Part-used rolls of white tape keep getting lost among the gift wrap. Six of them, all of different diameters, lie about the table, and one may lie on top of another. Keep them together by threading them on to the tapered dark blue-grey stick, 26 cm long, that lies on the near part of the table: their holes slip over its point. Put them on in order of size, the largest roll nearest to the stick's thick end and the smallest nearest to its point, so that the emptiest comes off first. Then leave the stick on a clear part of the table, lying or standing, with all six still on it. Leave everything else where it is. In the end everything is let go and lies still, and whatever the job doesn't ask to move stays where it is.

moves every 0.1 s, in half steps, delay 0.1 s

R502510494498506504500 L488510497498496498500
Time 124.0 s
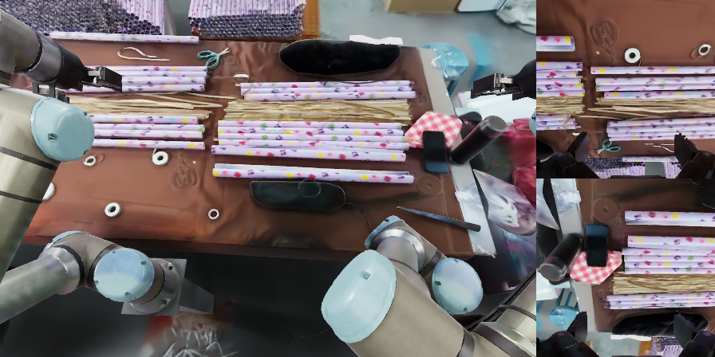C563 R625628366503587549400501505088 L404629378504588548400501506088

R507522490498512508500 L476518497496494498500
R514552475493528520495 L442544493492486494500
R518574465490538527495 L418562489488480491500
R525598453486554537491 L391584484485472487500
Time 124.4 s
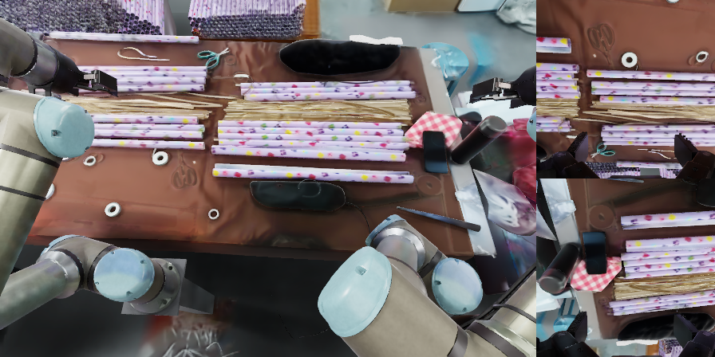C563 R627633364502588547401494516086 L398634377503589545400503501088

R527608451484558539495 L383588483483470487500
R529614448480564539491 L375594483481468487500
R529614446480562537495 L375594483481468489500
R529612446478564535491 L377596481483466489500
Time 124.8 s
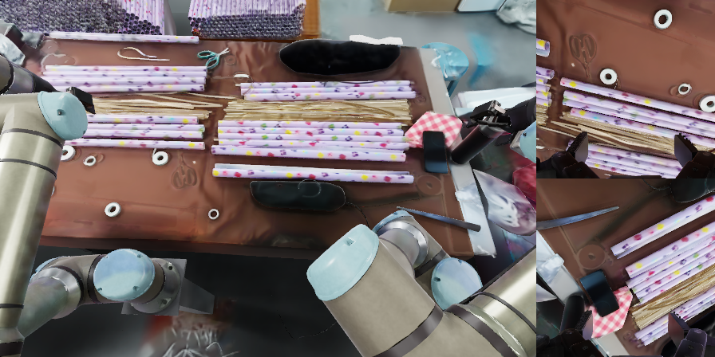C563 R631650356496592539415477547078 L380648374503593537402510484088

R529614448478566533495 L377596481483466491500
R529614448476566531491 L377596481483466491500
R531614448476566529495 L375594483480466493500
R531614446474566527491 L375592483482466493500
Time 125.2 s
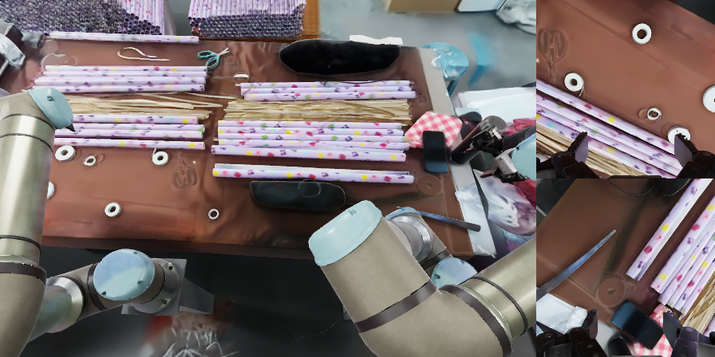C563 R637673345490596527451471583067 L355667370502597525409512460088

R529614448472568526495 L375592483482466495500
R529614446471568522490 L375592483484466495500
R529612448471568522495 L375592483482464497500
R527604449473562516491 L373592483482464497500
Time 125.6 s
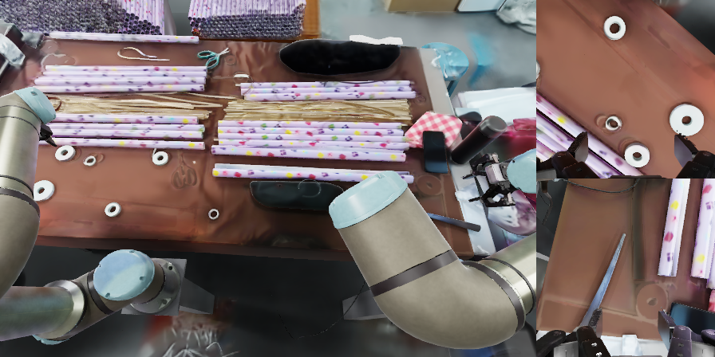C563 R642693336484597516494483598058 L332684367501599515420510440088

R525596455475556517500 L375594483482464499500
R518568467481540509495 L379600483484468499500
R511548479486528507500 L387606483486468499500
R505520490494512502500 L419614487490478499500
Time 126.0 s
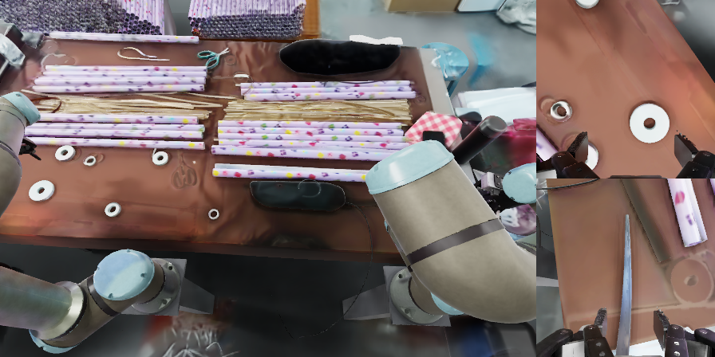C563 R646709328479597508526498596051 L310702364500600504435503424088

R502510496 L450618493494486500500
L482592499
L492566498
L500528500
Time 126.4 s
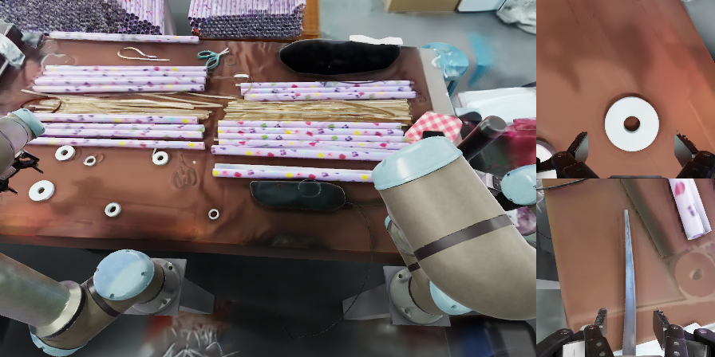C563 R647711327479597507530500595050 L302720363501600500442501419088

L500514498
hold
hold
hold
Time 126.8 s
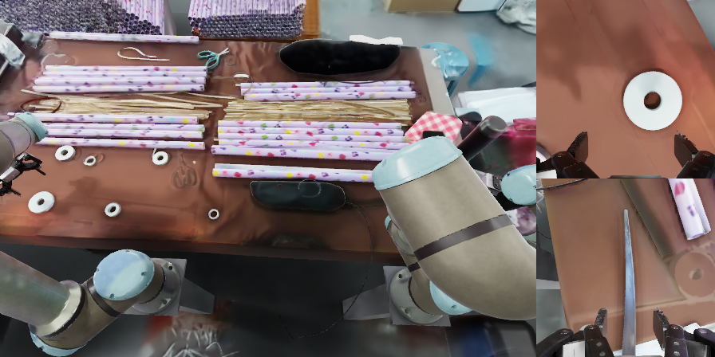C563 R647711327479597507530500595050 L302723363501600500442501419088

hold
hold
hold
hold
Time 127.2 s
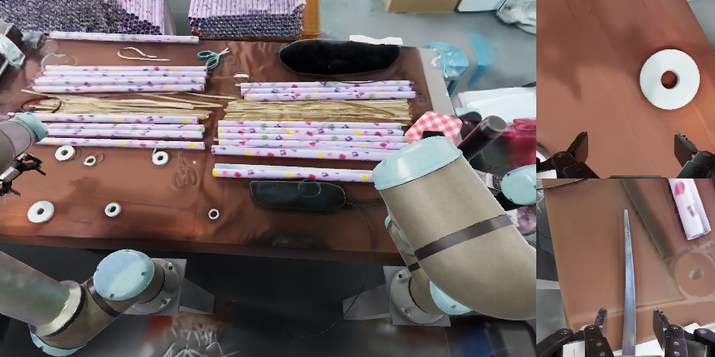C563 R647711327479597507530500595050 L302723362500600500442501419088

R496512502502500508500 L503502484
R494522504505500516500 L508504470
R485552509512500537500 L518508429
R481572515517502549500 L526510401
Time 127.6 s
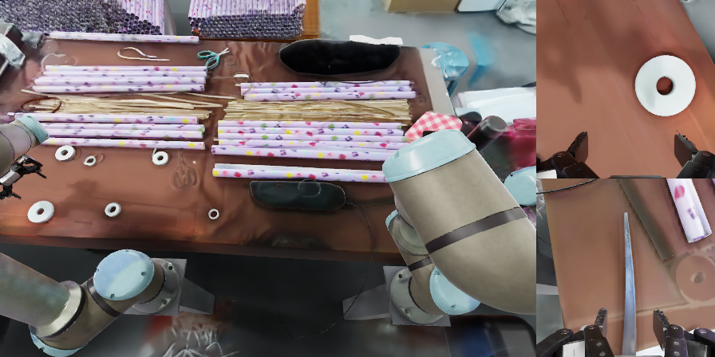C563 R646713328472596509530500595050 L303724359501600500442500419088

R483590513513502545500 L524538401
R489590509508500531500 L516562427
R496568504503500512500 L508566466
R498548502 L505552484
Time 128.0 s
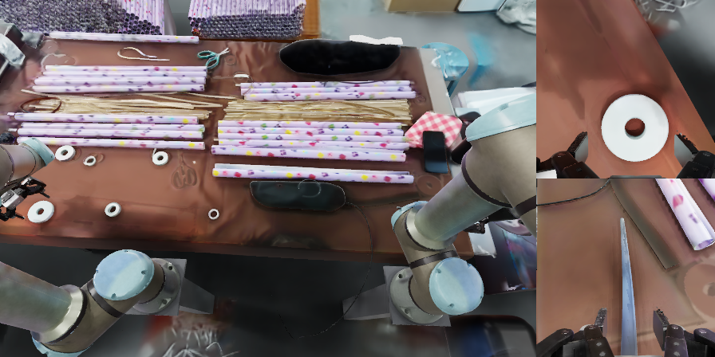C563 R643728330450585516530500595050 L306731343500600500442501419088

R500518500 L500528502
R500508500 L500516500
L500504500500500502460
L500498500500500502460
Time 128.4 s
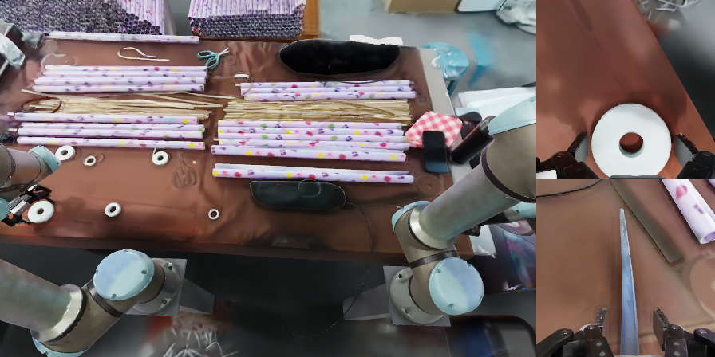C563 R643733330449585516531500595050 L307736342500600500442500419087

L500498502500500500460
L500496502500500500460
L500496504500500500460
L500500500500500500460
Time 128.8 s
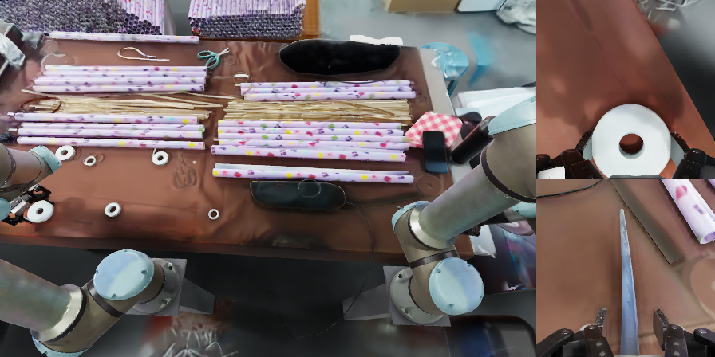C563 R643732330449585516531500595050 L307736342500600500442500419078

hold
hold
hold
hold
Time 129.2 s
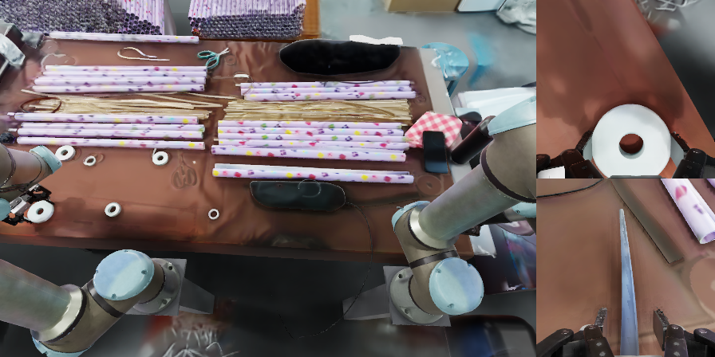C563 R643732330449585516531500595050 L307736343500600500442500419078

R500504500500500500492
R500506500500500500492
R500506500500500500460
R498504498500500500460
R498502498500500500460
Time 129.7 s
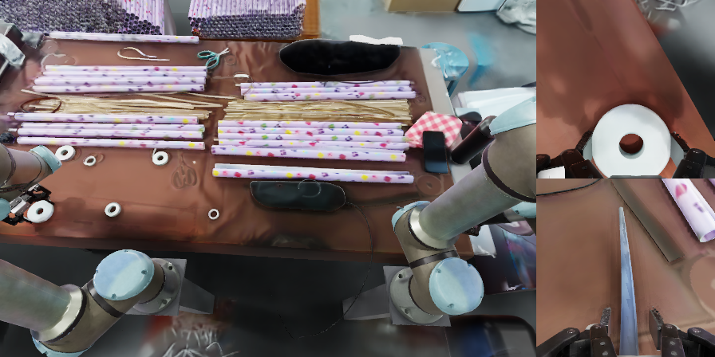C563 R643733330450585516531500595042 L307736343500600500442500419078

R498502500500500500473
R500500500500500500483
R500500500500500500483
R500486500500500500483 L500484500
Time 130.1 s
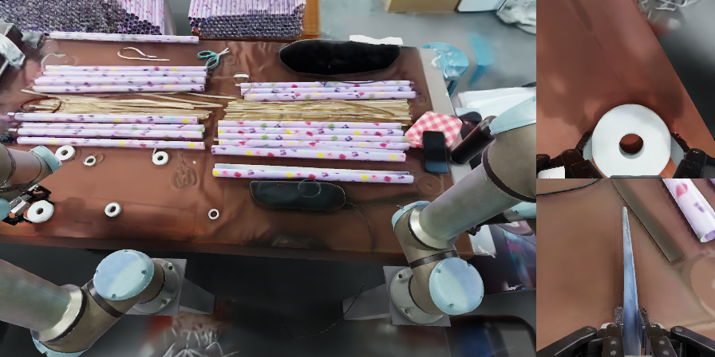C563 R643733330450585516531500595018 L307736343500600500442500419078

R500470500 L500468500
R500426500 L500424500
R498394502 L500394500
R465380520500494500490 L522366507502496496490
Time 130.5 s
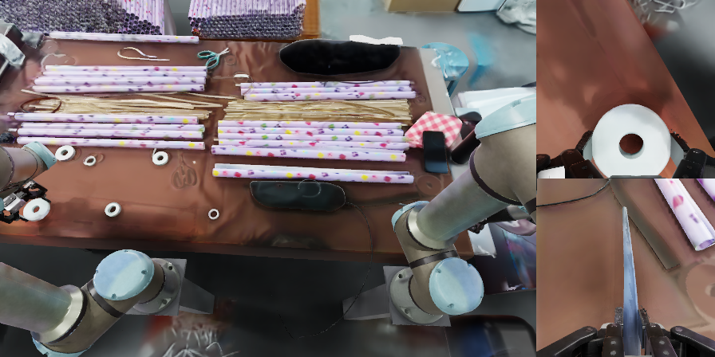C563 R643725330449585516531500595018 L307729343500600500442500419078

R430390538500490502490 L543362515505490490490
R388428560500486502490 L588388531507482478490
R374456569498484502490 L618420541510476471490
R361480574498482504490 L645454549510470465490
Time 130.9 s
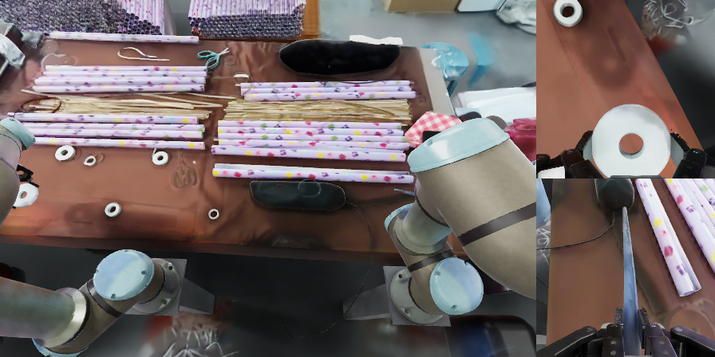C563 R630708337448584513525500597018 L316707346508600503448507415078

R359482574498482504490 L649462549508470464490
R363482574500484504490 L651470551506470462490
R361482576500484504490 L651470551504472462490
R361482574500484504490 L651470549502470460490
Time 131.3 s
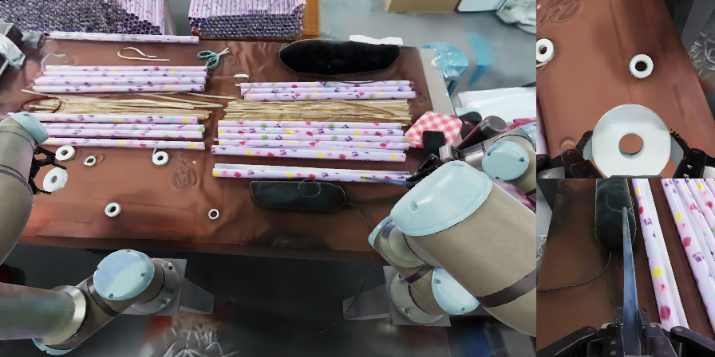C563 R607705349445583507515502599018 L339700354527596511466520408078

R359484574500482504490 L651468549502472460490
R361484574500482504490 L649468549500472458490
R361484574500482506490 L649468551500474458490
R361482574500484506490 L649468549496474458490
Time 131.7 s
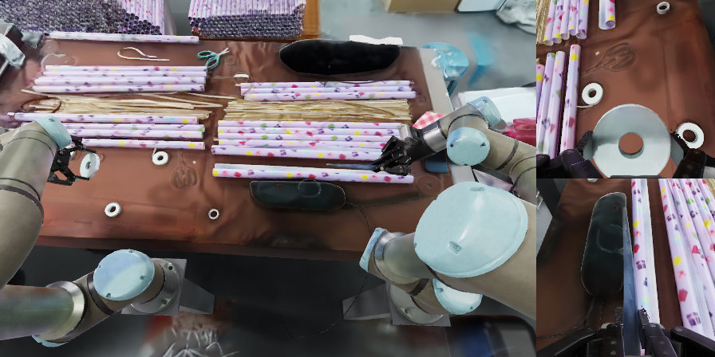C563 R579702364442582500503502600017 L370694364550585520492527404078

R359484574500484506490 L651468549496476458490
R359482574500484504490 L651468549494478458490
R359484574500484506490 L649468549495478456490
R359482574500484506490 L649468549493480455490
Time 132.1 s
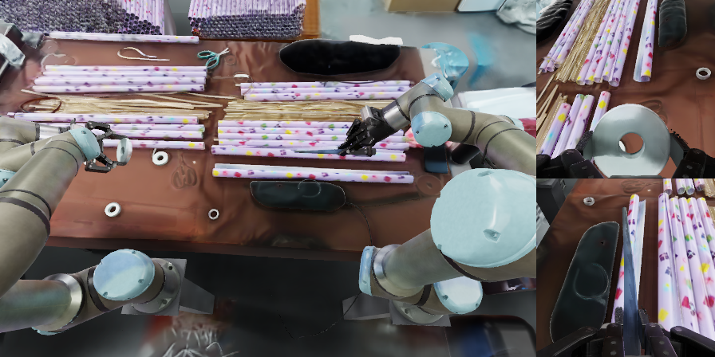C563 R554699377440580494493502600017 L397688374567569527514524404078

R359484574500484506490 L649470549491480455490
R359484574500482506490 L644472547488484457490
R361486574502482506490 L636474542488486459490
R361484574502484508490 L626478539490490461490
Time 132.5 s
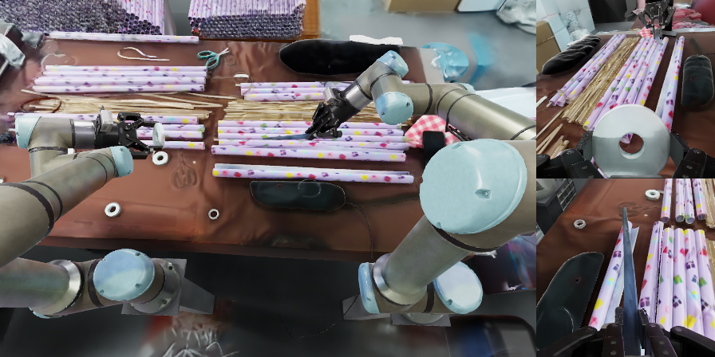C563 R529695391438577487482502598017 L423683383580551533530513406078

R360484572500484508490 L622480537490490465490
R368486568500486508490 L618492539492494473490
R378488563500486506490 L618500541493496482490
R413492543500490504490 L588508533496498492490
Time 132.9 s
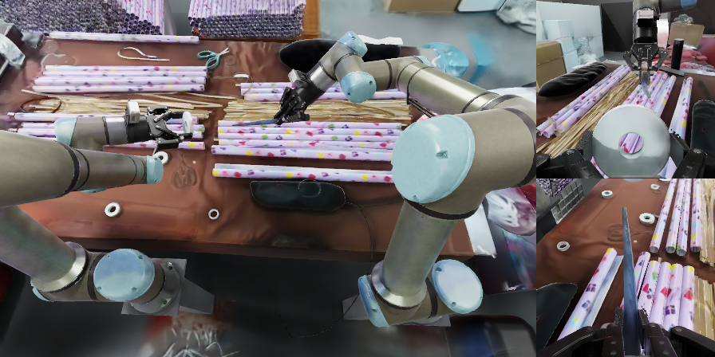C563 R505693403436574482473500596017 L445679390586536535537502407078

R440494531500492502490 L561506524
R475500511 L523504509
R488500505 L512502505
hold
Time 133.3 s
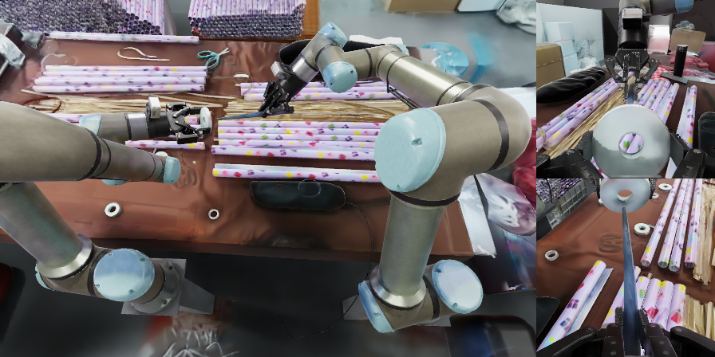C563 R495691409436574479469500595017 L455680394587534535538500407078

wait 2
L512502501
L522502503
L541506510
L551510515500498500490
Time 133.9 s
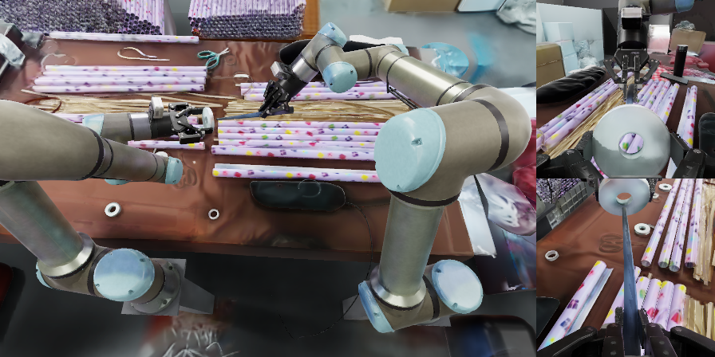C563 R495692409436574479469500595017 L457681394587534535538500407078

L557516519
L553518519
L551520523
L553520523
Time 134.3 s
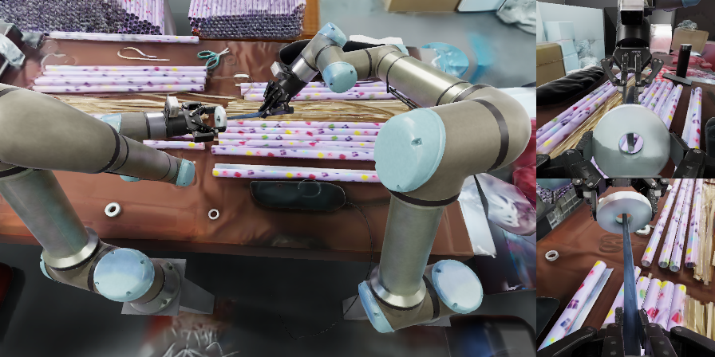C563 R495692409436574479469500595017 L467684397587534536539500408078

L543516519
L535512514
L518506507502500500514
L508502504502500500510
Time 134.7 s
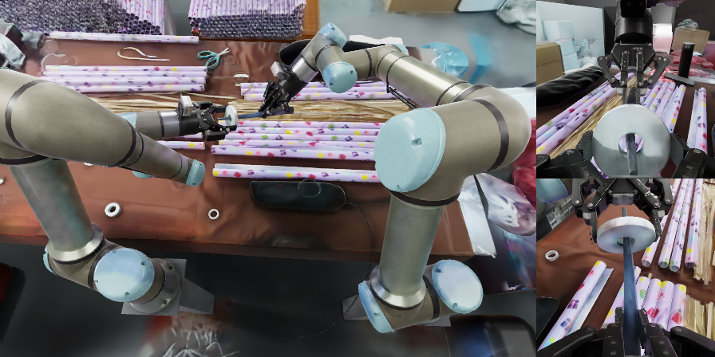C563 R495692409436574479469500595017 L474686401587534536539500408078

L500498500500500500510
L500500500500500500507
hold
hold
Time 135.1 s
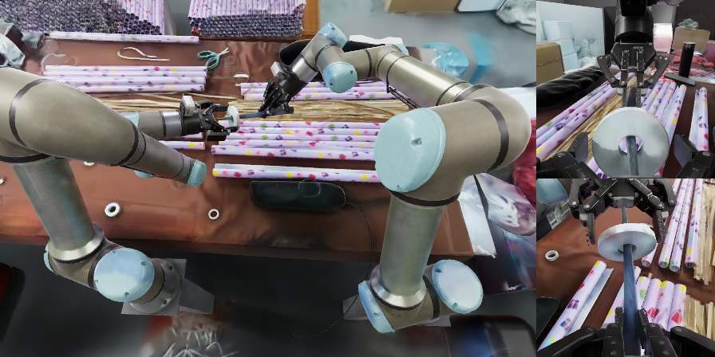C563 R495692409436574479469500595017 L475687401587534536539500408088

hold
hold
L486494493
L473488488
L443476477495500510500
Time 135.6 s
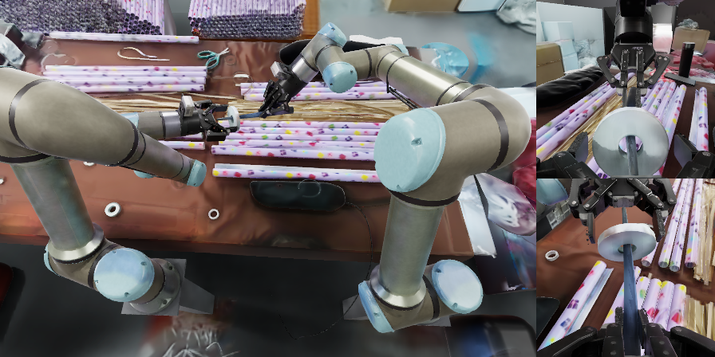C563 R495692409436574479469500595017 L473686400587534536539500408088

L426472470491500519500
L412466465486500531500
L412470467484500535500
L397482476480496537500
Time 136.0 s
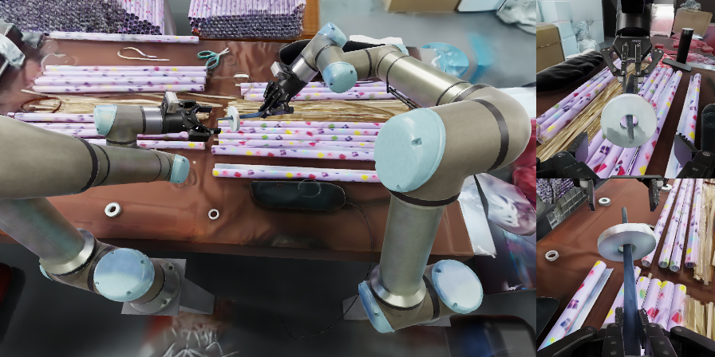C563 R495692409436574479469500595017 L460682395581548533539499408088

L381492483476492533500
L360510498472486526500
L347520505471482522500
L341530513471478520500
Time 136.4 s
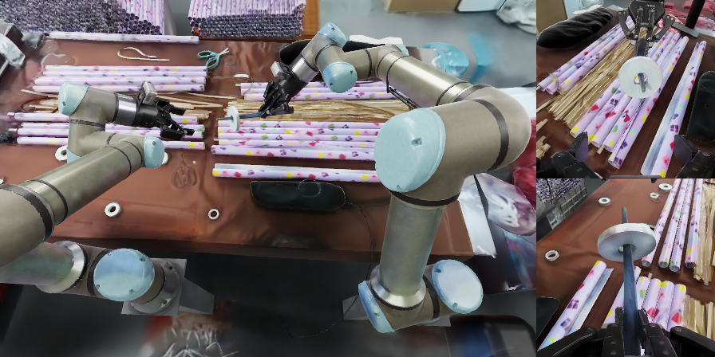C563 R495692409436574479469500595017 L442681392570566528543494410088

L341530511471478520500
L341530511473476518500
L341532511473476520500
L341532511473474520500
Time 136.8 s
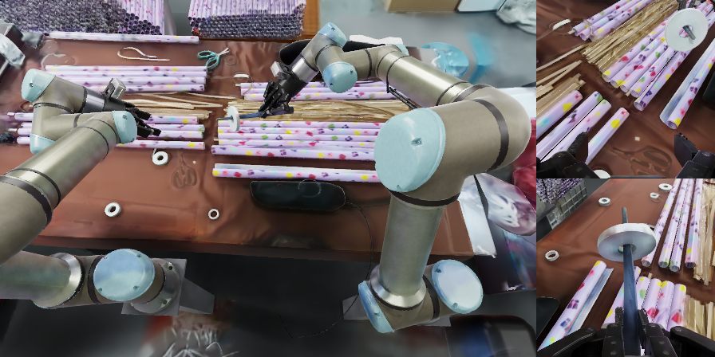C563 R495692409436574479469500595017 L414687394557579523556484419088

L341532511473474522500
L339532511475472521500
L341532511477472523500
L341532511479472523500
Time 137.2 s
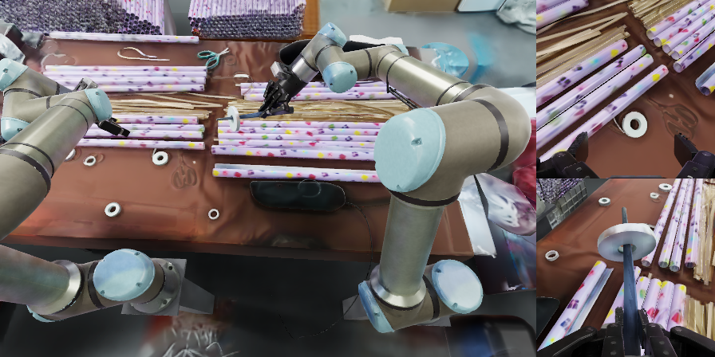C563 R495692409436574479469500595017 L385693396542589518571480432088

L341532511479472523500
L339532511479472523500
L339532511481470523500
L341532511483470525500
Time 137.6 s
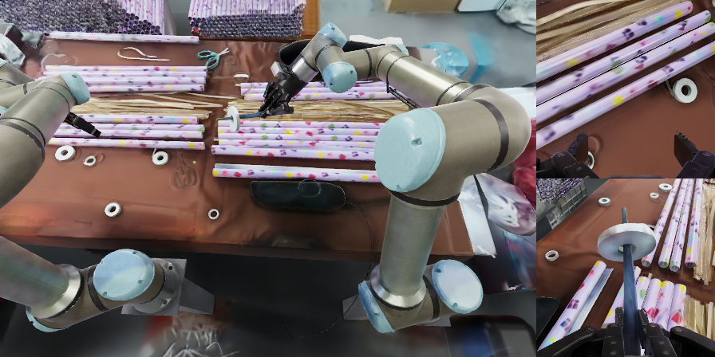C563 R495692409436574479469500595017 L353699398524596510586483451088

L341532509484470525500
L343538509484470525500
L345546509486470525500
L387576507491478519500
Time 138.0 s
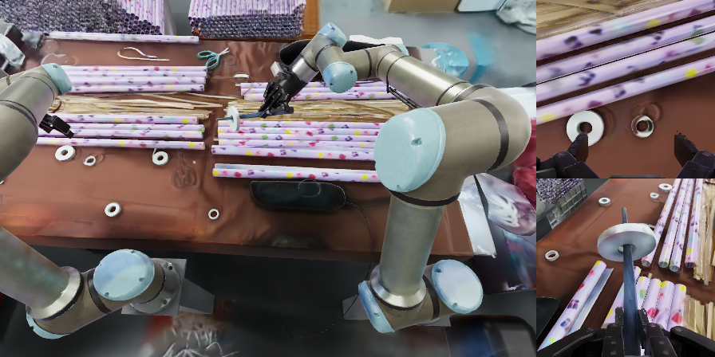C563 R495692409436574479469500595017 L324705399508600503595494469088

L426600506495486514500
L472592500498494506500
L486566499
L500528500
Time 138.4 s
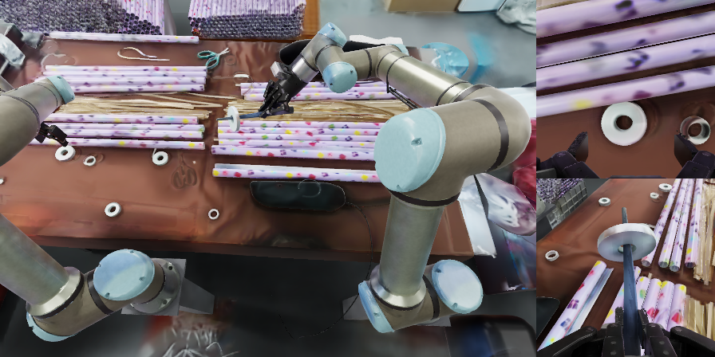C563 R495692409436574479469500595017 L312720400500600500597500478088

L500514500
hold
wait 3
L496512502
L492522504
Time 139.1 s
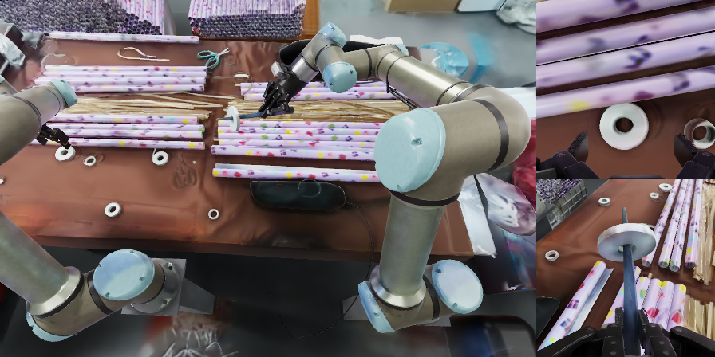C563 R495692409436574479469500595017 L312723400500600500597500478088

L490548503
L490562503
L494558502
L496542500
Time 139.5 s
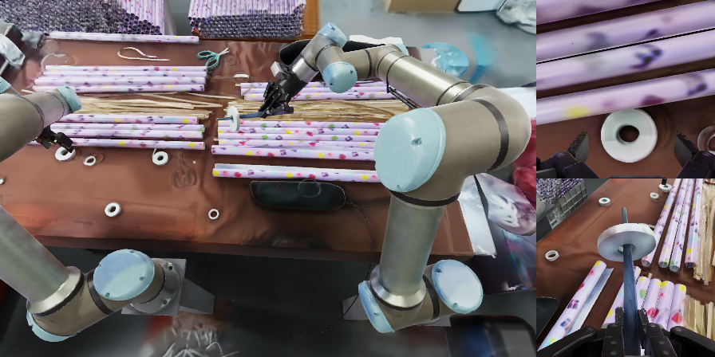C563 R495692409436574479469500595017 L310731401499600500597501478088

L498524500
L498516500
L500506498500500498460
L500500498500500498460
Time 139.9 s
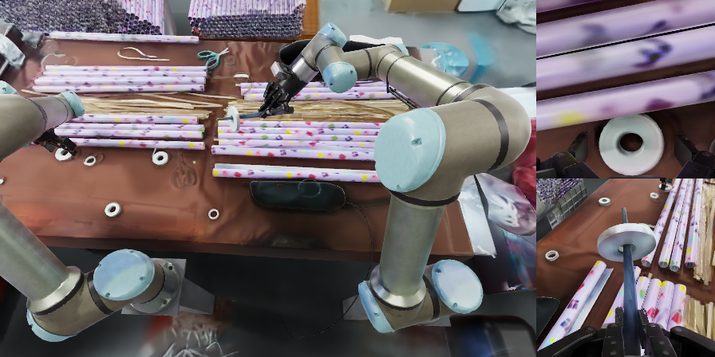C563 R495692409436574479469500595017 L310735401499600500597501478088

L500498498500500498460
L500498500500500500460
L500498502500500500460
L500498502500500500460
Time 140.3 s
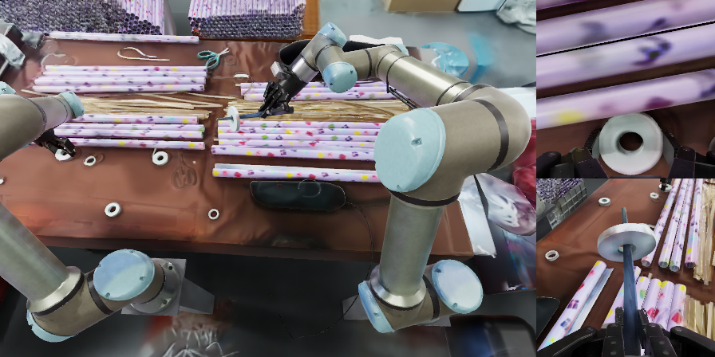C563 R495692409436574479469500595017 L310735401500600500597500478066

L500482502500500500460
L500468500
L500422502
L500388502
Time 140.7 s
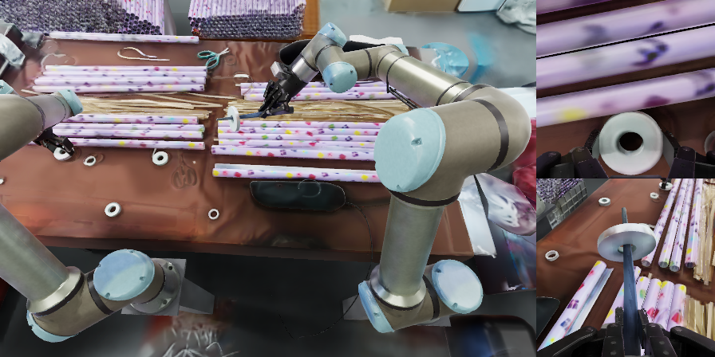C563 R495692409436574479469500595017 L310732401501600499597499478066

L526360500504506494490
L554362497507512488490
L605392492513522477490
L635424490516526469490
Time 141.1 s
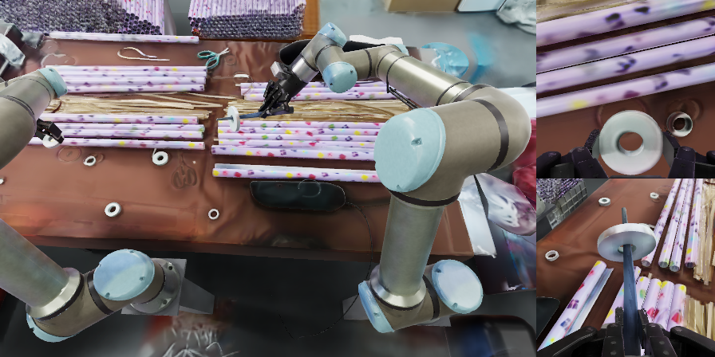C563 R495692409436574479469500595017 L316710400505600502596495473066

L659456485520530465490
L659462485522532465490
L659466485526532465490
L659464485528530466490
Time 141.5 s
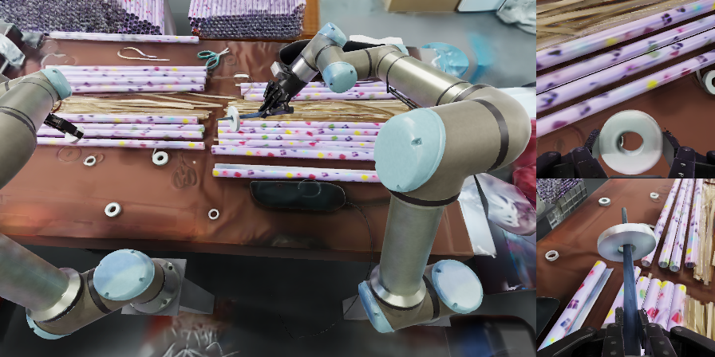C563 R495692409436574479469500595017 L343701398527596511587480455066

L661464487530528468490
L661464485530528468490
L659464485532528468490
L659464485534528468490
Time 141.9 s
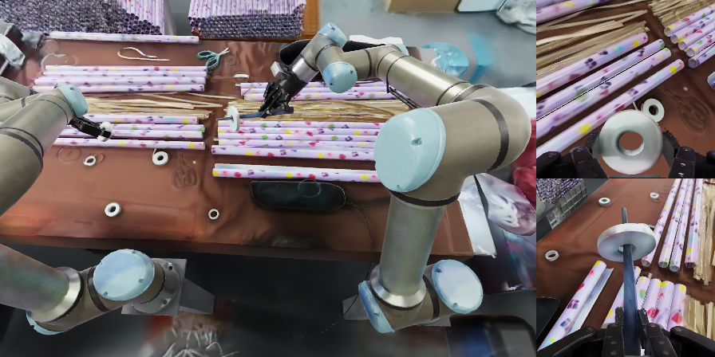C563 R495692409436574479469500595017 L372695395549585521572474436066

L659464485536526470490
L659464485536524470490
L659464483538522472490
L659464483540520472490
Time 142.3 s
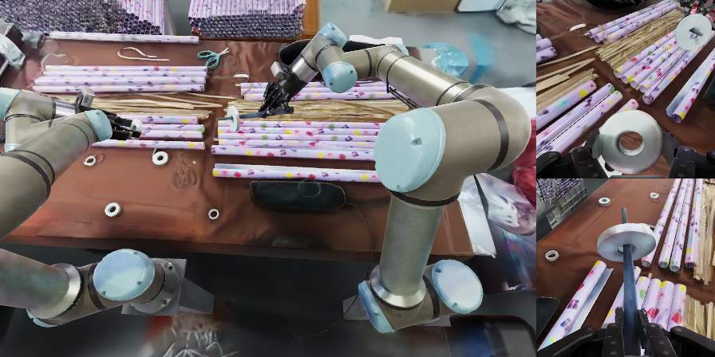C563 R495692409436574479469500595017 L401689393568568528556477420066

L655464483540518472490
L649466485538516472490
L637472488533514476490
L631476490531512480490
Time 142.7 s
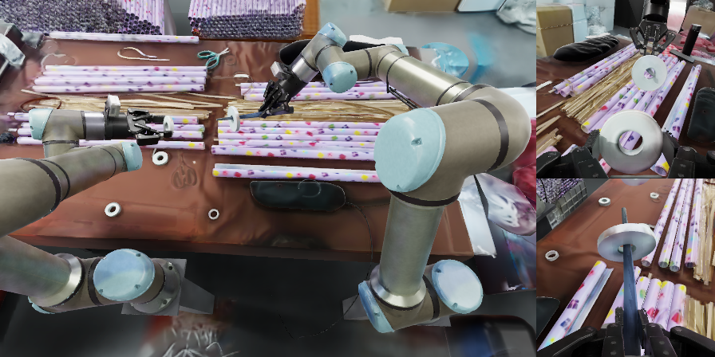C563 R495692409436574479469500595017 L428682390581547534543490410066

L624488505523508485490
L621498517517504489490
L591506523506502494490
L563506520
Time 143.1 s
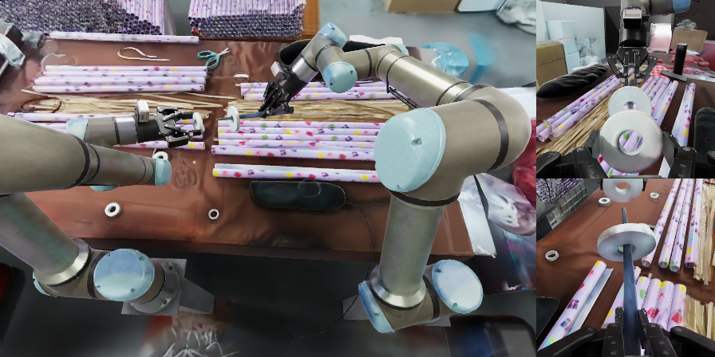C563 R495692409436574479469500595017 L450680391587535536539500408066

L525504512
L512502505
hold
hold
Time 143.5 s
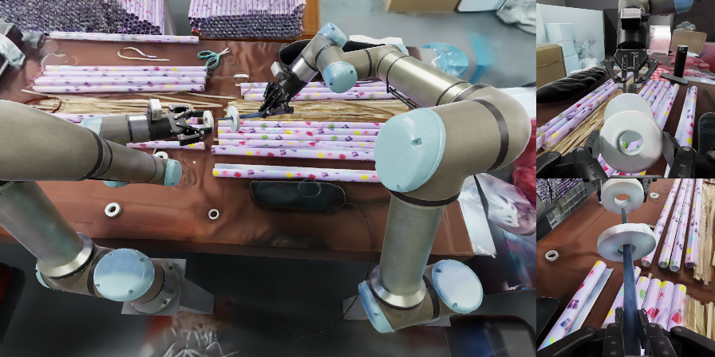C563 R495692409436574479469500595017 L456681393587534536538500408066

hold
L516500507
L531502512
L551510521
L557518523
L563524526
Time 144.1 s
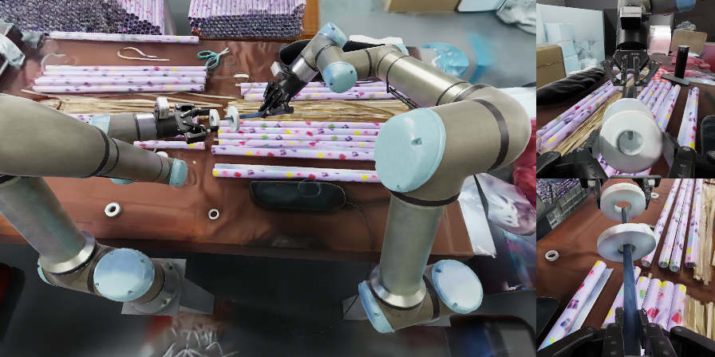C563 R495692409436574479469500595017 L460681395587534536538500408066

L561524526
L553522523
L545518521
L525510512500498500522
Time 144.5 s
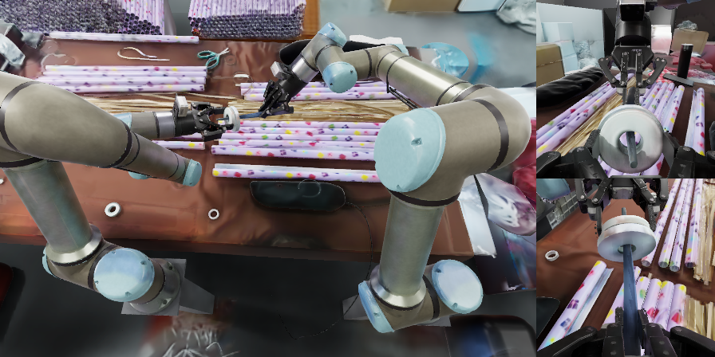C563 R495692409436574479469500595017 L472685400587534536538500408066

L510504505500498500522
L500500500500498500522
L500500498500500500516
hold
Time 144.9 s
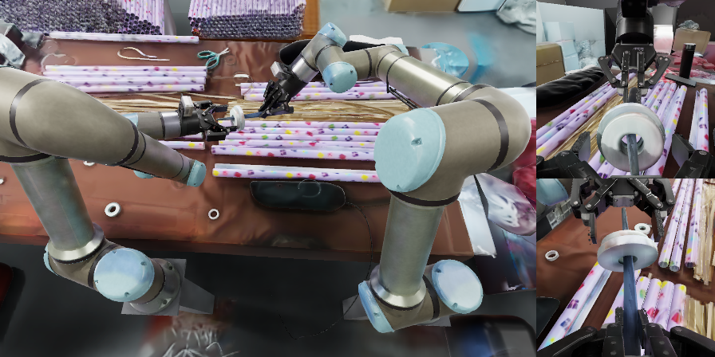C563 R495692409436574479469500595017 L474686401587534537539500408086

hold
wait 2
L486494493
L471488488
L441480477495500510500
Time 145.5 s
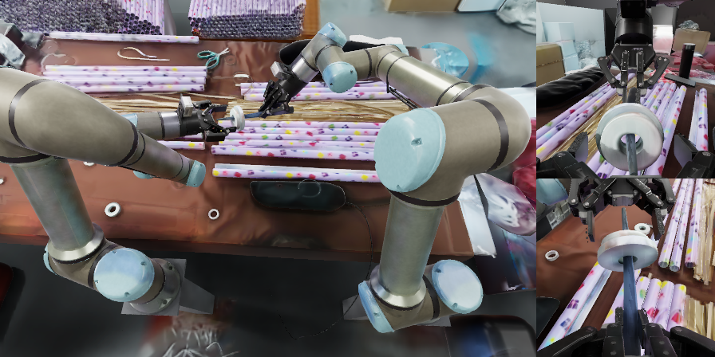C563 R495692409436574479469500595017 L473686400587534537539500408088

L424474469491500521500
L414470465486500533500
L416474467482498537500
L413490475470490538500
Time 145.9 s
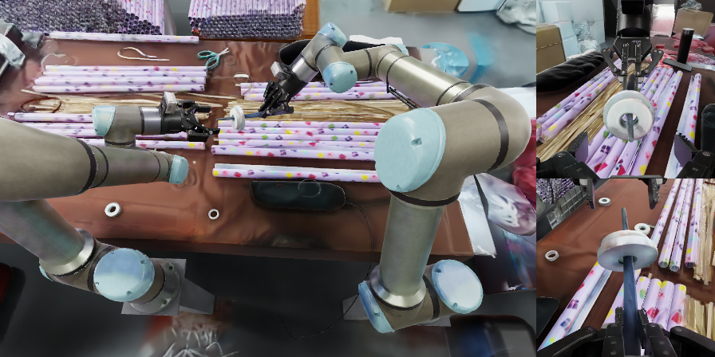C563 R495692409436574479469500595017 L460682395581548534539499408088

L409504481462484536500
L406528492450470531500
L404542500444460529500
L403552506442450529495
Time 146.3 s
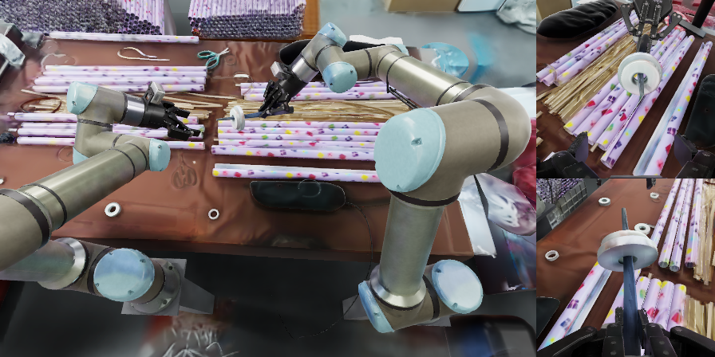C563 R495692409436574479469500595017 L444684391564572527551486415088

L403552506446448531495
L406552504452446533493
L406552504454444533500
L404554504460440536500
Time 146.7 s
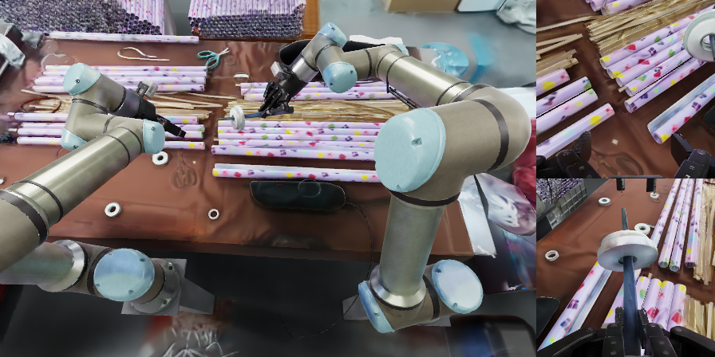C563 R495692409436574479469500595017 L428692392544588519576475440082

L404554504462438536500
L404558504468438540500
L406562504470438540500
L426588502480452533495
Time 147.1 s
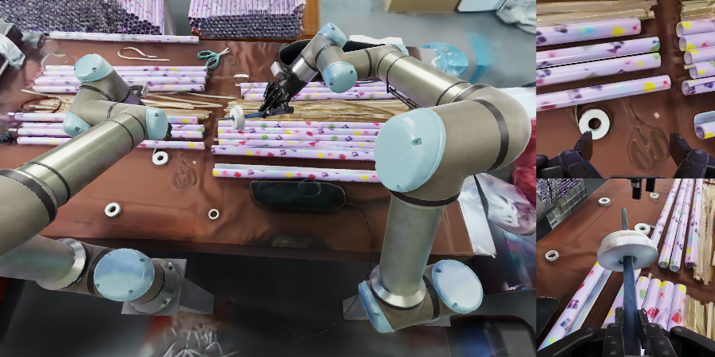C563 R495692409436574479469500595017 L409703393514599506598487484080

L450610501487466523495
L478600499495486510500
L492570500498494504500
L500530500
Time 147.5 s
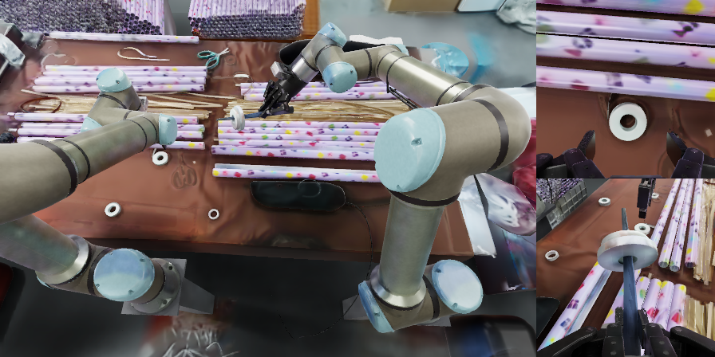C563 R495692409436574479469500595017 L401719393500600500600500504075

L500514500
hold
hold
L500506500498492502494
L500508500498484502494
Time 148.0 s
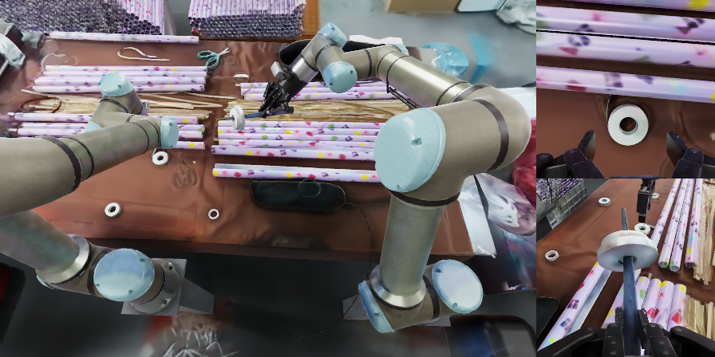C563 R495692409436574479469500595017 L401722393500600500600500503075

L498518502500464500495
L498524502500450500500
L496542500500444500500
L498552500500450500500
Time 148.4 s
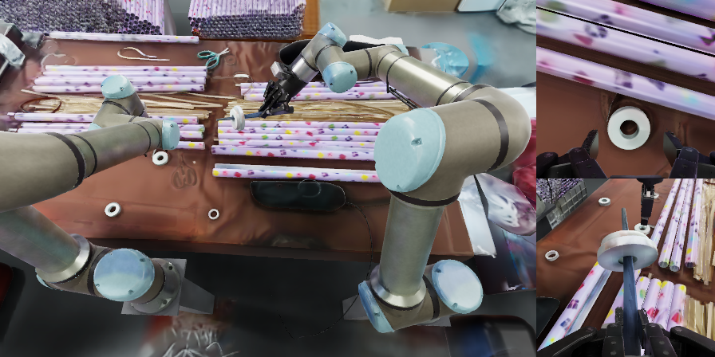C563 R495692409436574479469500595017 L400725394500600500596500526070

L498552500500472500500
L498544500500488500500
L500528500
L500518498
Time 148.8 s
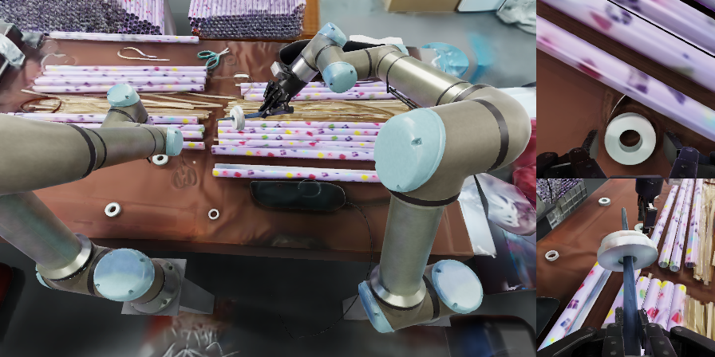C563 R495692409436574479469500595017 L400733394500600500591500542070

L500506500500500500460
L500500498500500500460
L500498500500500500460
L500498500500500500460
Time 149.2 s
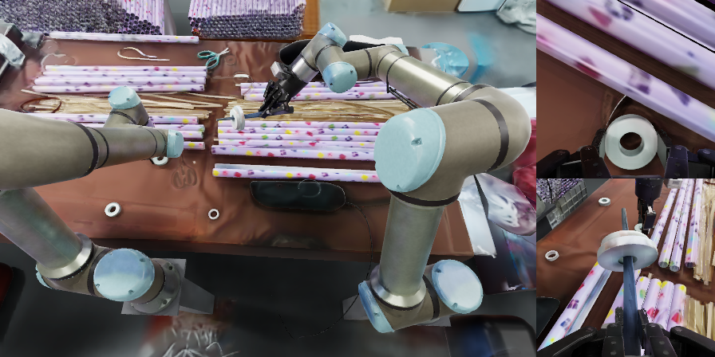C563 R495692409436574479469500595017 L400735394500600500591500542055

L500500500500500500460
L500500500500500500460
L499486490
L499472480
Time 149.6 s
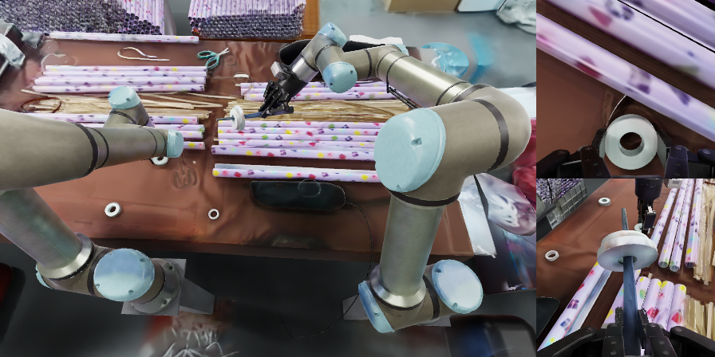C563 R495692409436574479469500595017 L400735393500600500591500542055

L499428476
L499394480
L513360491504512492490
L524356495509526483490
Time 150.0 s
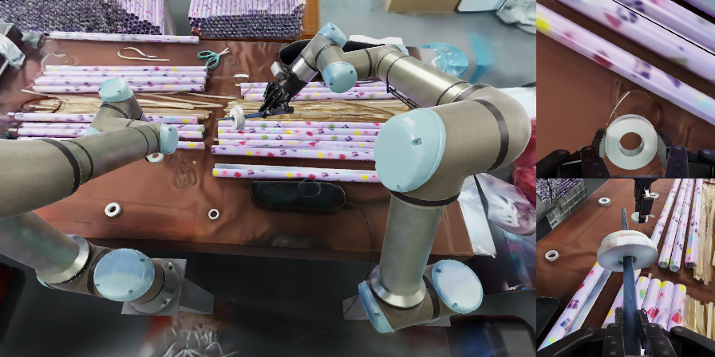C563 R495692409436574479469500595017 L400721390500600500591500542055

L544388499518546469490
L554424499524556463490
L562454498532562462490
L560458498536562462490
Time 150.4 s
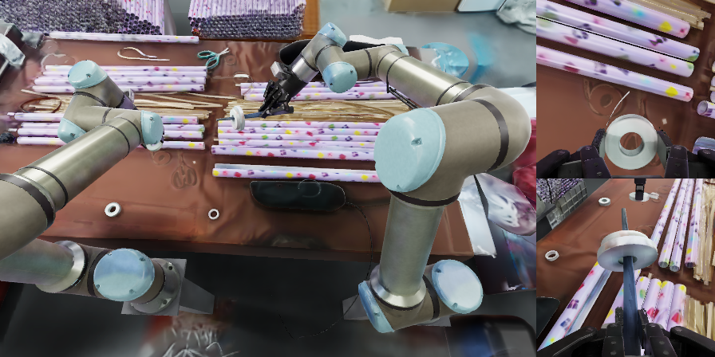C563 R495692409436574479469500595017 L408703389520598508597479514055

L560460498540560464490
L560460498544558465490
L562460498548554469490
L560460496552554469490
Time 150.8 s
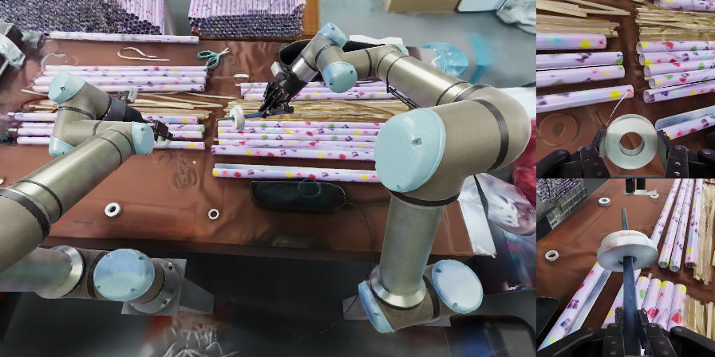C563 R495692409436574479469500595017 L419695389546586520587460471055

L560460498556550471490
L558462495560548471490
L560462496564542474490
L560462496566540476490
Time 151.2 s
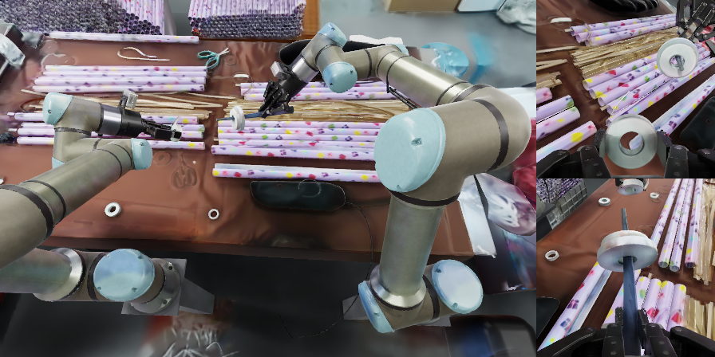C563 R495692409436574479469500595017 L430688388569567529564464432055

L560462498565534478490
L560464498565532478490
L578476511553522483490
L595490522541516488490
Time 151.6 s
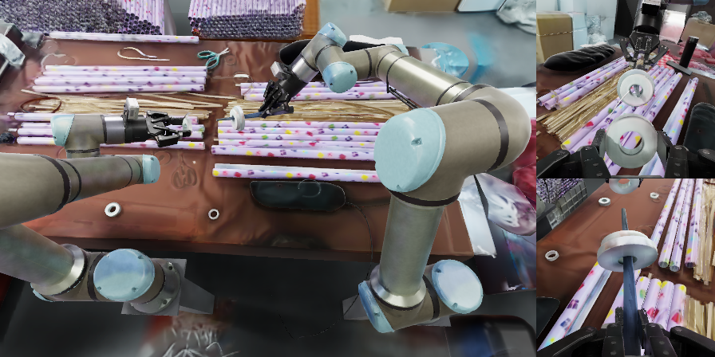C563 R495692409436574479469500595017 L441681388583542536544489411055

L585502527520506495490
L561506522508502496490
L527504512
L512504505
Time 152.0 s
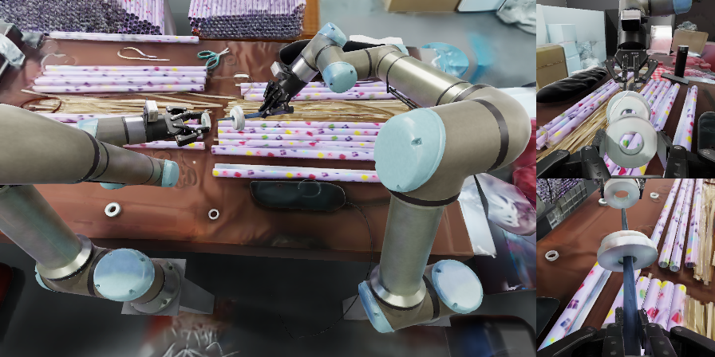C563 R495692409436574479469500595017 L454680392587534537539500408055

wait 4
L510500505
L521500509
L539506518
L549514521
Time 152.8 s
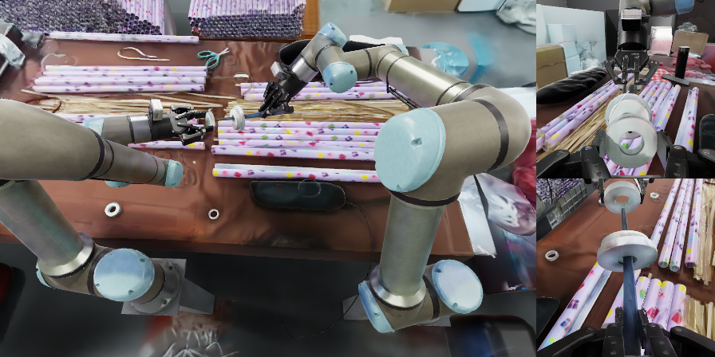C563 R495692409436574479469500595017 L457681393587533537539500408055

L553518523
L553520521
L551520523
L553520521
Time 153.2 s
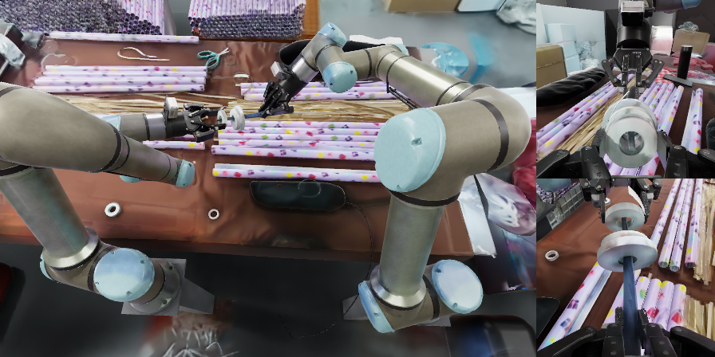C563 R495692409436574479469500595017 L466684397587533537539500408055

L543516519
L535514514
L517508509500500500522
L508504502500500500522
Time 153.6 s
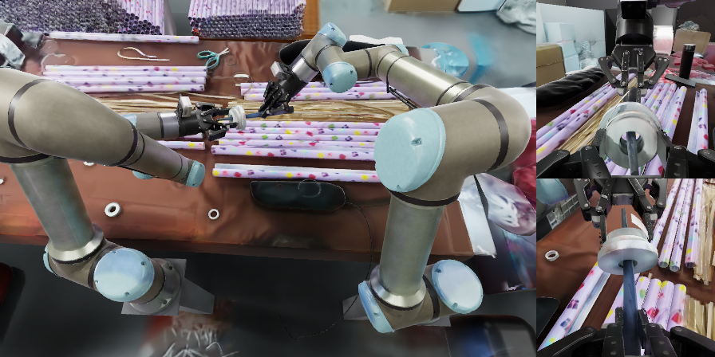C563 R495692409436574479469500595017 L474686400587533537539500408055

L500500500500500500522
L500500500500500500516
hold
hold
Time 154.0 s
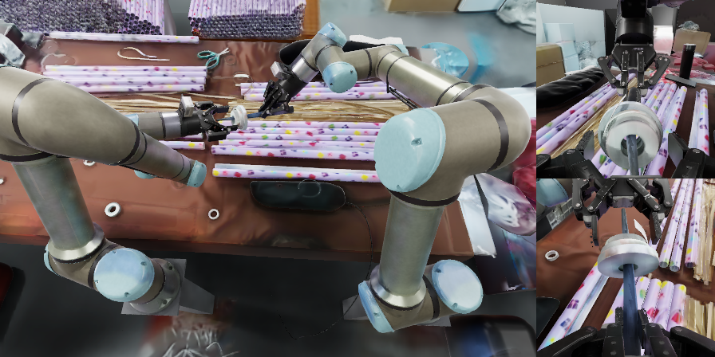C563 R495692409436574479469500595017 L474687401587533537539500408077

hold
L486494493
L471490488
L441478475497500510500
L424472467493500520500
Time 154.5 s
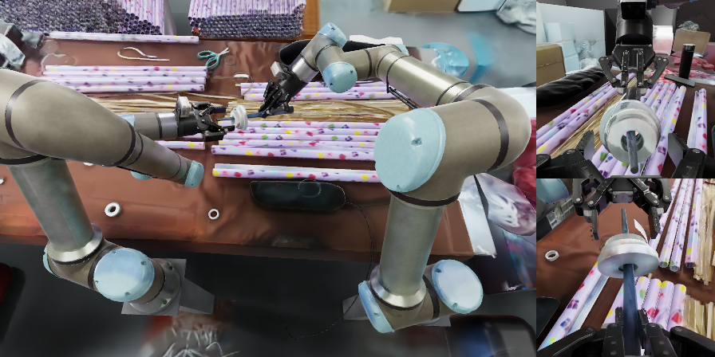C563 R495692409436574479469500595017 L471686399587534537539500408077

L414468461488500531500
L416472463484500535500
L407486454484500541500
L393498448484500541500
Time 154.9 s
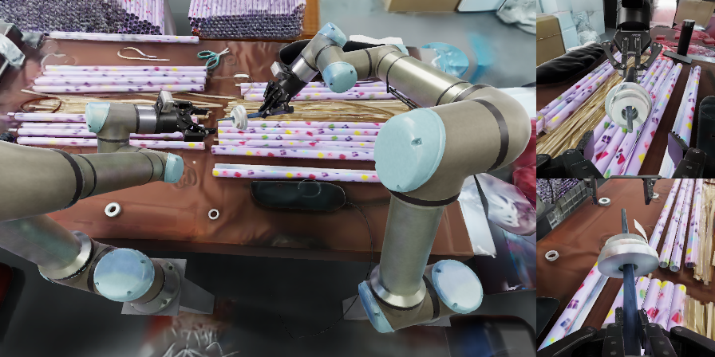C563 R495692409436574479469500595017 L456681393578553533539499408077

L378520435486500541500
L370534430484500541500
L364544424484502541500
L362544424484502541500
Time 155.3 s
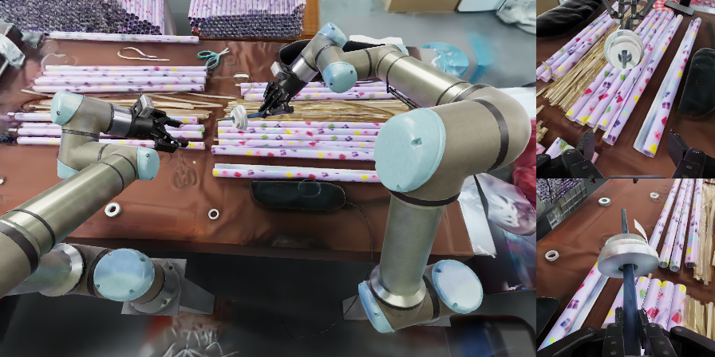C563 R495692409436574479469500595017 L434685381562574526539500408077

L362542424486502539495
L362544424486500539495
L362544424484500539494
L362544424484500541500
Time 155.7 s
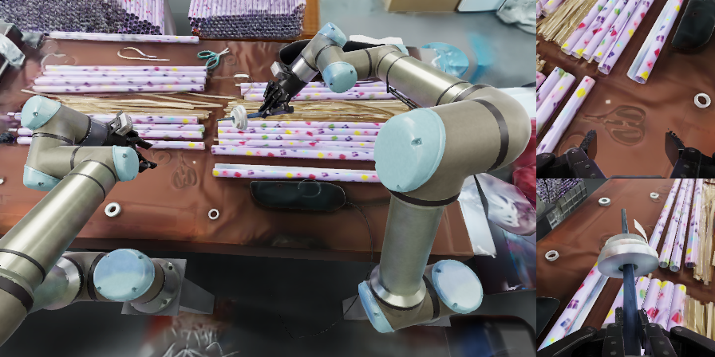C563 R495692409436574479469500595017 L413692369544588518538500408072

L364542424484502541500
L364544424486502541500
L364550422484500539500
L366556424484500539500
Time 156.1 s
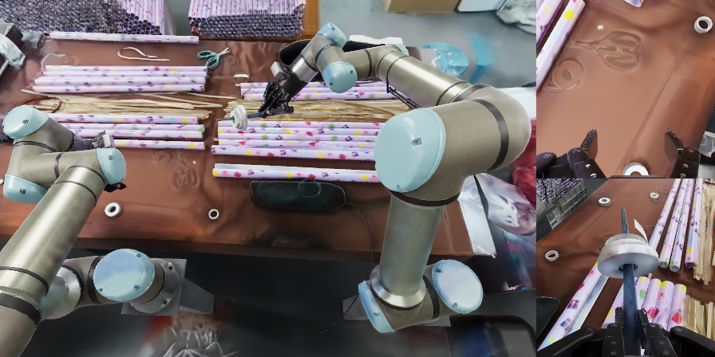C563 R495692409436574479469500595017 L385701354517598507538500407071

L401580442486500527500
L434602462491500519500
L473592484496500508500
L488564493
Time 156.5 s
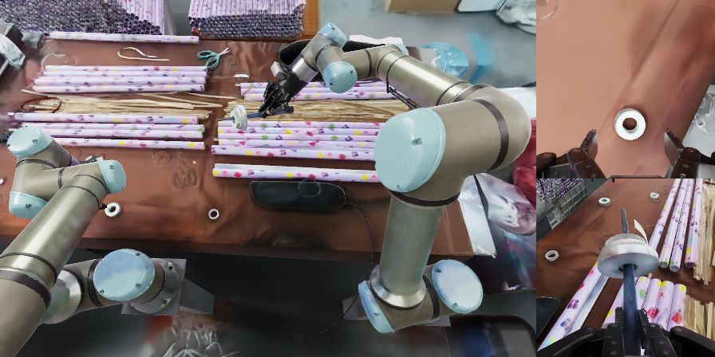C563 R495692409436574479469500595017 L368716344501600500538500407071

L500528500
L500512498
hold
hold
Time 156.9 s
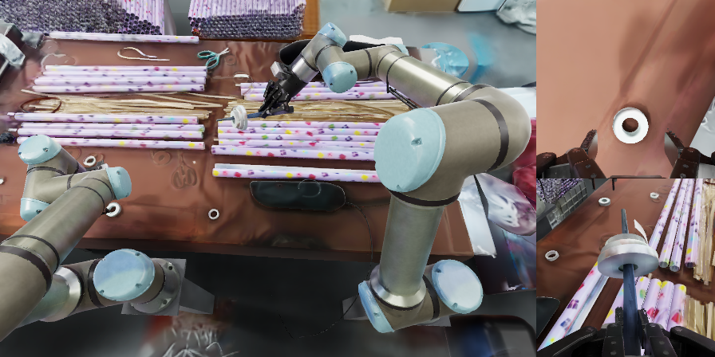C563 R495692409436574479469500595017 L368722344500600499538500407071

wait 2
L500512500
L500524498
L500550498
L498564496
L498560498
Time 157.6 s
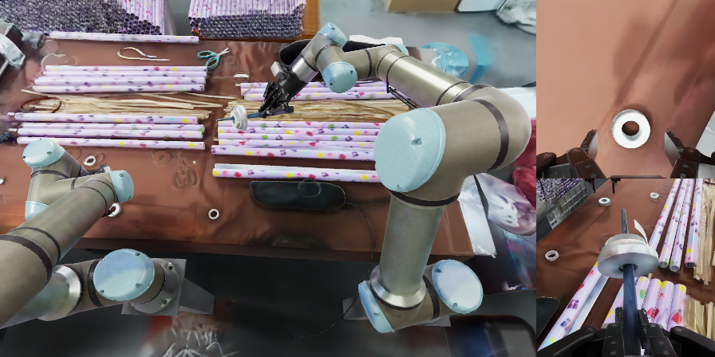C563 R495692409436574479469500595017 L367727344500600500538500407071

L500542498
L500522500
L502516498
L500506498500500500460
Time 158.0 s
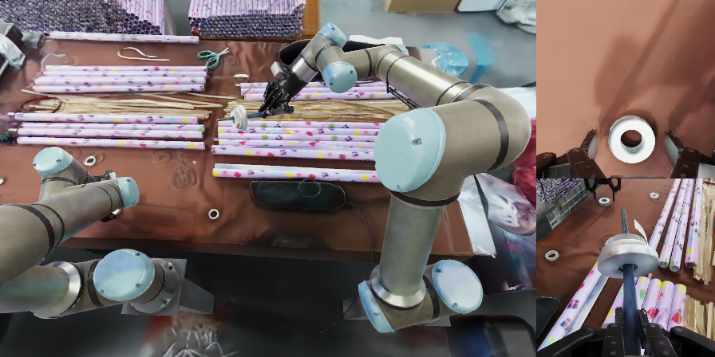C563 R495692409436574479469500595017 L367734344500600500538500407071

L500500498500500500460
L500498500500500500460
L500498500500500500460
L500500500500500500460
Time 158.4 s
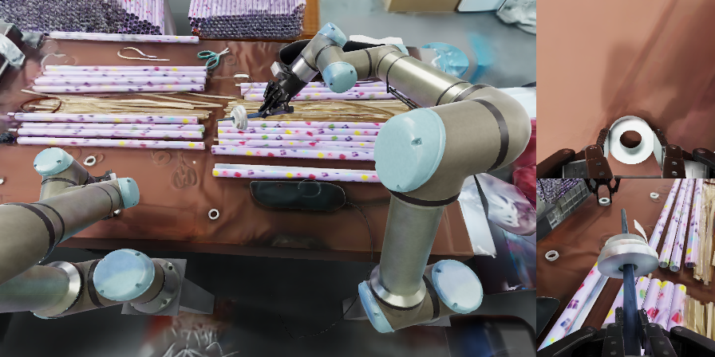C563 R495692409436574479469500595017 L367734343500600499538500407049

L500500500500500500460
L500484500500500500460
L500468500
L500424502
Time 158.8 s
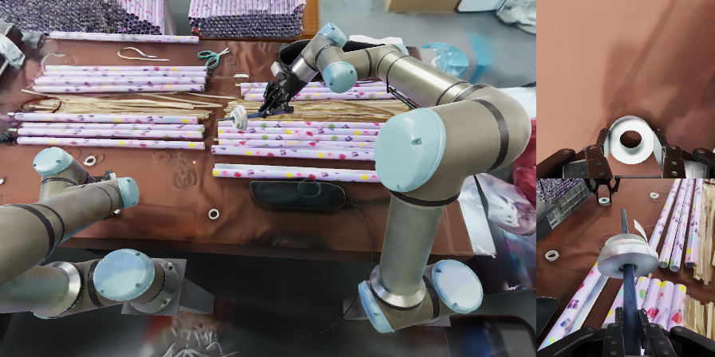C563 R495692409436574479469500595017 L367733343500600499538499407048

L502392502
L525364517507500488490
L550364529511500479490
L591390553518500461490
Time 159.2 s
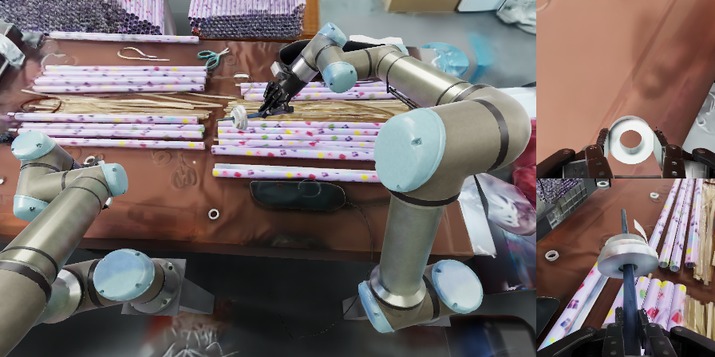C563 R495692409436574479469500595017 L370714345503600501538500407048

L614418567521500451490
L634444578523500441490
L636448580523498441490
L636450578523498441490
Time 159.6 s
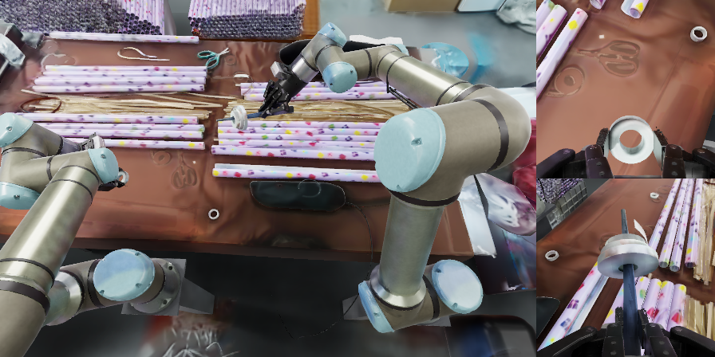C563 R495692409436574479469500595017 L387700355529595512538500407048

L638450578523500441490
L636452576523500441490
L638452576523500441490
L626456570521500445490
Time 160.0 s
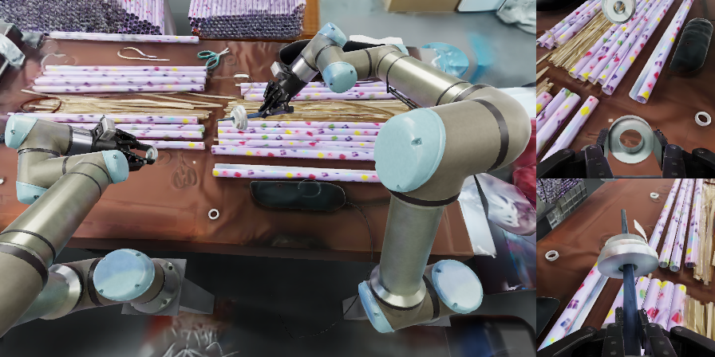C563 R495692409436574479469500595017 L412691370561575526538501408048

L618458565519500449490
L605466558517500457490
L601470554514500461490
L599484550510500473490
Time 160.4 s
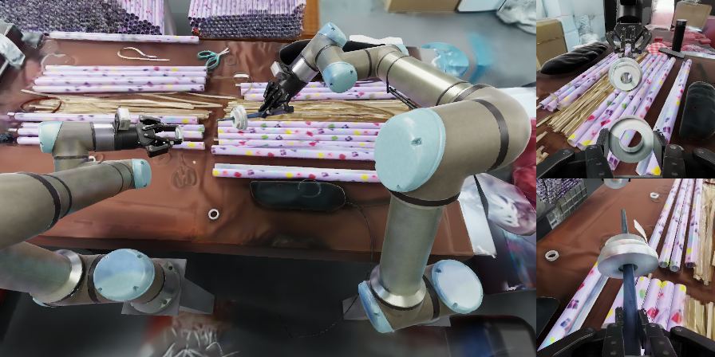C563 R495692409436574479469500595017 L436682383582545535539501408048

L605494550507500480490
L584502539503500490490
L561506526
L525504512
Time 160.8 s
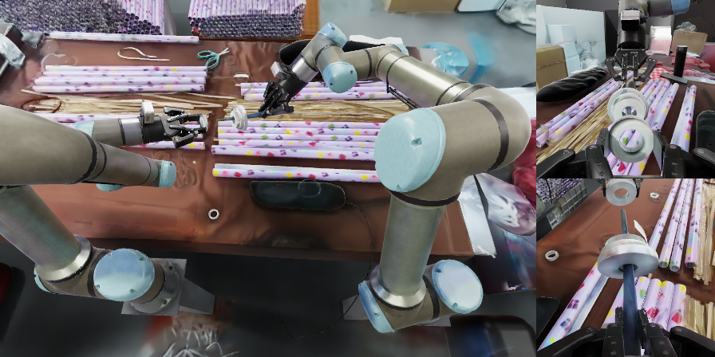C563 R495692409436574479469500595017 L452680391587533537539500408048

L512504505
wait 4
L510502503
L522504507502500498490
L539510516
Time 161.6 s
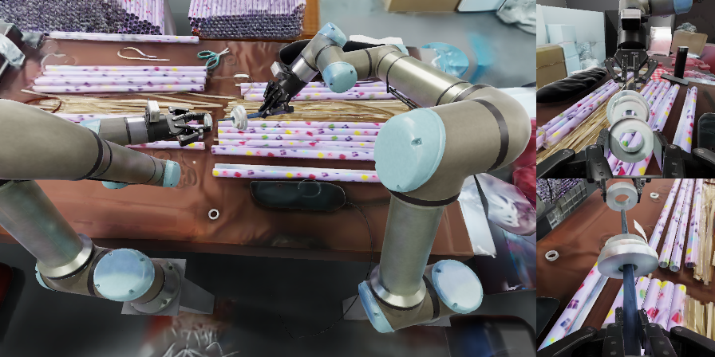C563 R495692409436574479469500595017 L455681392587533537539500408048

L549514521
L555518523
L553518521
L553520523
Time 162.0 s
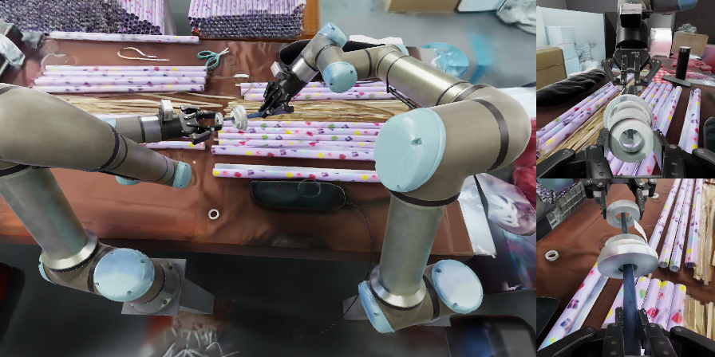C563 R495692409436574479469500595017 L462683395587532537539500408048

L553518523
L545516521
L535512514
L518506507500500500522
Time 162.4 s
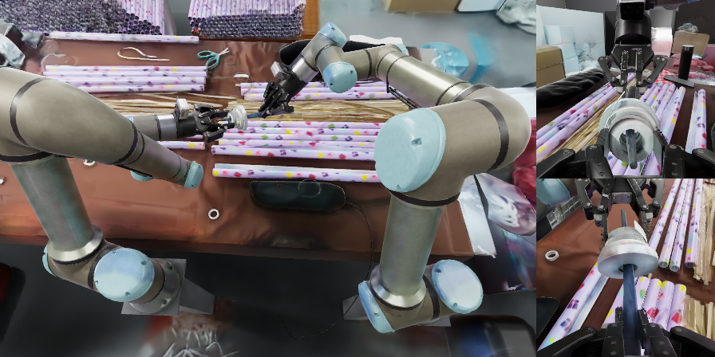C563 R495692409436574479469500595017 L472687400587532537539500408048

L508502502500500500522
L500500502500498500522
L500500502500498500516
hold
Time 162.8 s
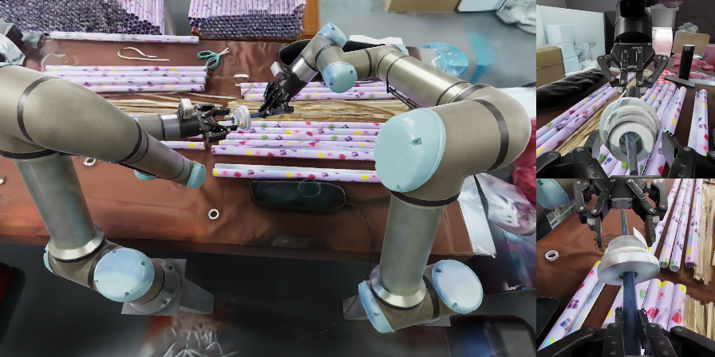C563 R495692409436574479469500595017 L474687400587532537539500408068

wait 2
L486494493
L471490486
L441478475495500510500
L424472467491500521500
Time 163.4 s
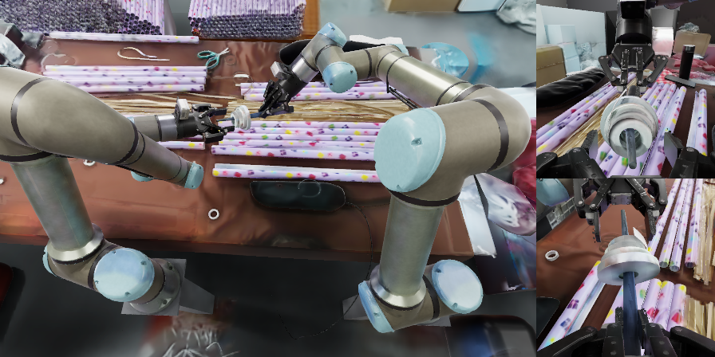C563 R495692409436574479469500595017 L472687399587532537540500408070

L410468465486500533500
L412472467486500537500
L395486474482498537500
L381496479480496537500
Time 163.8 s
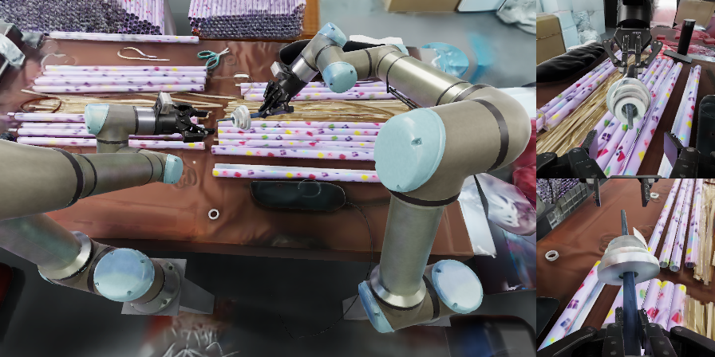C563 R495692409436574479469500595017 L455682393578552533539499408070

L358516492476492535500
L348526499476490533500
L337536504476488531496
L338536502476488529500
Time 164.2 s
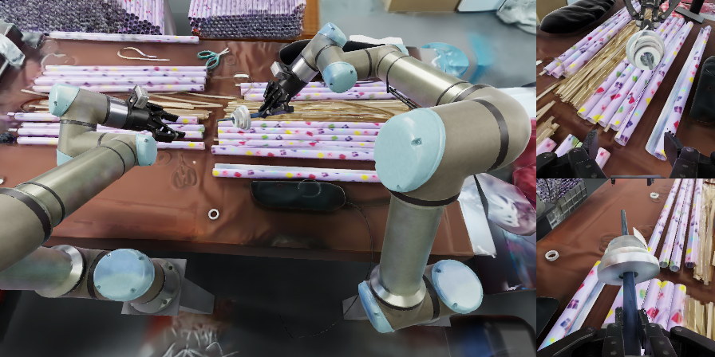C563 R495692409436574479469500595017 L434685391565570527543495410070

L338536502478486531494
L338538502476486531500
L338536502478486533500
L338536502478486531500
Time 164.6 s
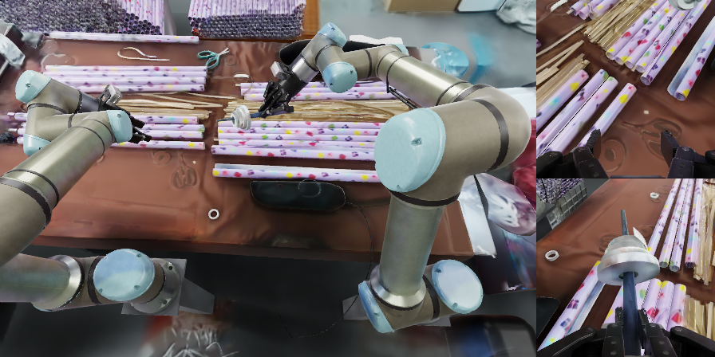C563 R495692409436574479469500595017 L401692391546586520553491416064

L338538500480484533500
L338538502480484533500
L338538500480484533495
L336536502482484533495
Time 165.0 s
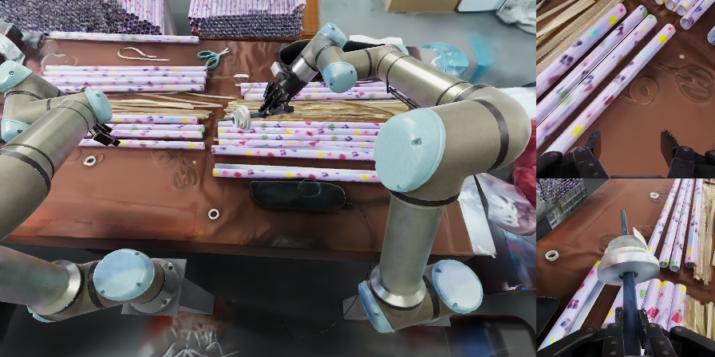C563 R495692409436574479469500595017 L372699391526596511563492423064

L338542500482484533494
L340546503484484533500
L378572501488486525500
L414594501493490520500
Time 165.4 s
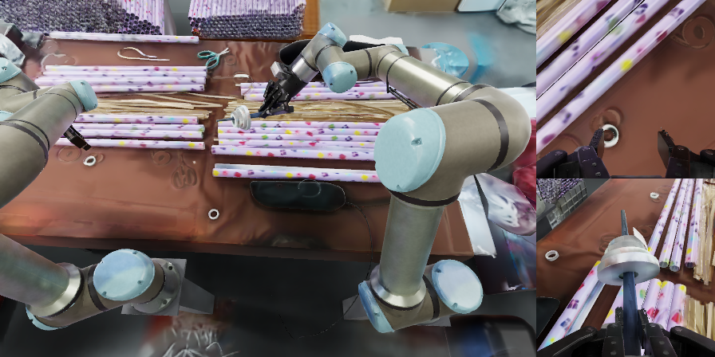C563 R495692409436574479469500595017 L343707392506600502571497430058

L464590500496496508500
L484566499
L498530500
L498514500
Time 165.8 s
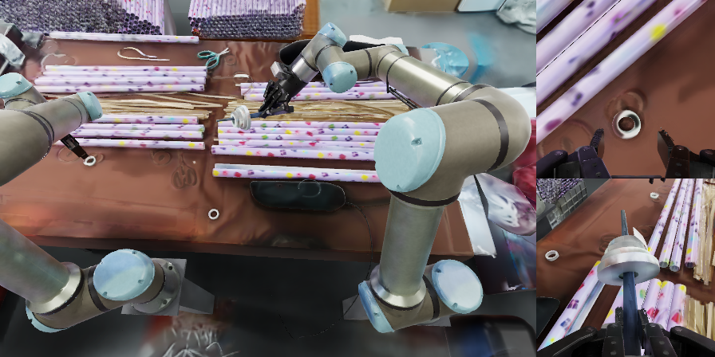C563 R495692409436574479469500595017 L336721392500600499573499432058

hold
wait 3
L498510502
L496522502
L496546502
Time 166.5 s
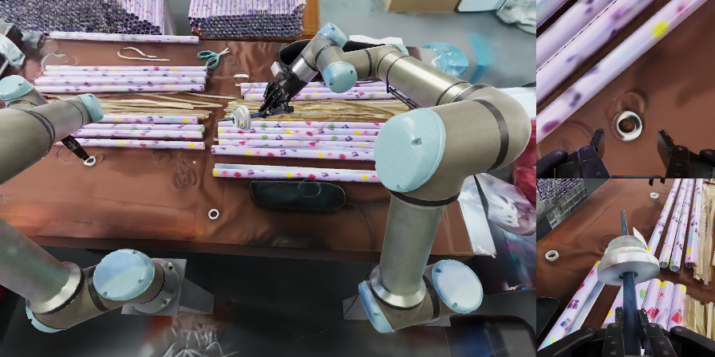C563 R495692409436574479469500595017 L336722392500600500573499432058

L496564500
L498560500
L498544498
L500522498
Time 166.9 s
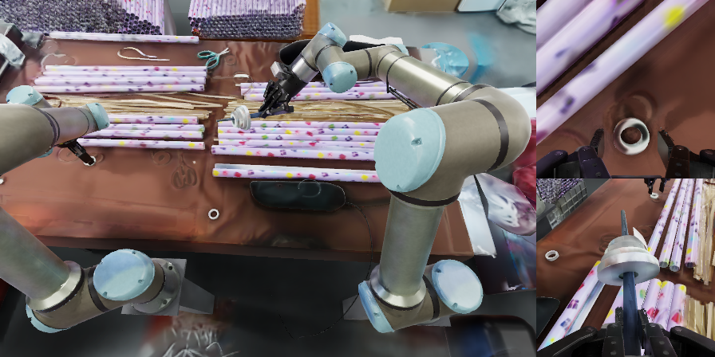C563 R495692409436574479469500595017 L335732392500600500573499432058

L500514498
L500504500500500500460
L500502498500500500460
L500500498500500500460
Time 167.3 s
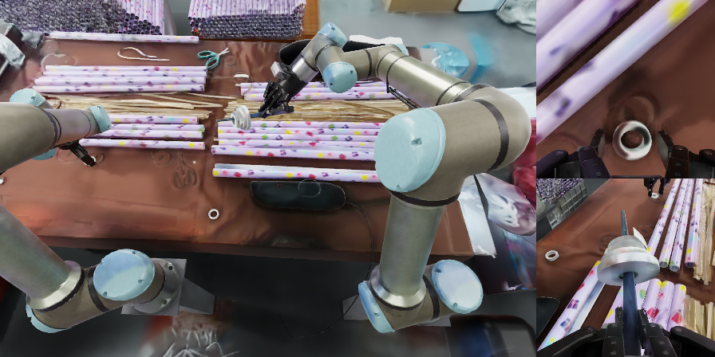C563 R495692409436574479469500595017 L335734392500600500573500432050

L500500498500500500460
L500500498500500500460
L500500498500500500460
L500482498500500500460
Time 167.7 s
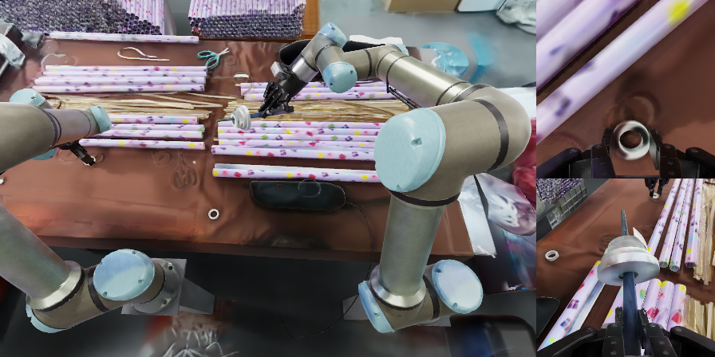C563 R495692409436574479469500595017 L335734392500600500573500432040

L500466498
L502418500
L502384502
L536360502507504490490
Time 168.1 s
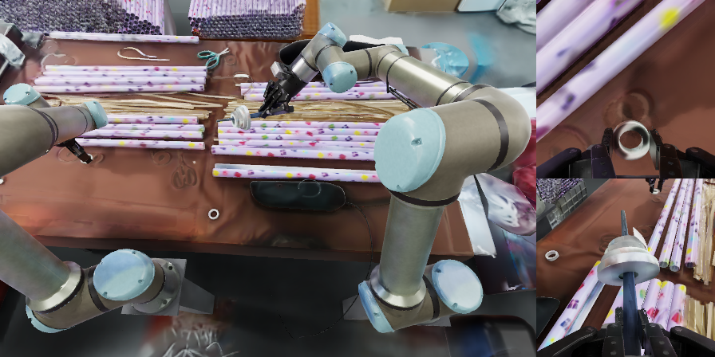C563 R495692409436574479469500595017 L335726392501600499573499432040

L570364500511508481490
L620396497518514465490
L644426496523516457490
L665454494525518451490
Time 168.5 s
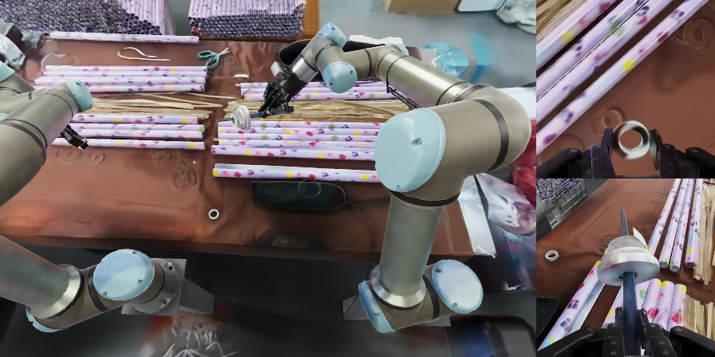C563 R495692409436574479469500595017 L349704391515599506569494428040

L665454494527518451490
L665456494529516454490
L665456492531516454490
L667456492531514454490
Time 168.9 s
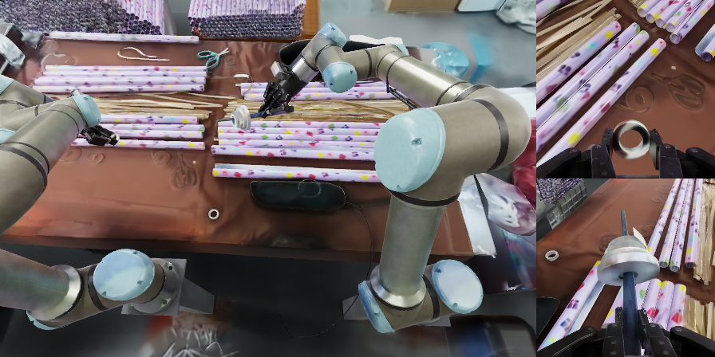C563 R495692409436574479469500595017 L378697390545587519558488419040

L665456492531516454490
L665456494533514456490
L663456492535512456490
L655458491533510458490
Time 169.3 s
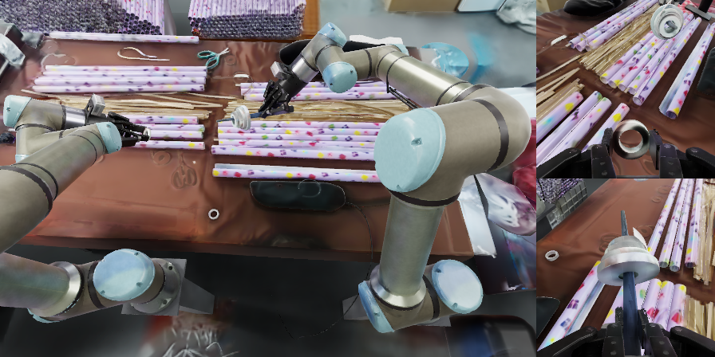C563 R495692409436574479469500595017 L408689389569566530547490412040

L643462490530510462490
L628470496526508467490
L618474497524506471490
L616484509517504479490
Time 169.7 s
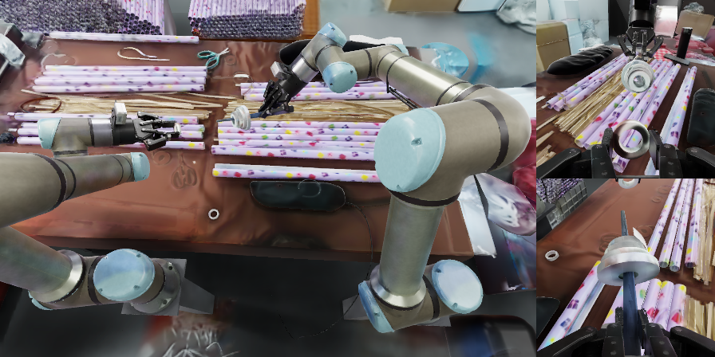C563 R495692409436574479469500595017 L433682388583542536541497409040

L615492519513502485490
L591502525504500492490
L563506524
L529504514
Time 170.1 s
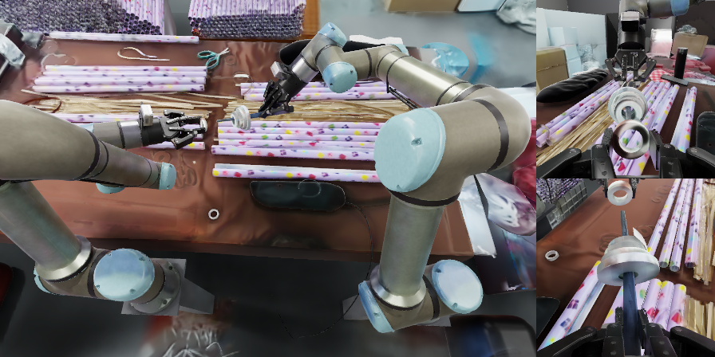C563 R495692409436574479469500595017 L452681391587532538540500408040

L514502505
hold
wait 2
L512500505
L521500509502500498490
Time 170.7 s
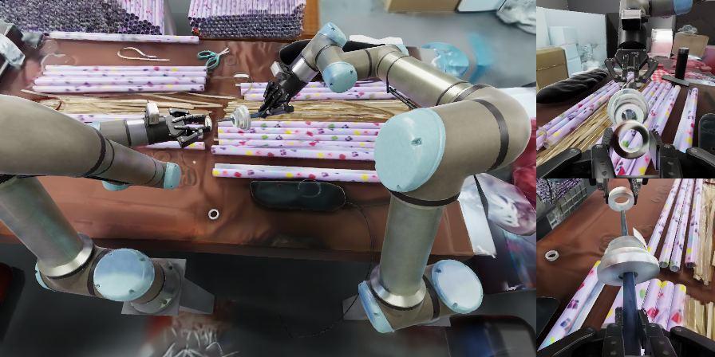C563 R495692409436574479469500595017 L454682392587532538540500408040

L539506518
L549512521
L555516523
L555518523
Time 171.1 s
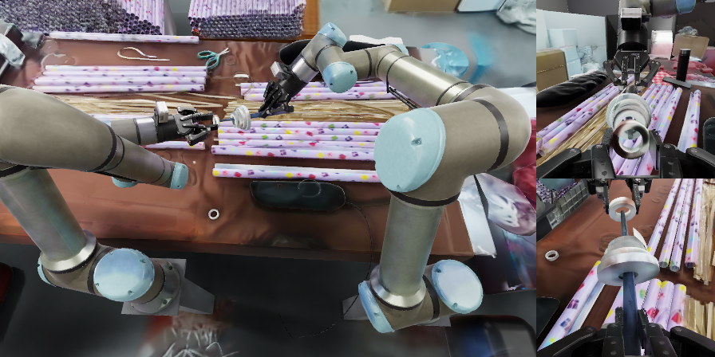C563 R495692409436574479469500595017 L461683395587531538540500408040

L553518525
L555520523
L543516519
L535512516
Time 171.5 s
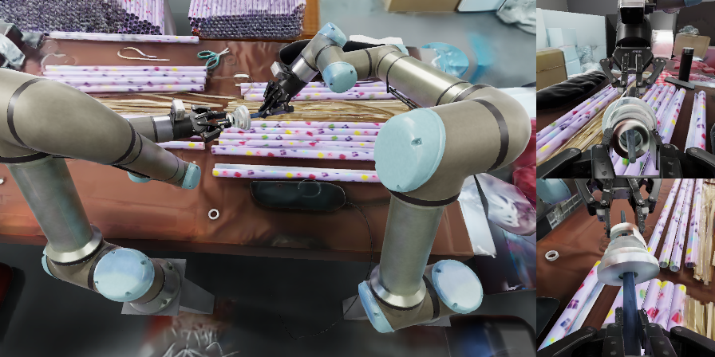C563 R495692409436574479469500595017 L470686399587531538540500408040

L517506509500500498519
L510502505500500498519
L500502500500500500519
L500500500500500500514
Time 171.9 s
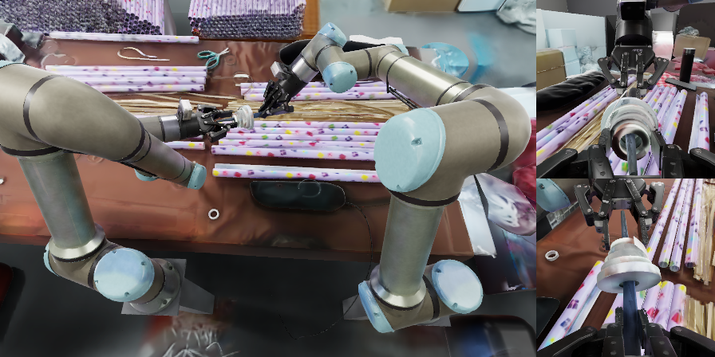C563 R495692409436574479469500595017 L474687400588530538540500408051

hold
hold
hold
hold
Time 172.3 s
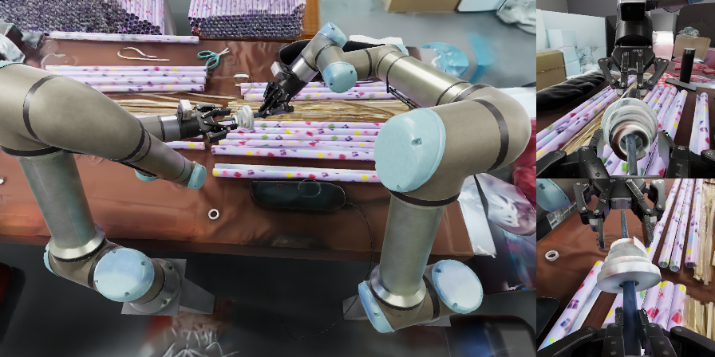C563 R495692409436574479469500595017 L474687400588530538540500408059

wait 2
L486496495
L471490488
L439480474495500512500
L422472465491500521500
L414470459486500535500
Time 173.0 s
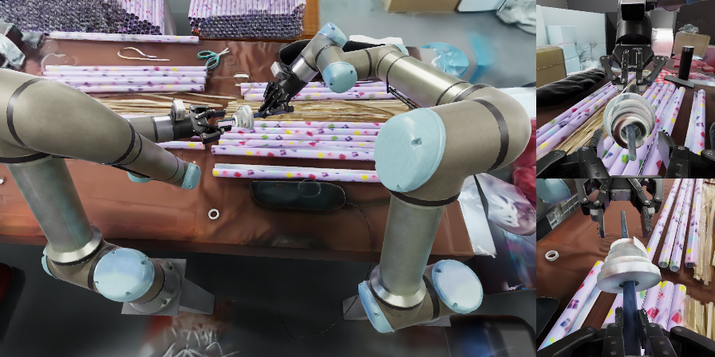C563 R495692409436574479469500595017 L467686397586534537540499408059

L420476457484500539500
L438496434481500549500
L453516413479500555500
L479546381474502565500
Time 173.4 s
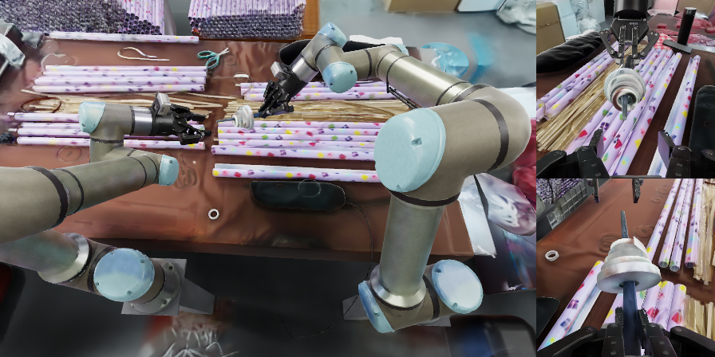C563 R495692409436574479469500595017 L454683388574560532540499408059

L494562365472502568500
L503574352472502572494
L503572352472502570494
L503576354472502570493
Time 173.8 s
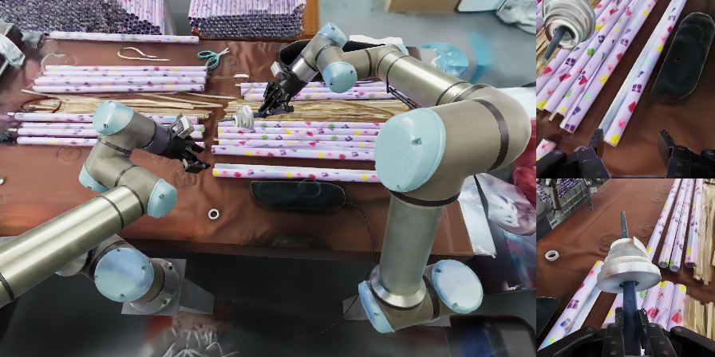C563 R495692409436574479469500595017 L452695363541589517539500408056

L502580356472502568500
L502598392479502553500
L500610426486500535500
L498596468493500516500
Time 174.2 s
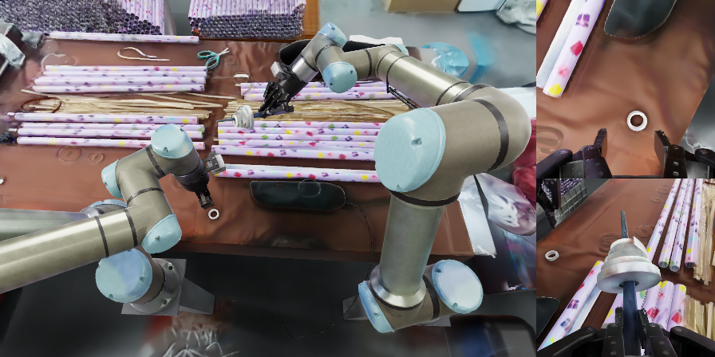C563 R495692409436574479469500595017 L453710340504600502538500407052

L501566486498500506500
L500530502
L500514500
hold
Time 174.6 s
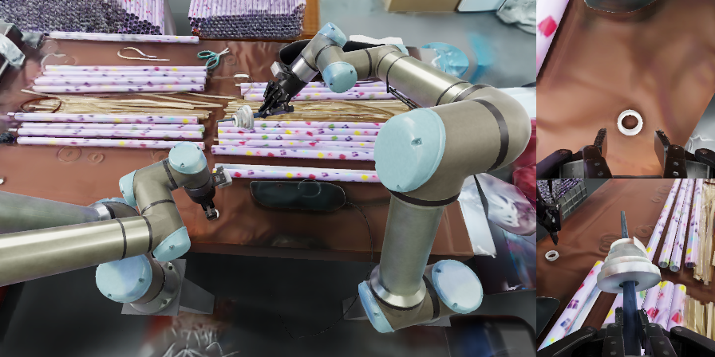C563 R495692409436574479469500595017 L453721338500600500538500407052

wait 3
L502510500
L504522500
L504548500
L504564500
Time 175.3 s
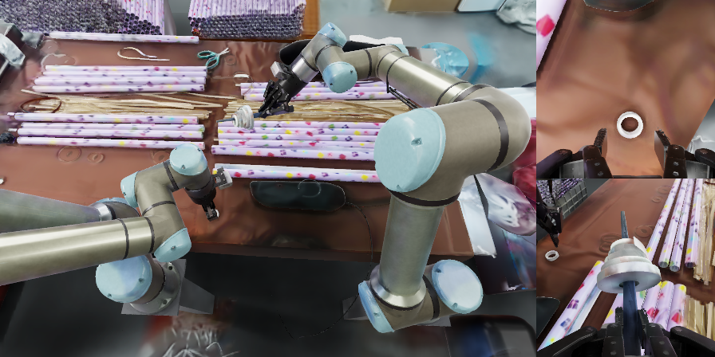C563 R495692409436574479469500595017 L453724338500600500538500407052

L502558500
L500542500
L500522500
L500516500
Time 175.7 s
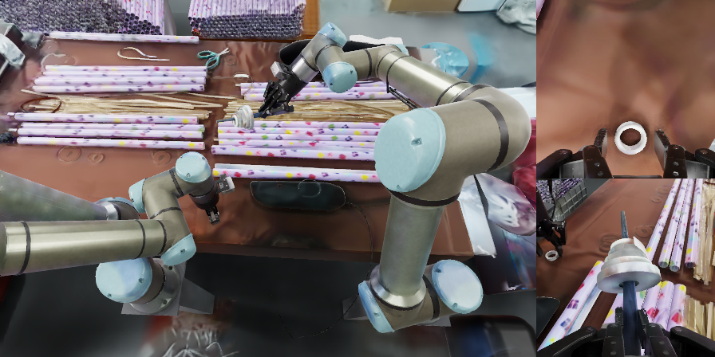C563 R495692409436574479469500595017 L453733338500600500538500407052

L500504500500500500460
L500498500500500500460
L500496500500500500460
L500498500500500500464
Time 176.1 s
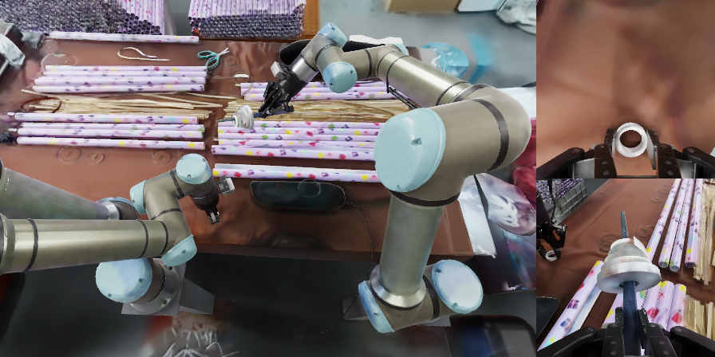C563 R495692409436574479469500595017 L453734337500600500538500407035

L502500500500500500466
L502500500500500500466
L502482500500500500466
L502466502
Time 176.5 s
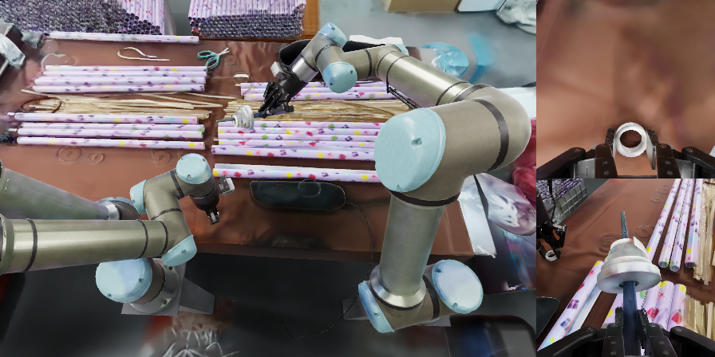C563 R495692409436574479469500595017 L453734337500600500538500407034

L500420502
L500388502
L496358526509500481490
L489358549516500465490
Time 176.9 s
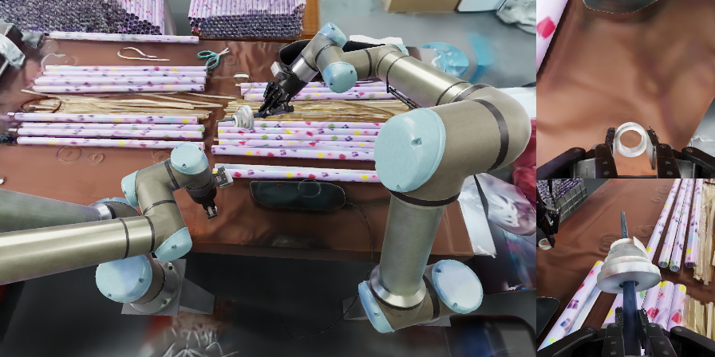C563 R495692409436574479469500595017 L453719338500600500538500407034

L479386585525498443490
L478412601528498434490
L473438613532498426490
L471440611532500426490
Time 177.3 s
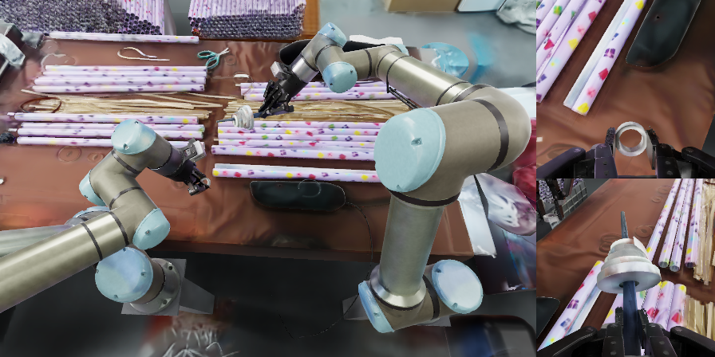C563 R495692409436574479469500595017 L451699353535593515538500408034

L472444609530500426490
L472442609530500426490
L476446605528498428490
L478446603528498432490
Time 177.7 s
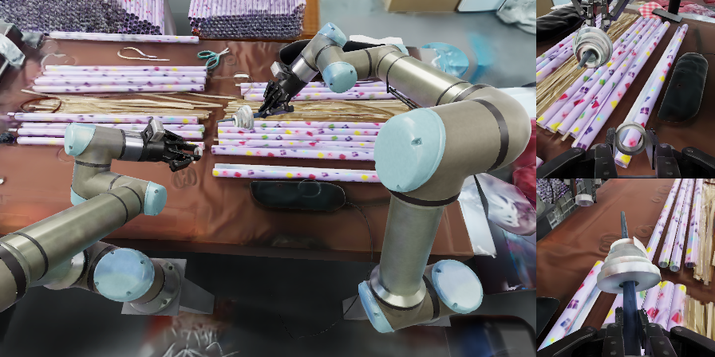C563 R495692409436574479469500595017 L447690370568567529539500408034

L513464591521500447490
L543478583514500463490
L559496554507500482490
L548502533502500492490
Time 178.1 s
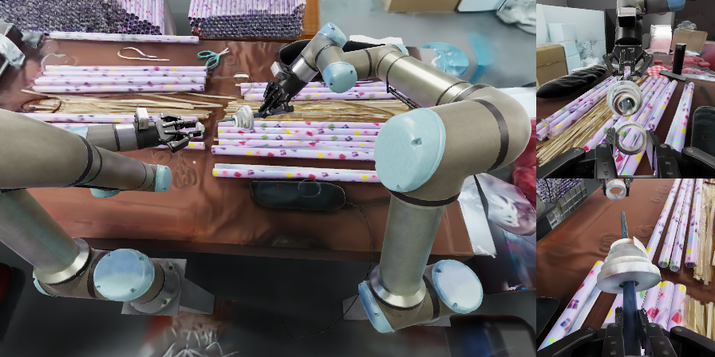C563 R495692409436574479469500595017 L449682389587532537539500408034

L527506512
L514502507
hold
hold
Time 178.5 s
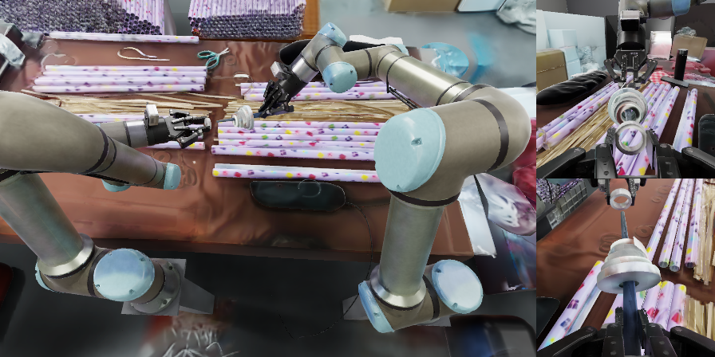C563 R495692409436574479469500595017 L454682392588530537539500408034

hold
L510502505
L521504511
L539510518
L547514523
L553518523
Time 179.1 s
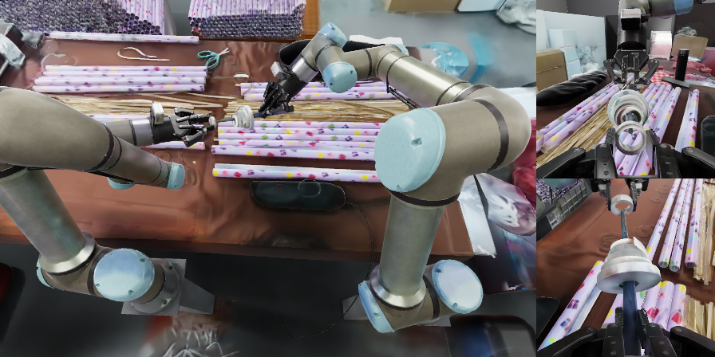C563 R495692409436574479469500595017 L458683394588530537539500408034

L553518523
L555520523
L555520523
L545516519
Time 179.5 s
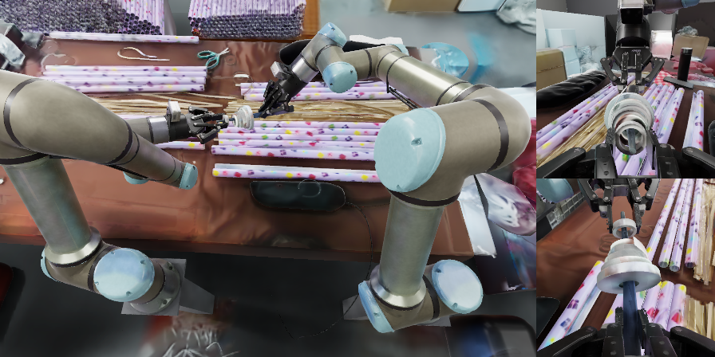C563 R495692409436574479469500595017 L467686397588530537539500408034

L535512516
L517506509500500498519
L508504504500500498519
L498502500500498498519
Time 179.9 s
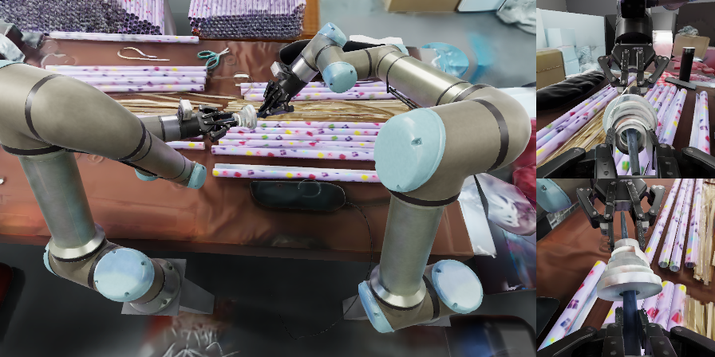C563 R495692409436574479469500595017 L474688400588530537539500408037

L498502500500500500513
hold
hold
hold
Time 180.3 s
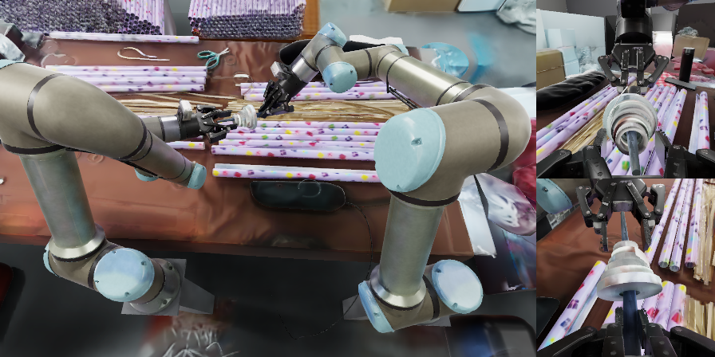C563 R495692409436574479469500595017 L473688400588530537539500408053

hold
L490494495
L479488491
L447472475500500500509
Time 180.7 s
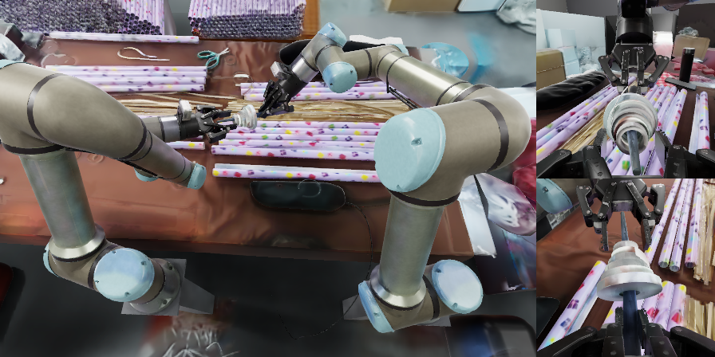C563 R495692409436574479469500595017 L473688400588530538539500408053

L424460465500500500509
L397446454500500500517
L387440451500500500509
R493500488500504500490 L379436447500500500517
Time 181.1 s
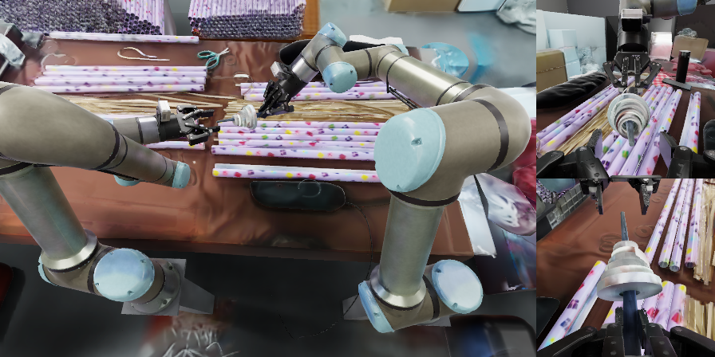C563 R495692409436574479469500595017 L459681394588530537539499408066

R483502475500506500490 L379436447502500500509
R457504441500514500490 L391442449502500500515
R439506418500520500490 L401448454502500500507
R418508389500526500490 L432462468500500500508
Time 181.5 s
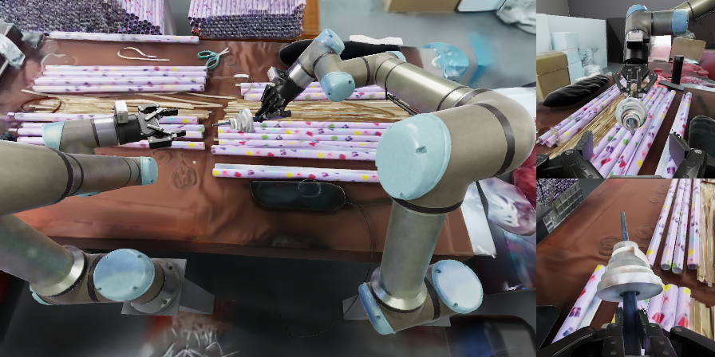C563 R491692402435574482474500597017 L438670385588530538540500408082

R413508381502528500490 L453474479
R409510374502528500490 L481486491
R409510374500530500490 L490492495
R409510374500528502490
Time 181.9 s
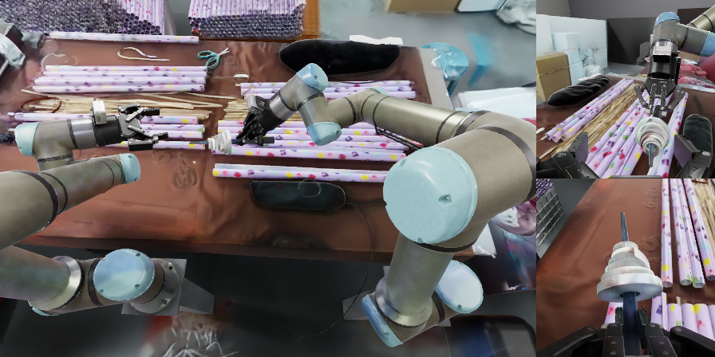C563 R475694381433574495491499600017 L430666381588530538540500408087

R409510374500530502490
R409516376502530504490
R409520376500532504490
R426560397500532506490
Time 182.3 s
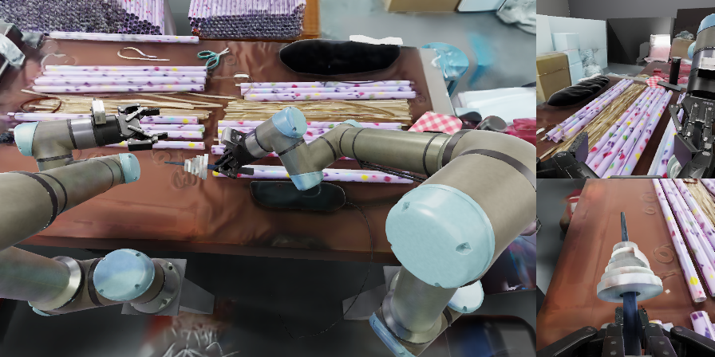C563 R458697359432572508510499599017 L430666381588530538540500408087

R443594418500534506490
R472626458500528506490
R487628481500522506490
R500604500500512502490
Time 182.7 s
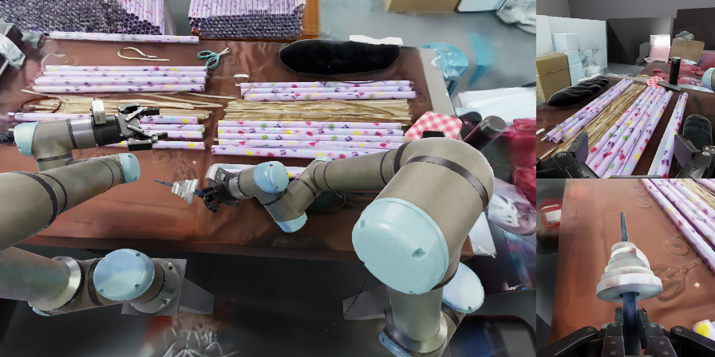C563 R449710346431570520527500596017 L430666381588530538540500408087

R500576498
R500542500
R500532502
R500516502500500500533
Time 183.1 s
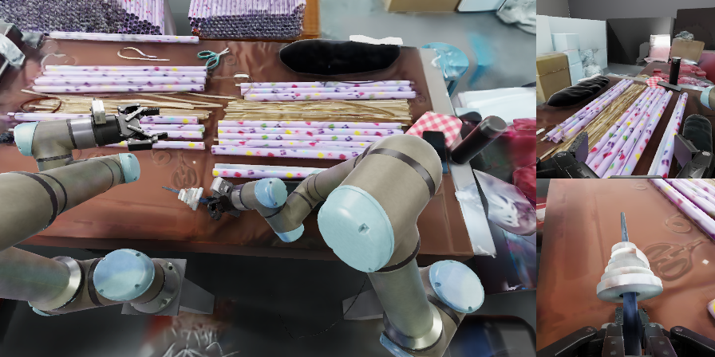C563 R449726346432570523532500595017 L430666381588530538540500408087

R500508502500500500533
R500500502500500500533
R500500502500500500524
R500500500500500500512
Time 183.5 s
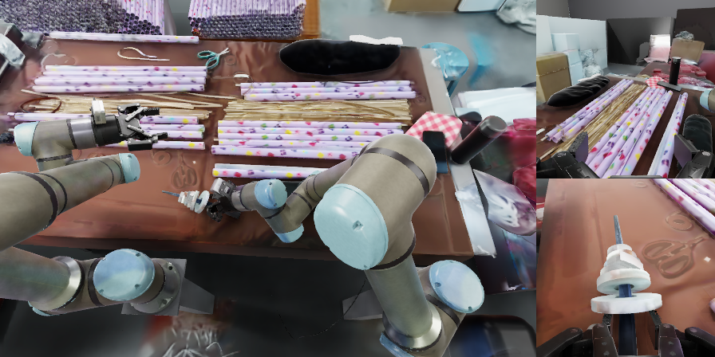C563 R449727346432570523532500595039 L430666381588530538540500408087

hold
hold
R506488498
R510476497
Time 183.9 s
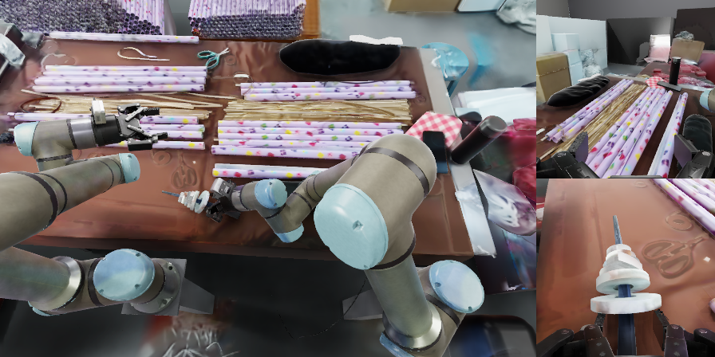C563 R449727346432570523532500595050 L430666381588530538540500408087

R522440493
R531416490
R537380488500500502518
R535368488500500502518
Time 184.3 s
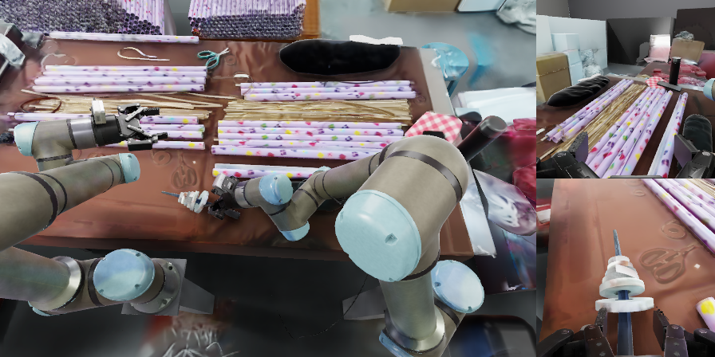C563 R453717345432570523532500595051 L430666381588530538540500408087

R531368490500500500533
R527382490500500500521
R518418493500500500519
R510442497502500500508
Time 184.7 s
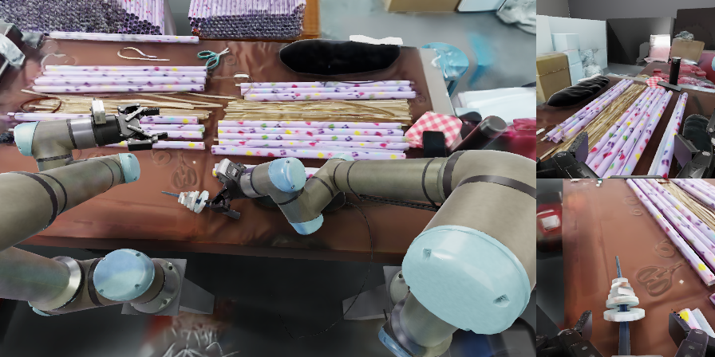C563 R458695343432569523532500595082 L430666381588530538540500408087

R504476498
R502486500
hold
hold
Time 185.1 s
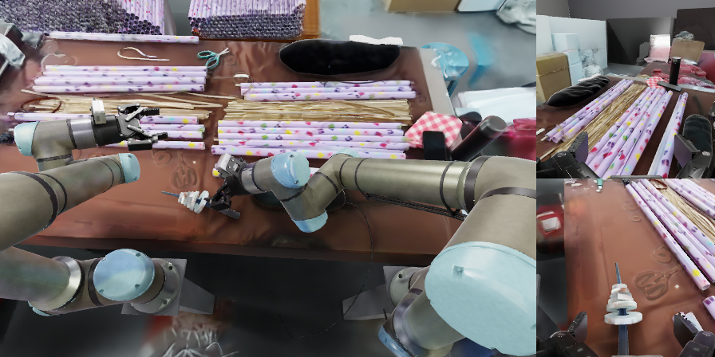C563 R459690342432570524532500595088 L430666381588530538540500408087

hold
hold
hold
hold
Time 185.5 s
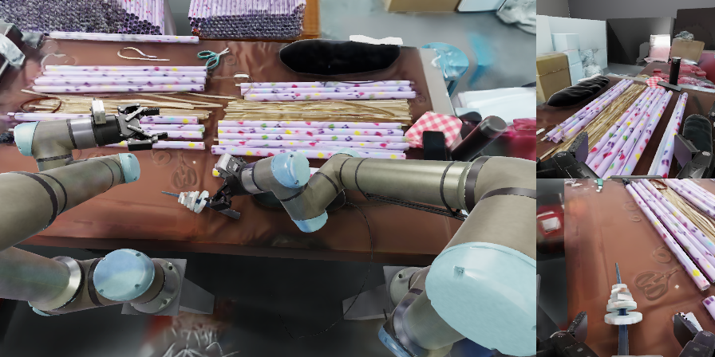C563 R459690342432569524532500595088 L430666381588530538540500408087

hold
hold
hold
hold
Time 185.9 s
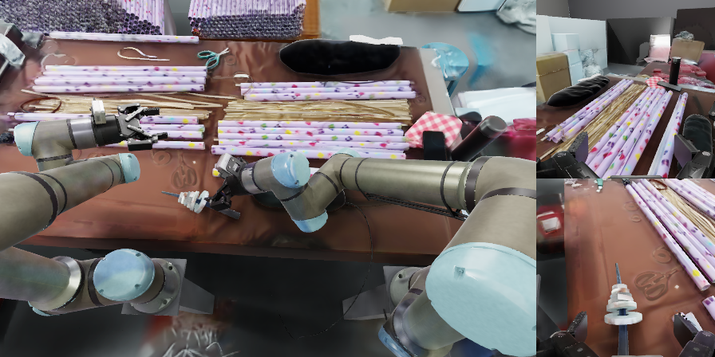C563 R459690342432569524532500595088 L430666381588530538540500408087

hold
hold
hold
hold
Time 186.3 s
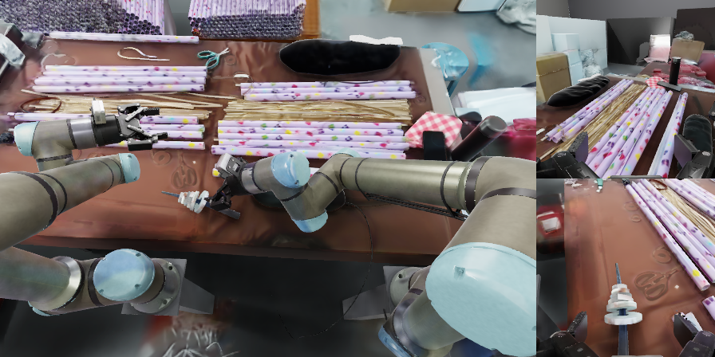C563 R459690342432569524532500595088 L430666381588530538540500408087

done
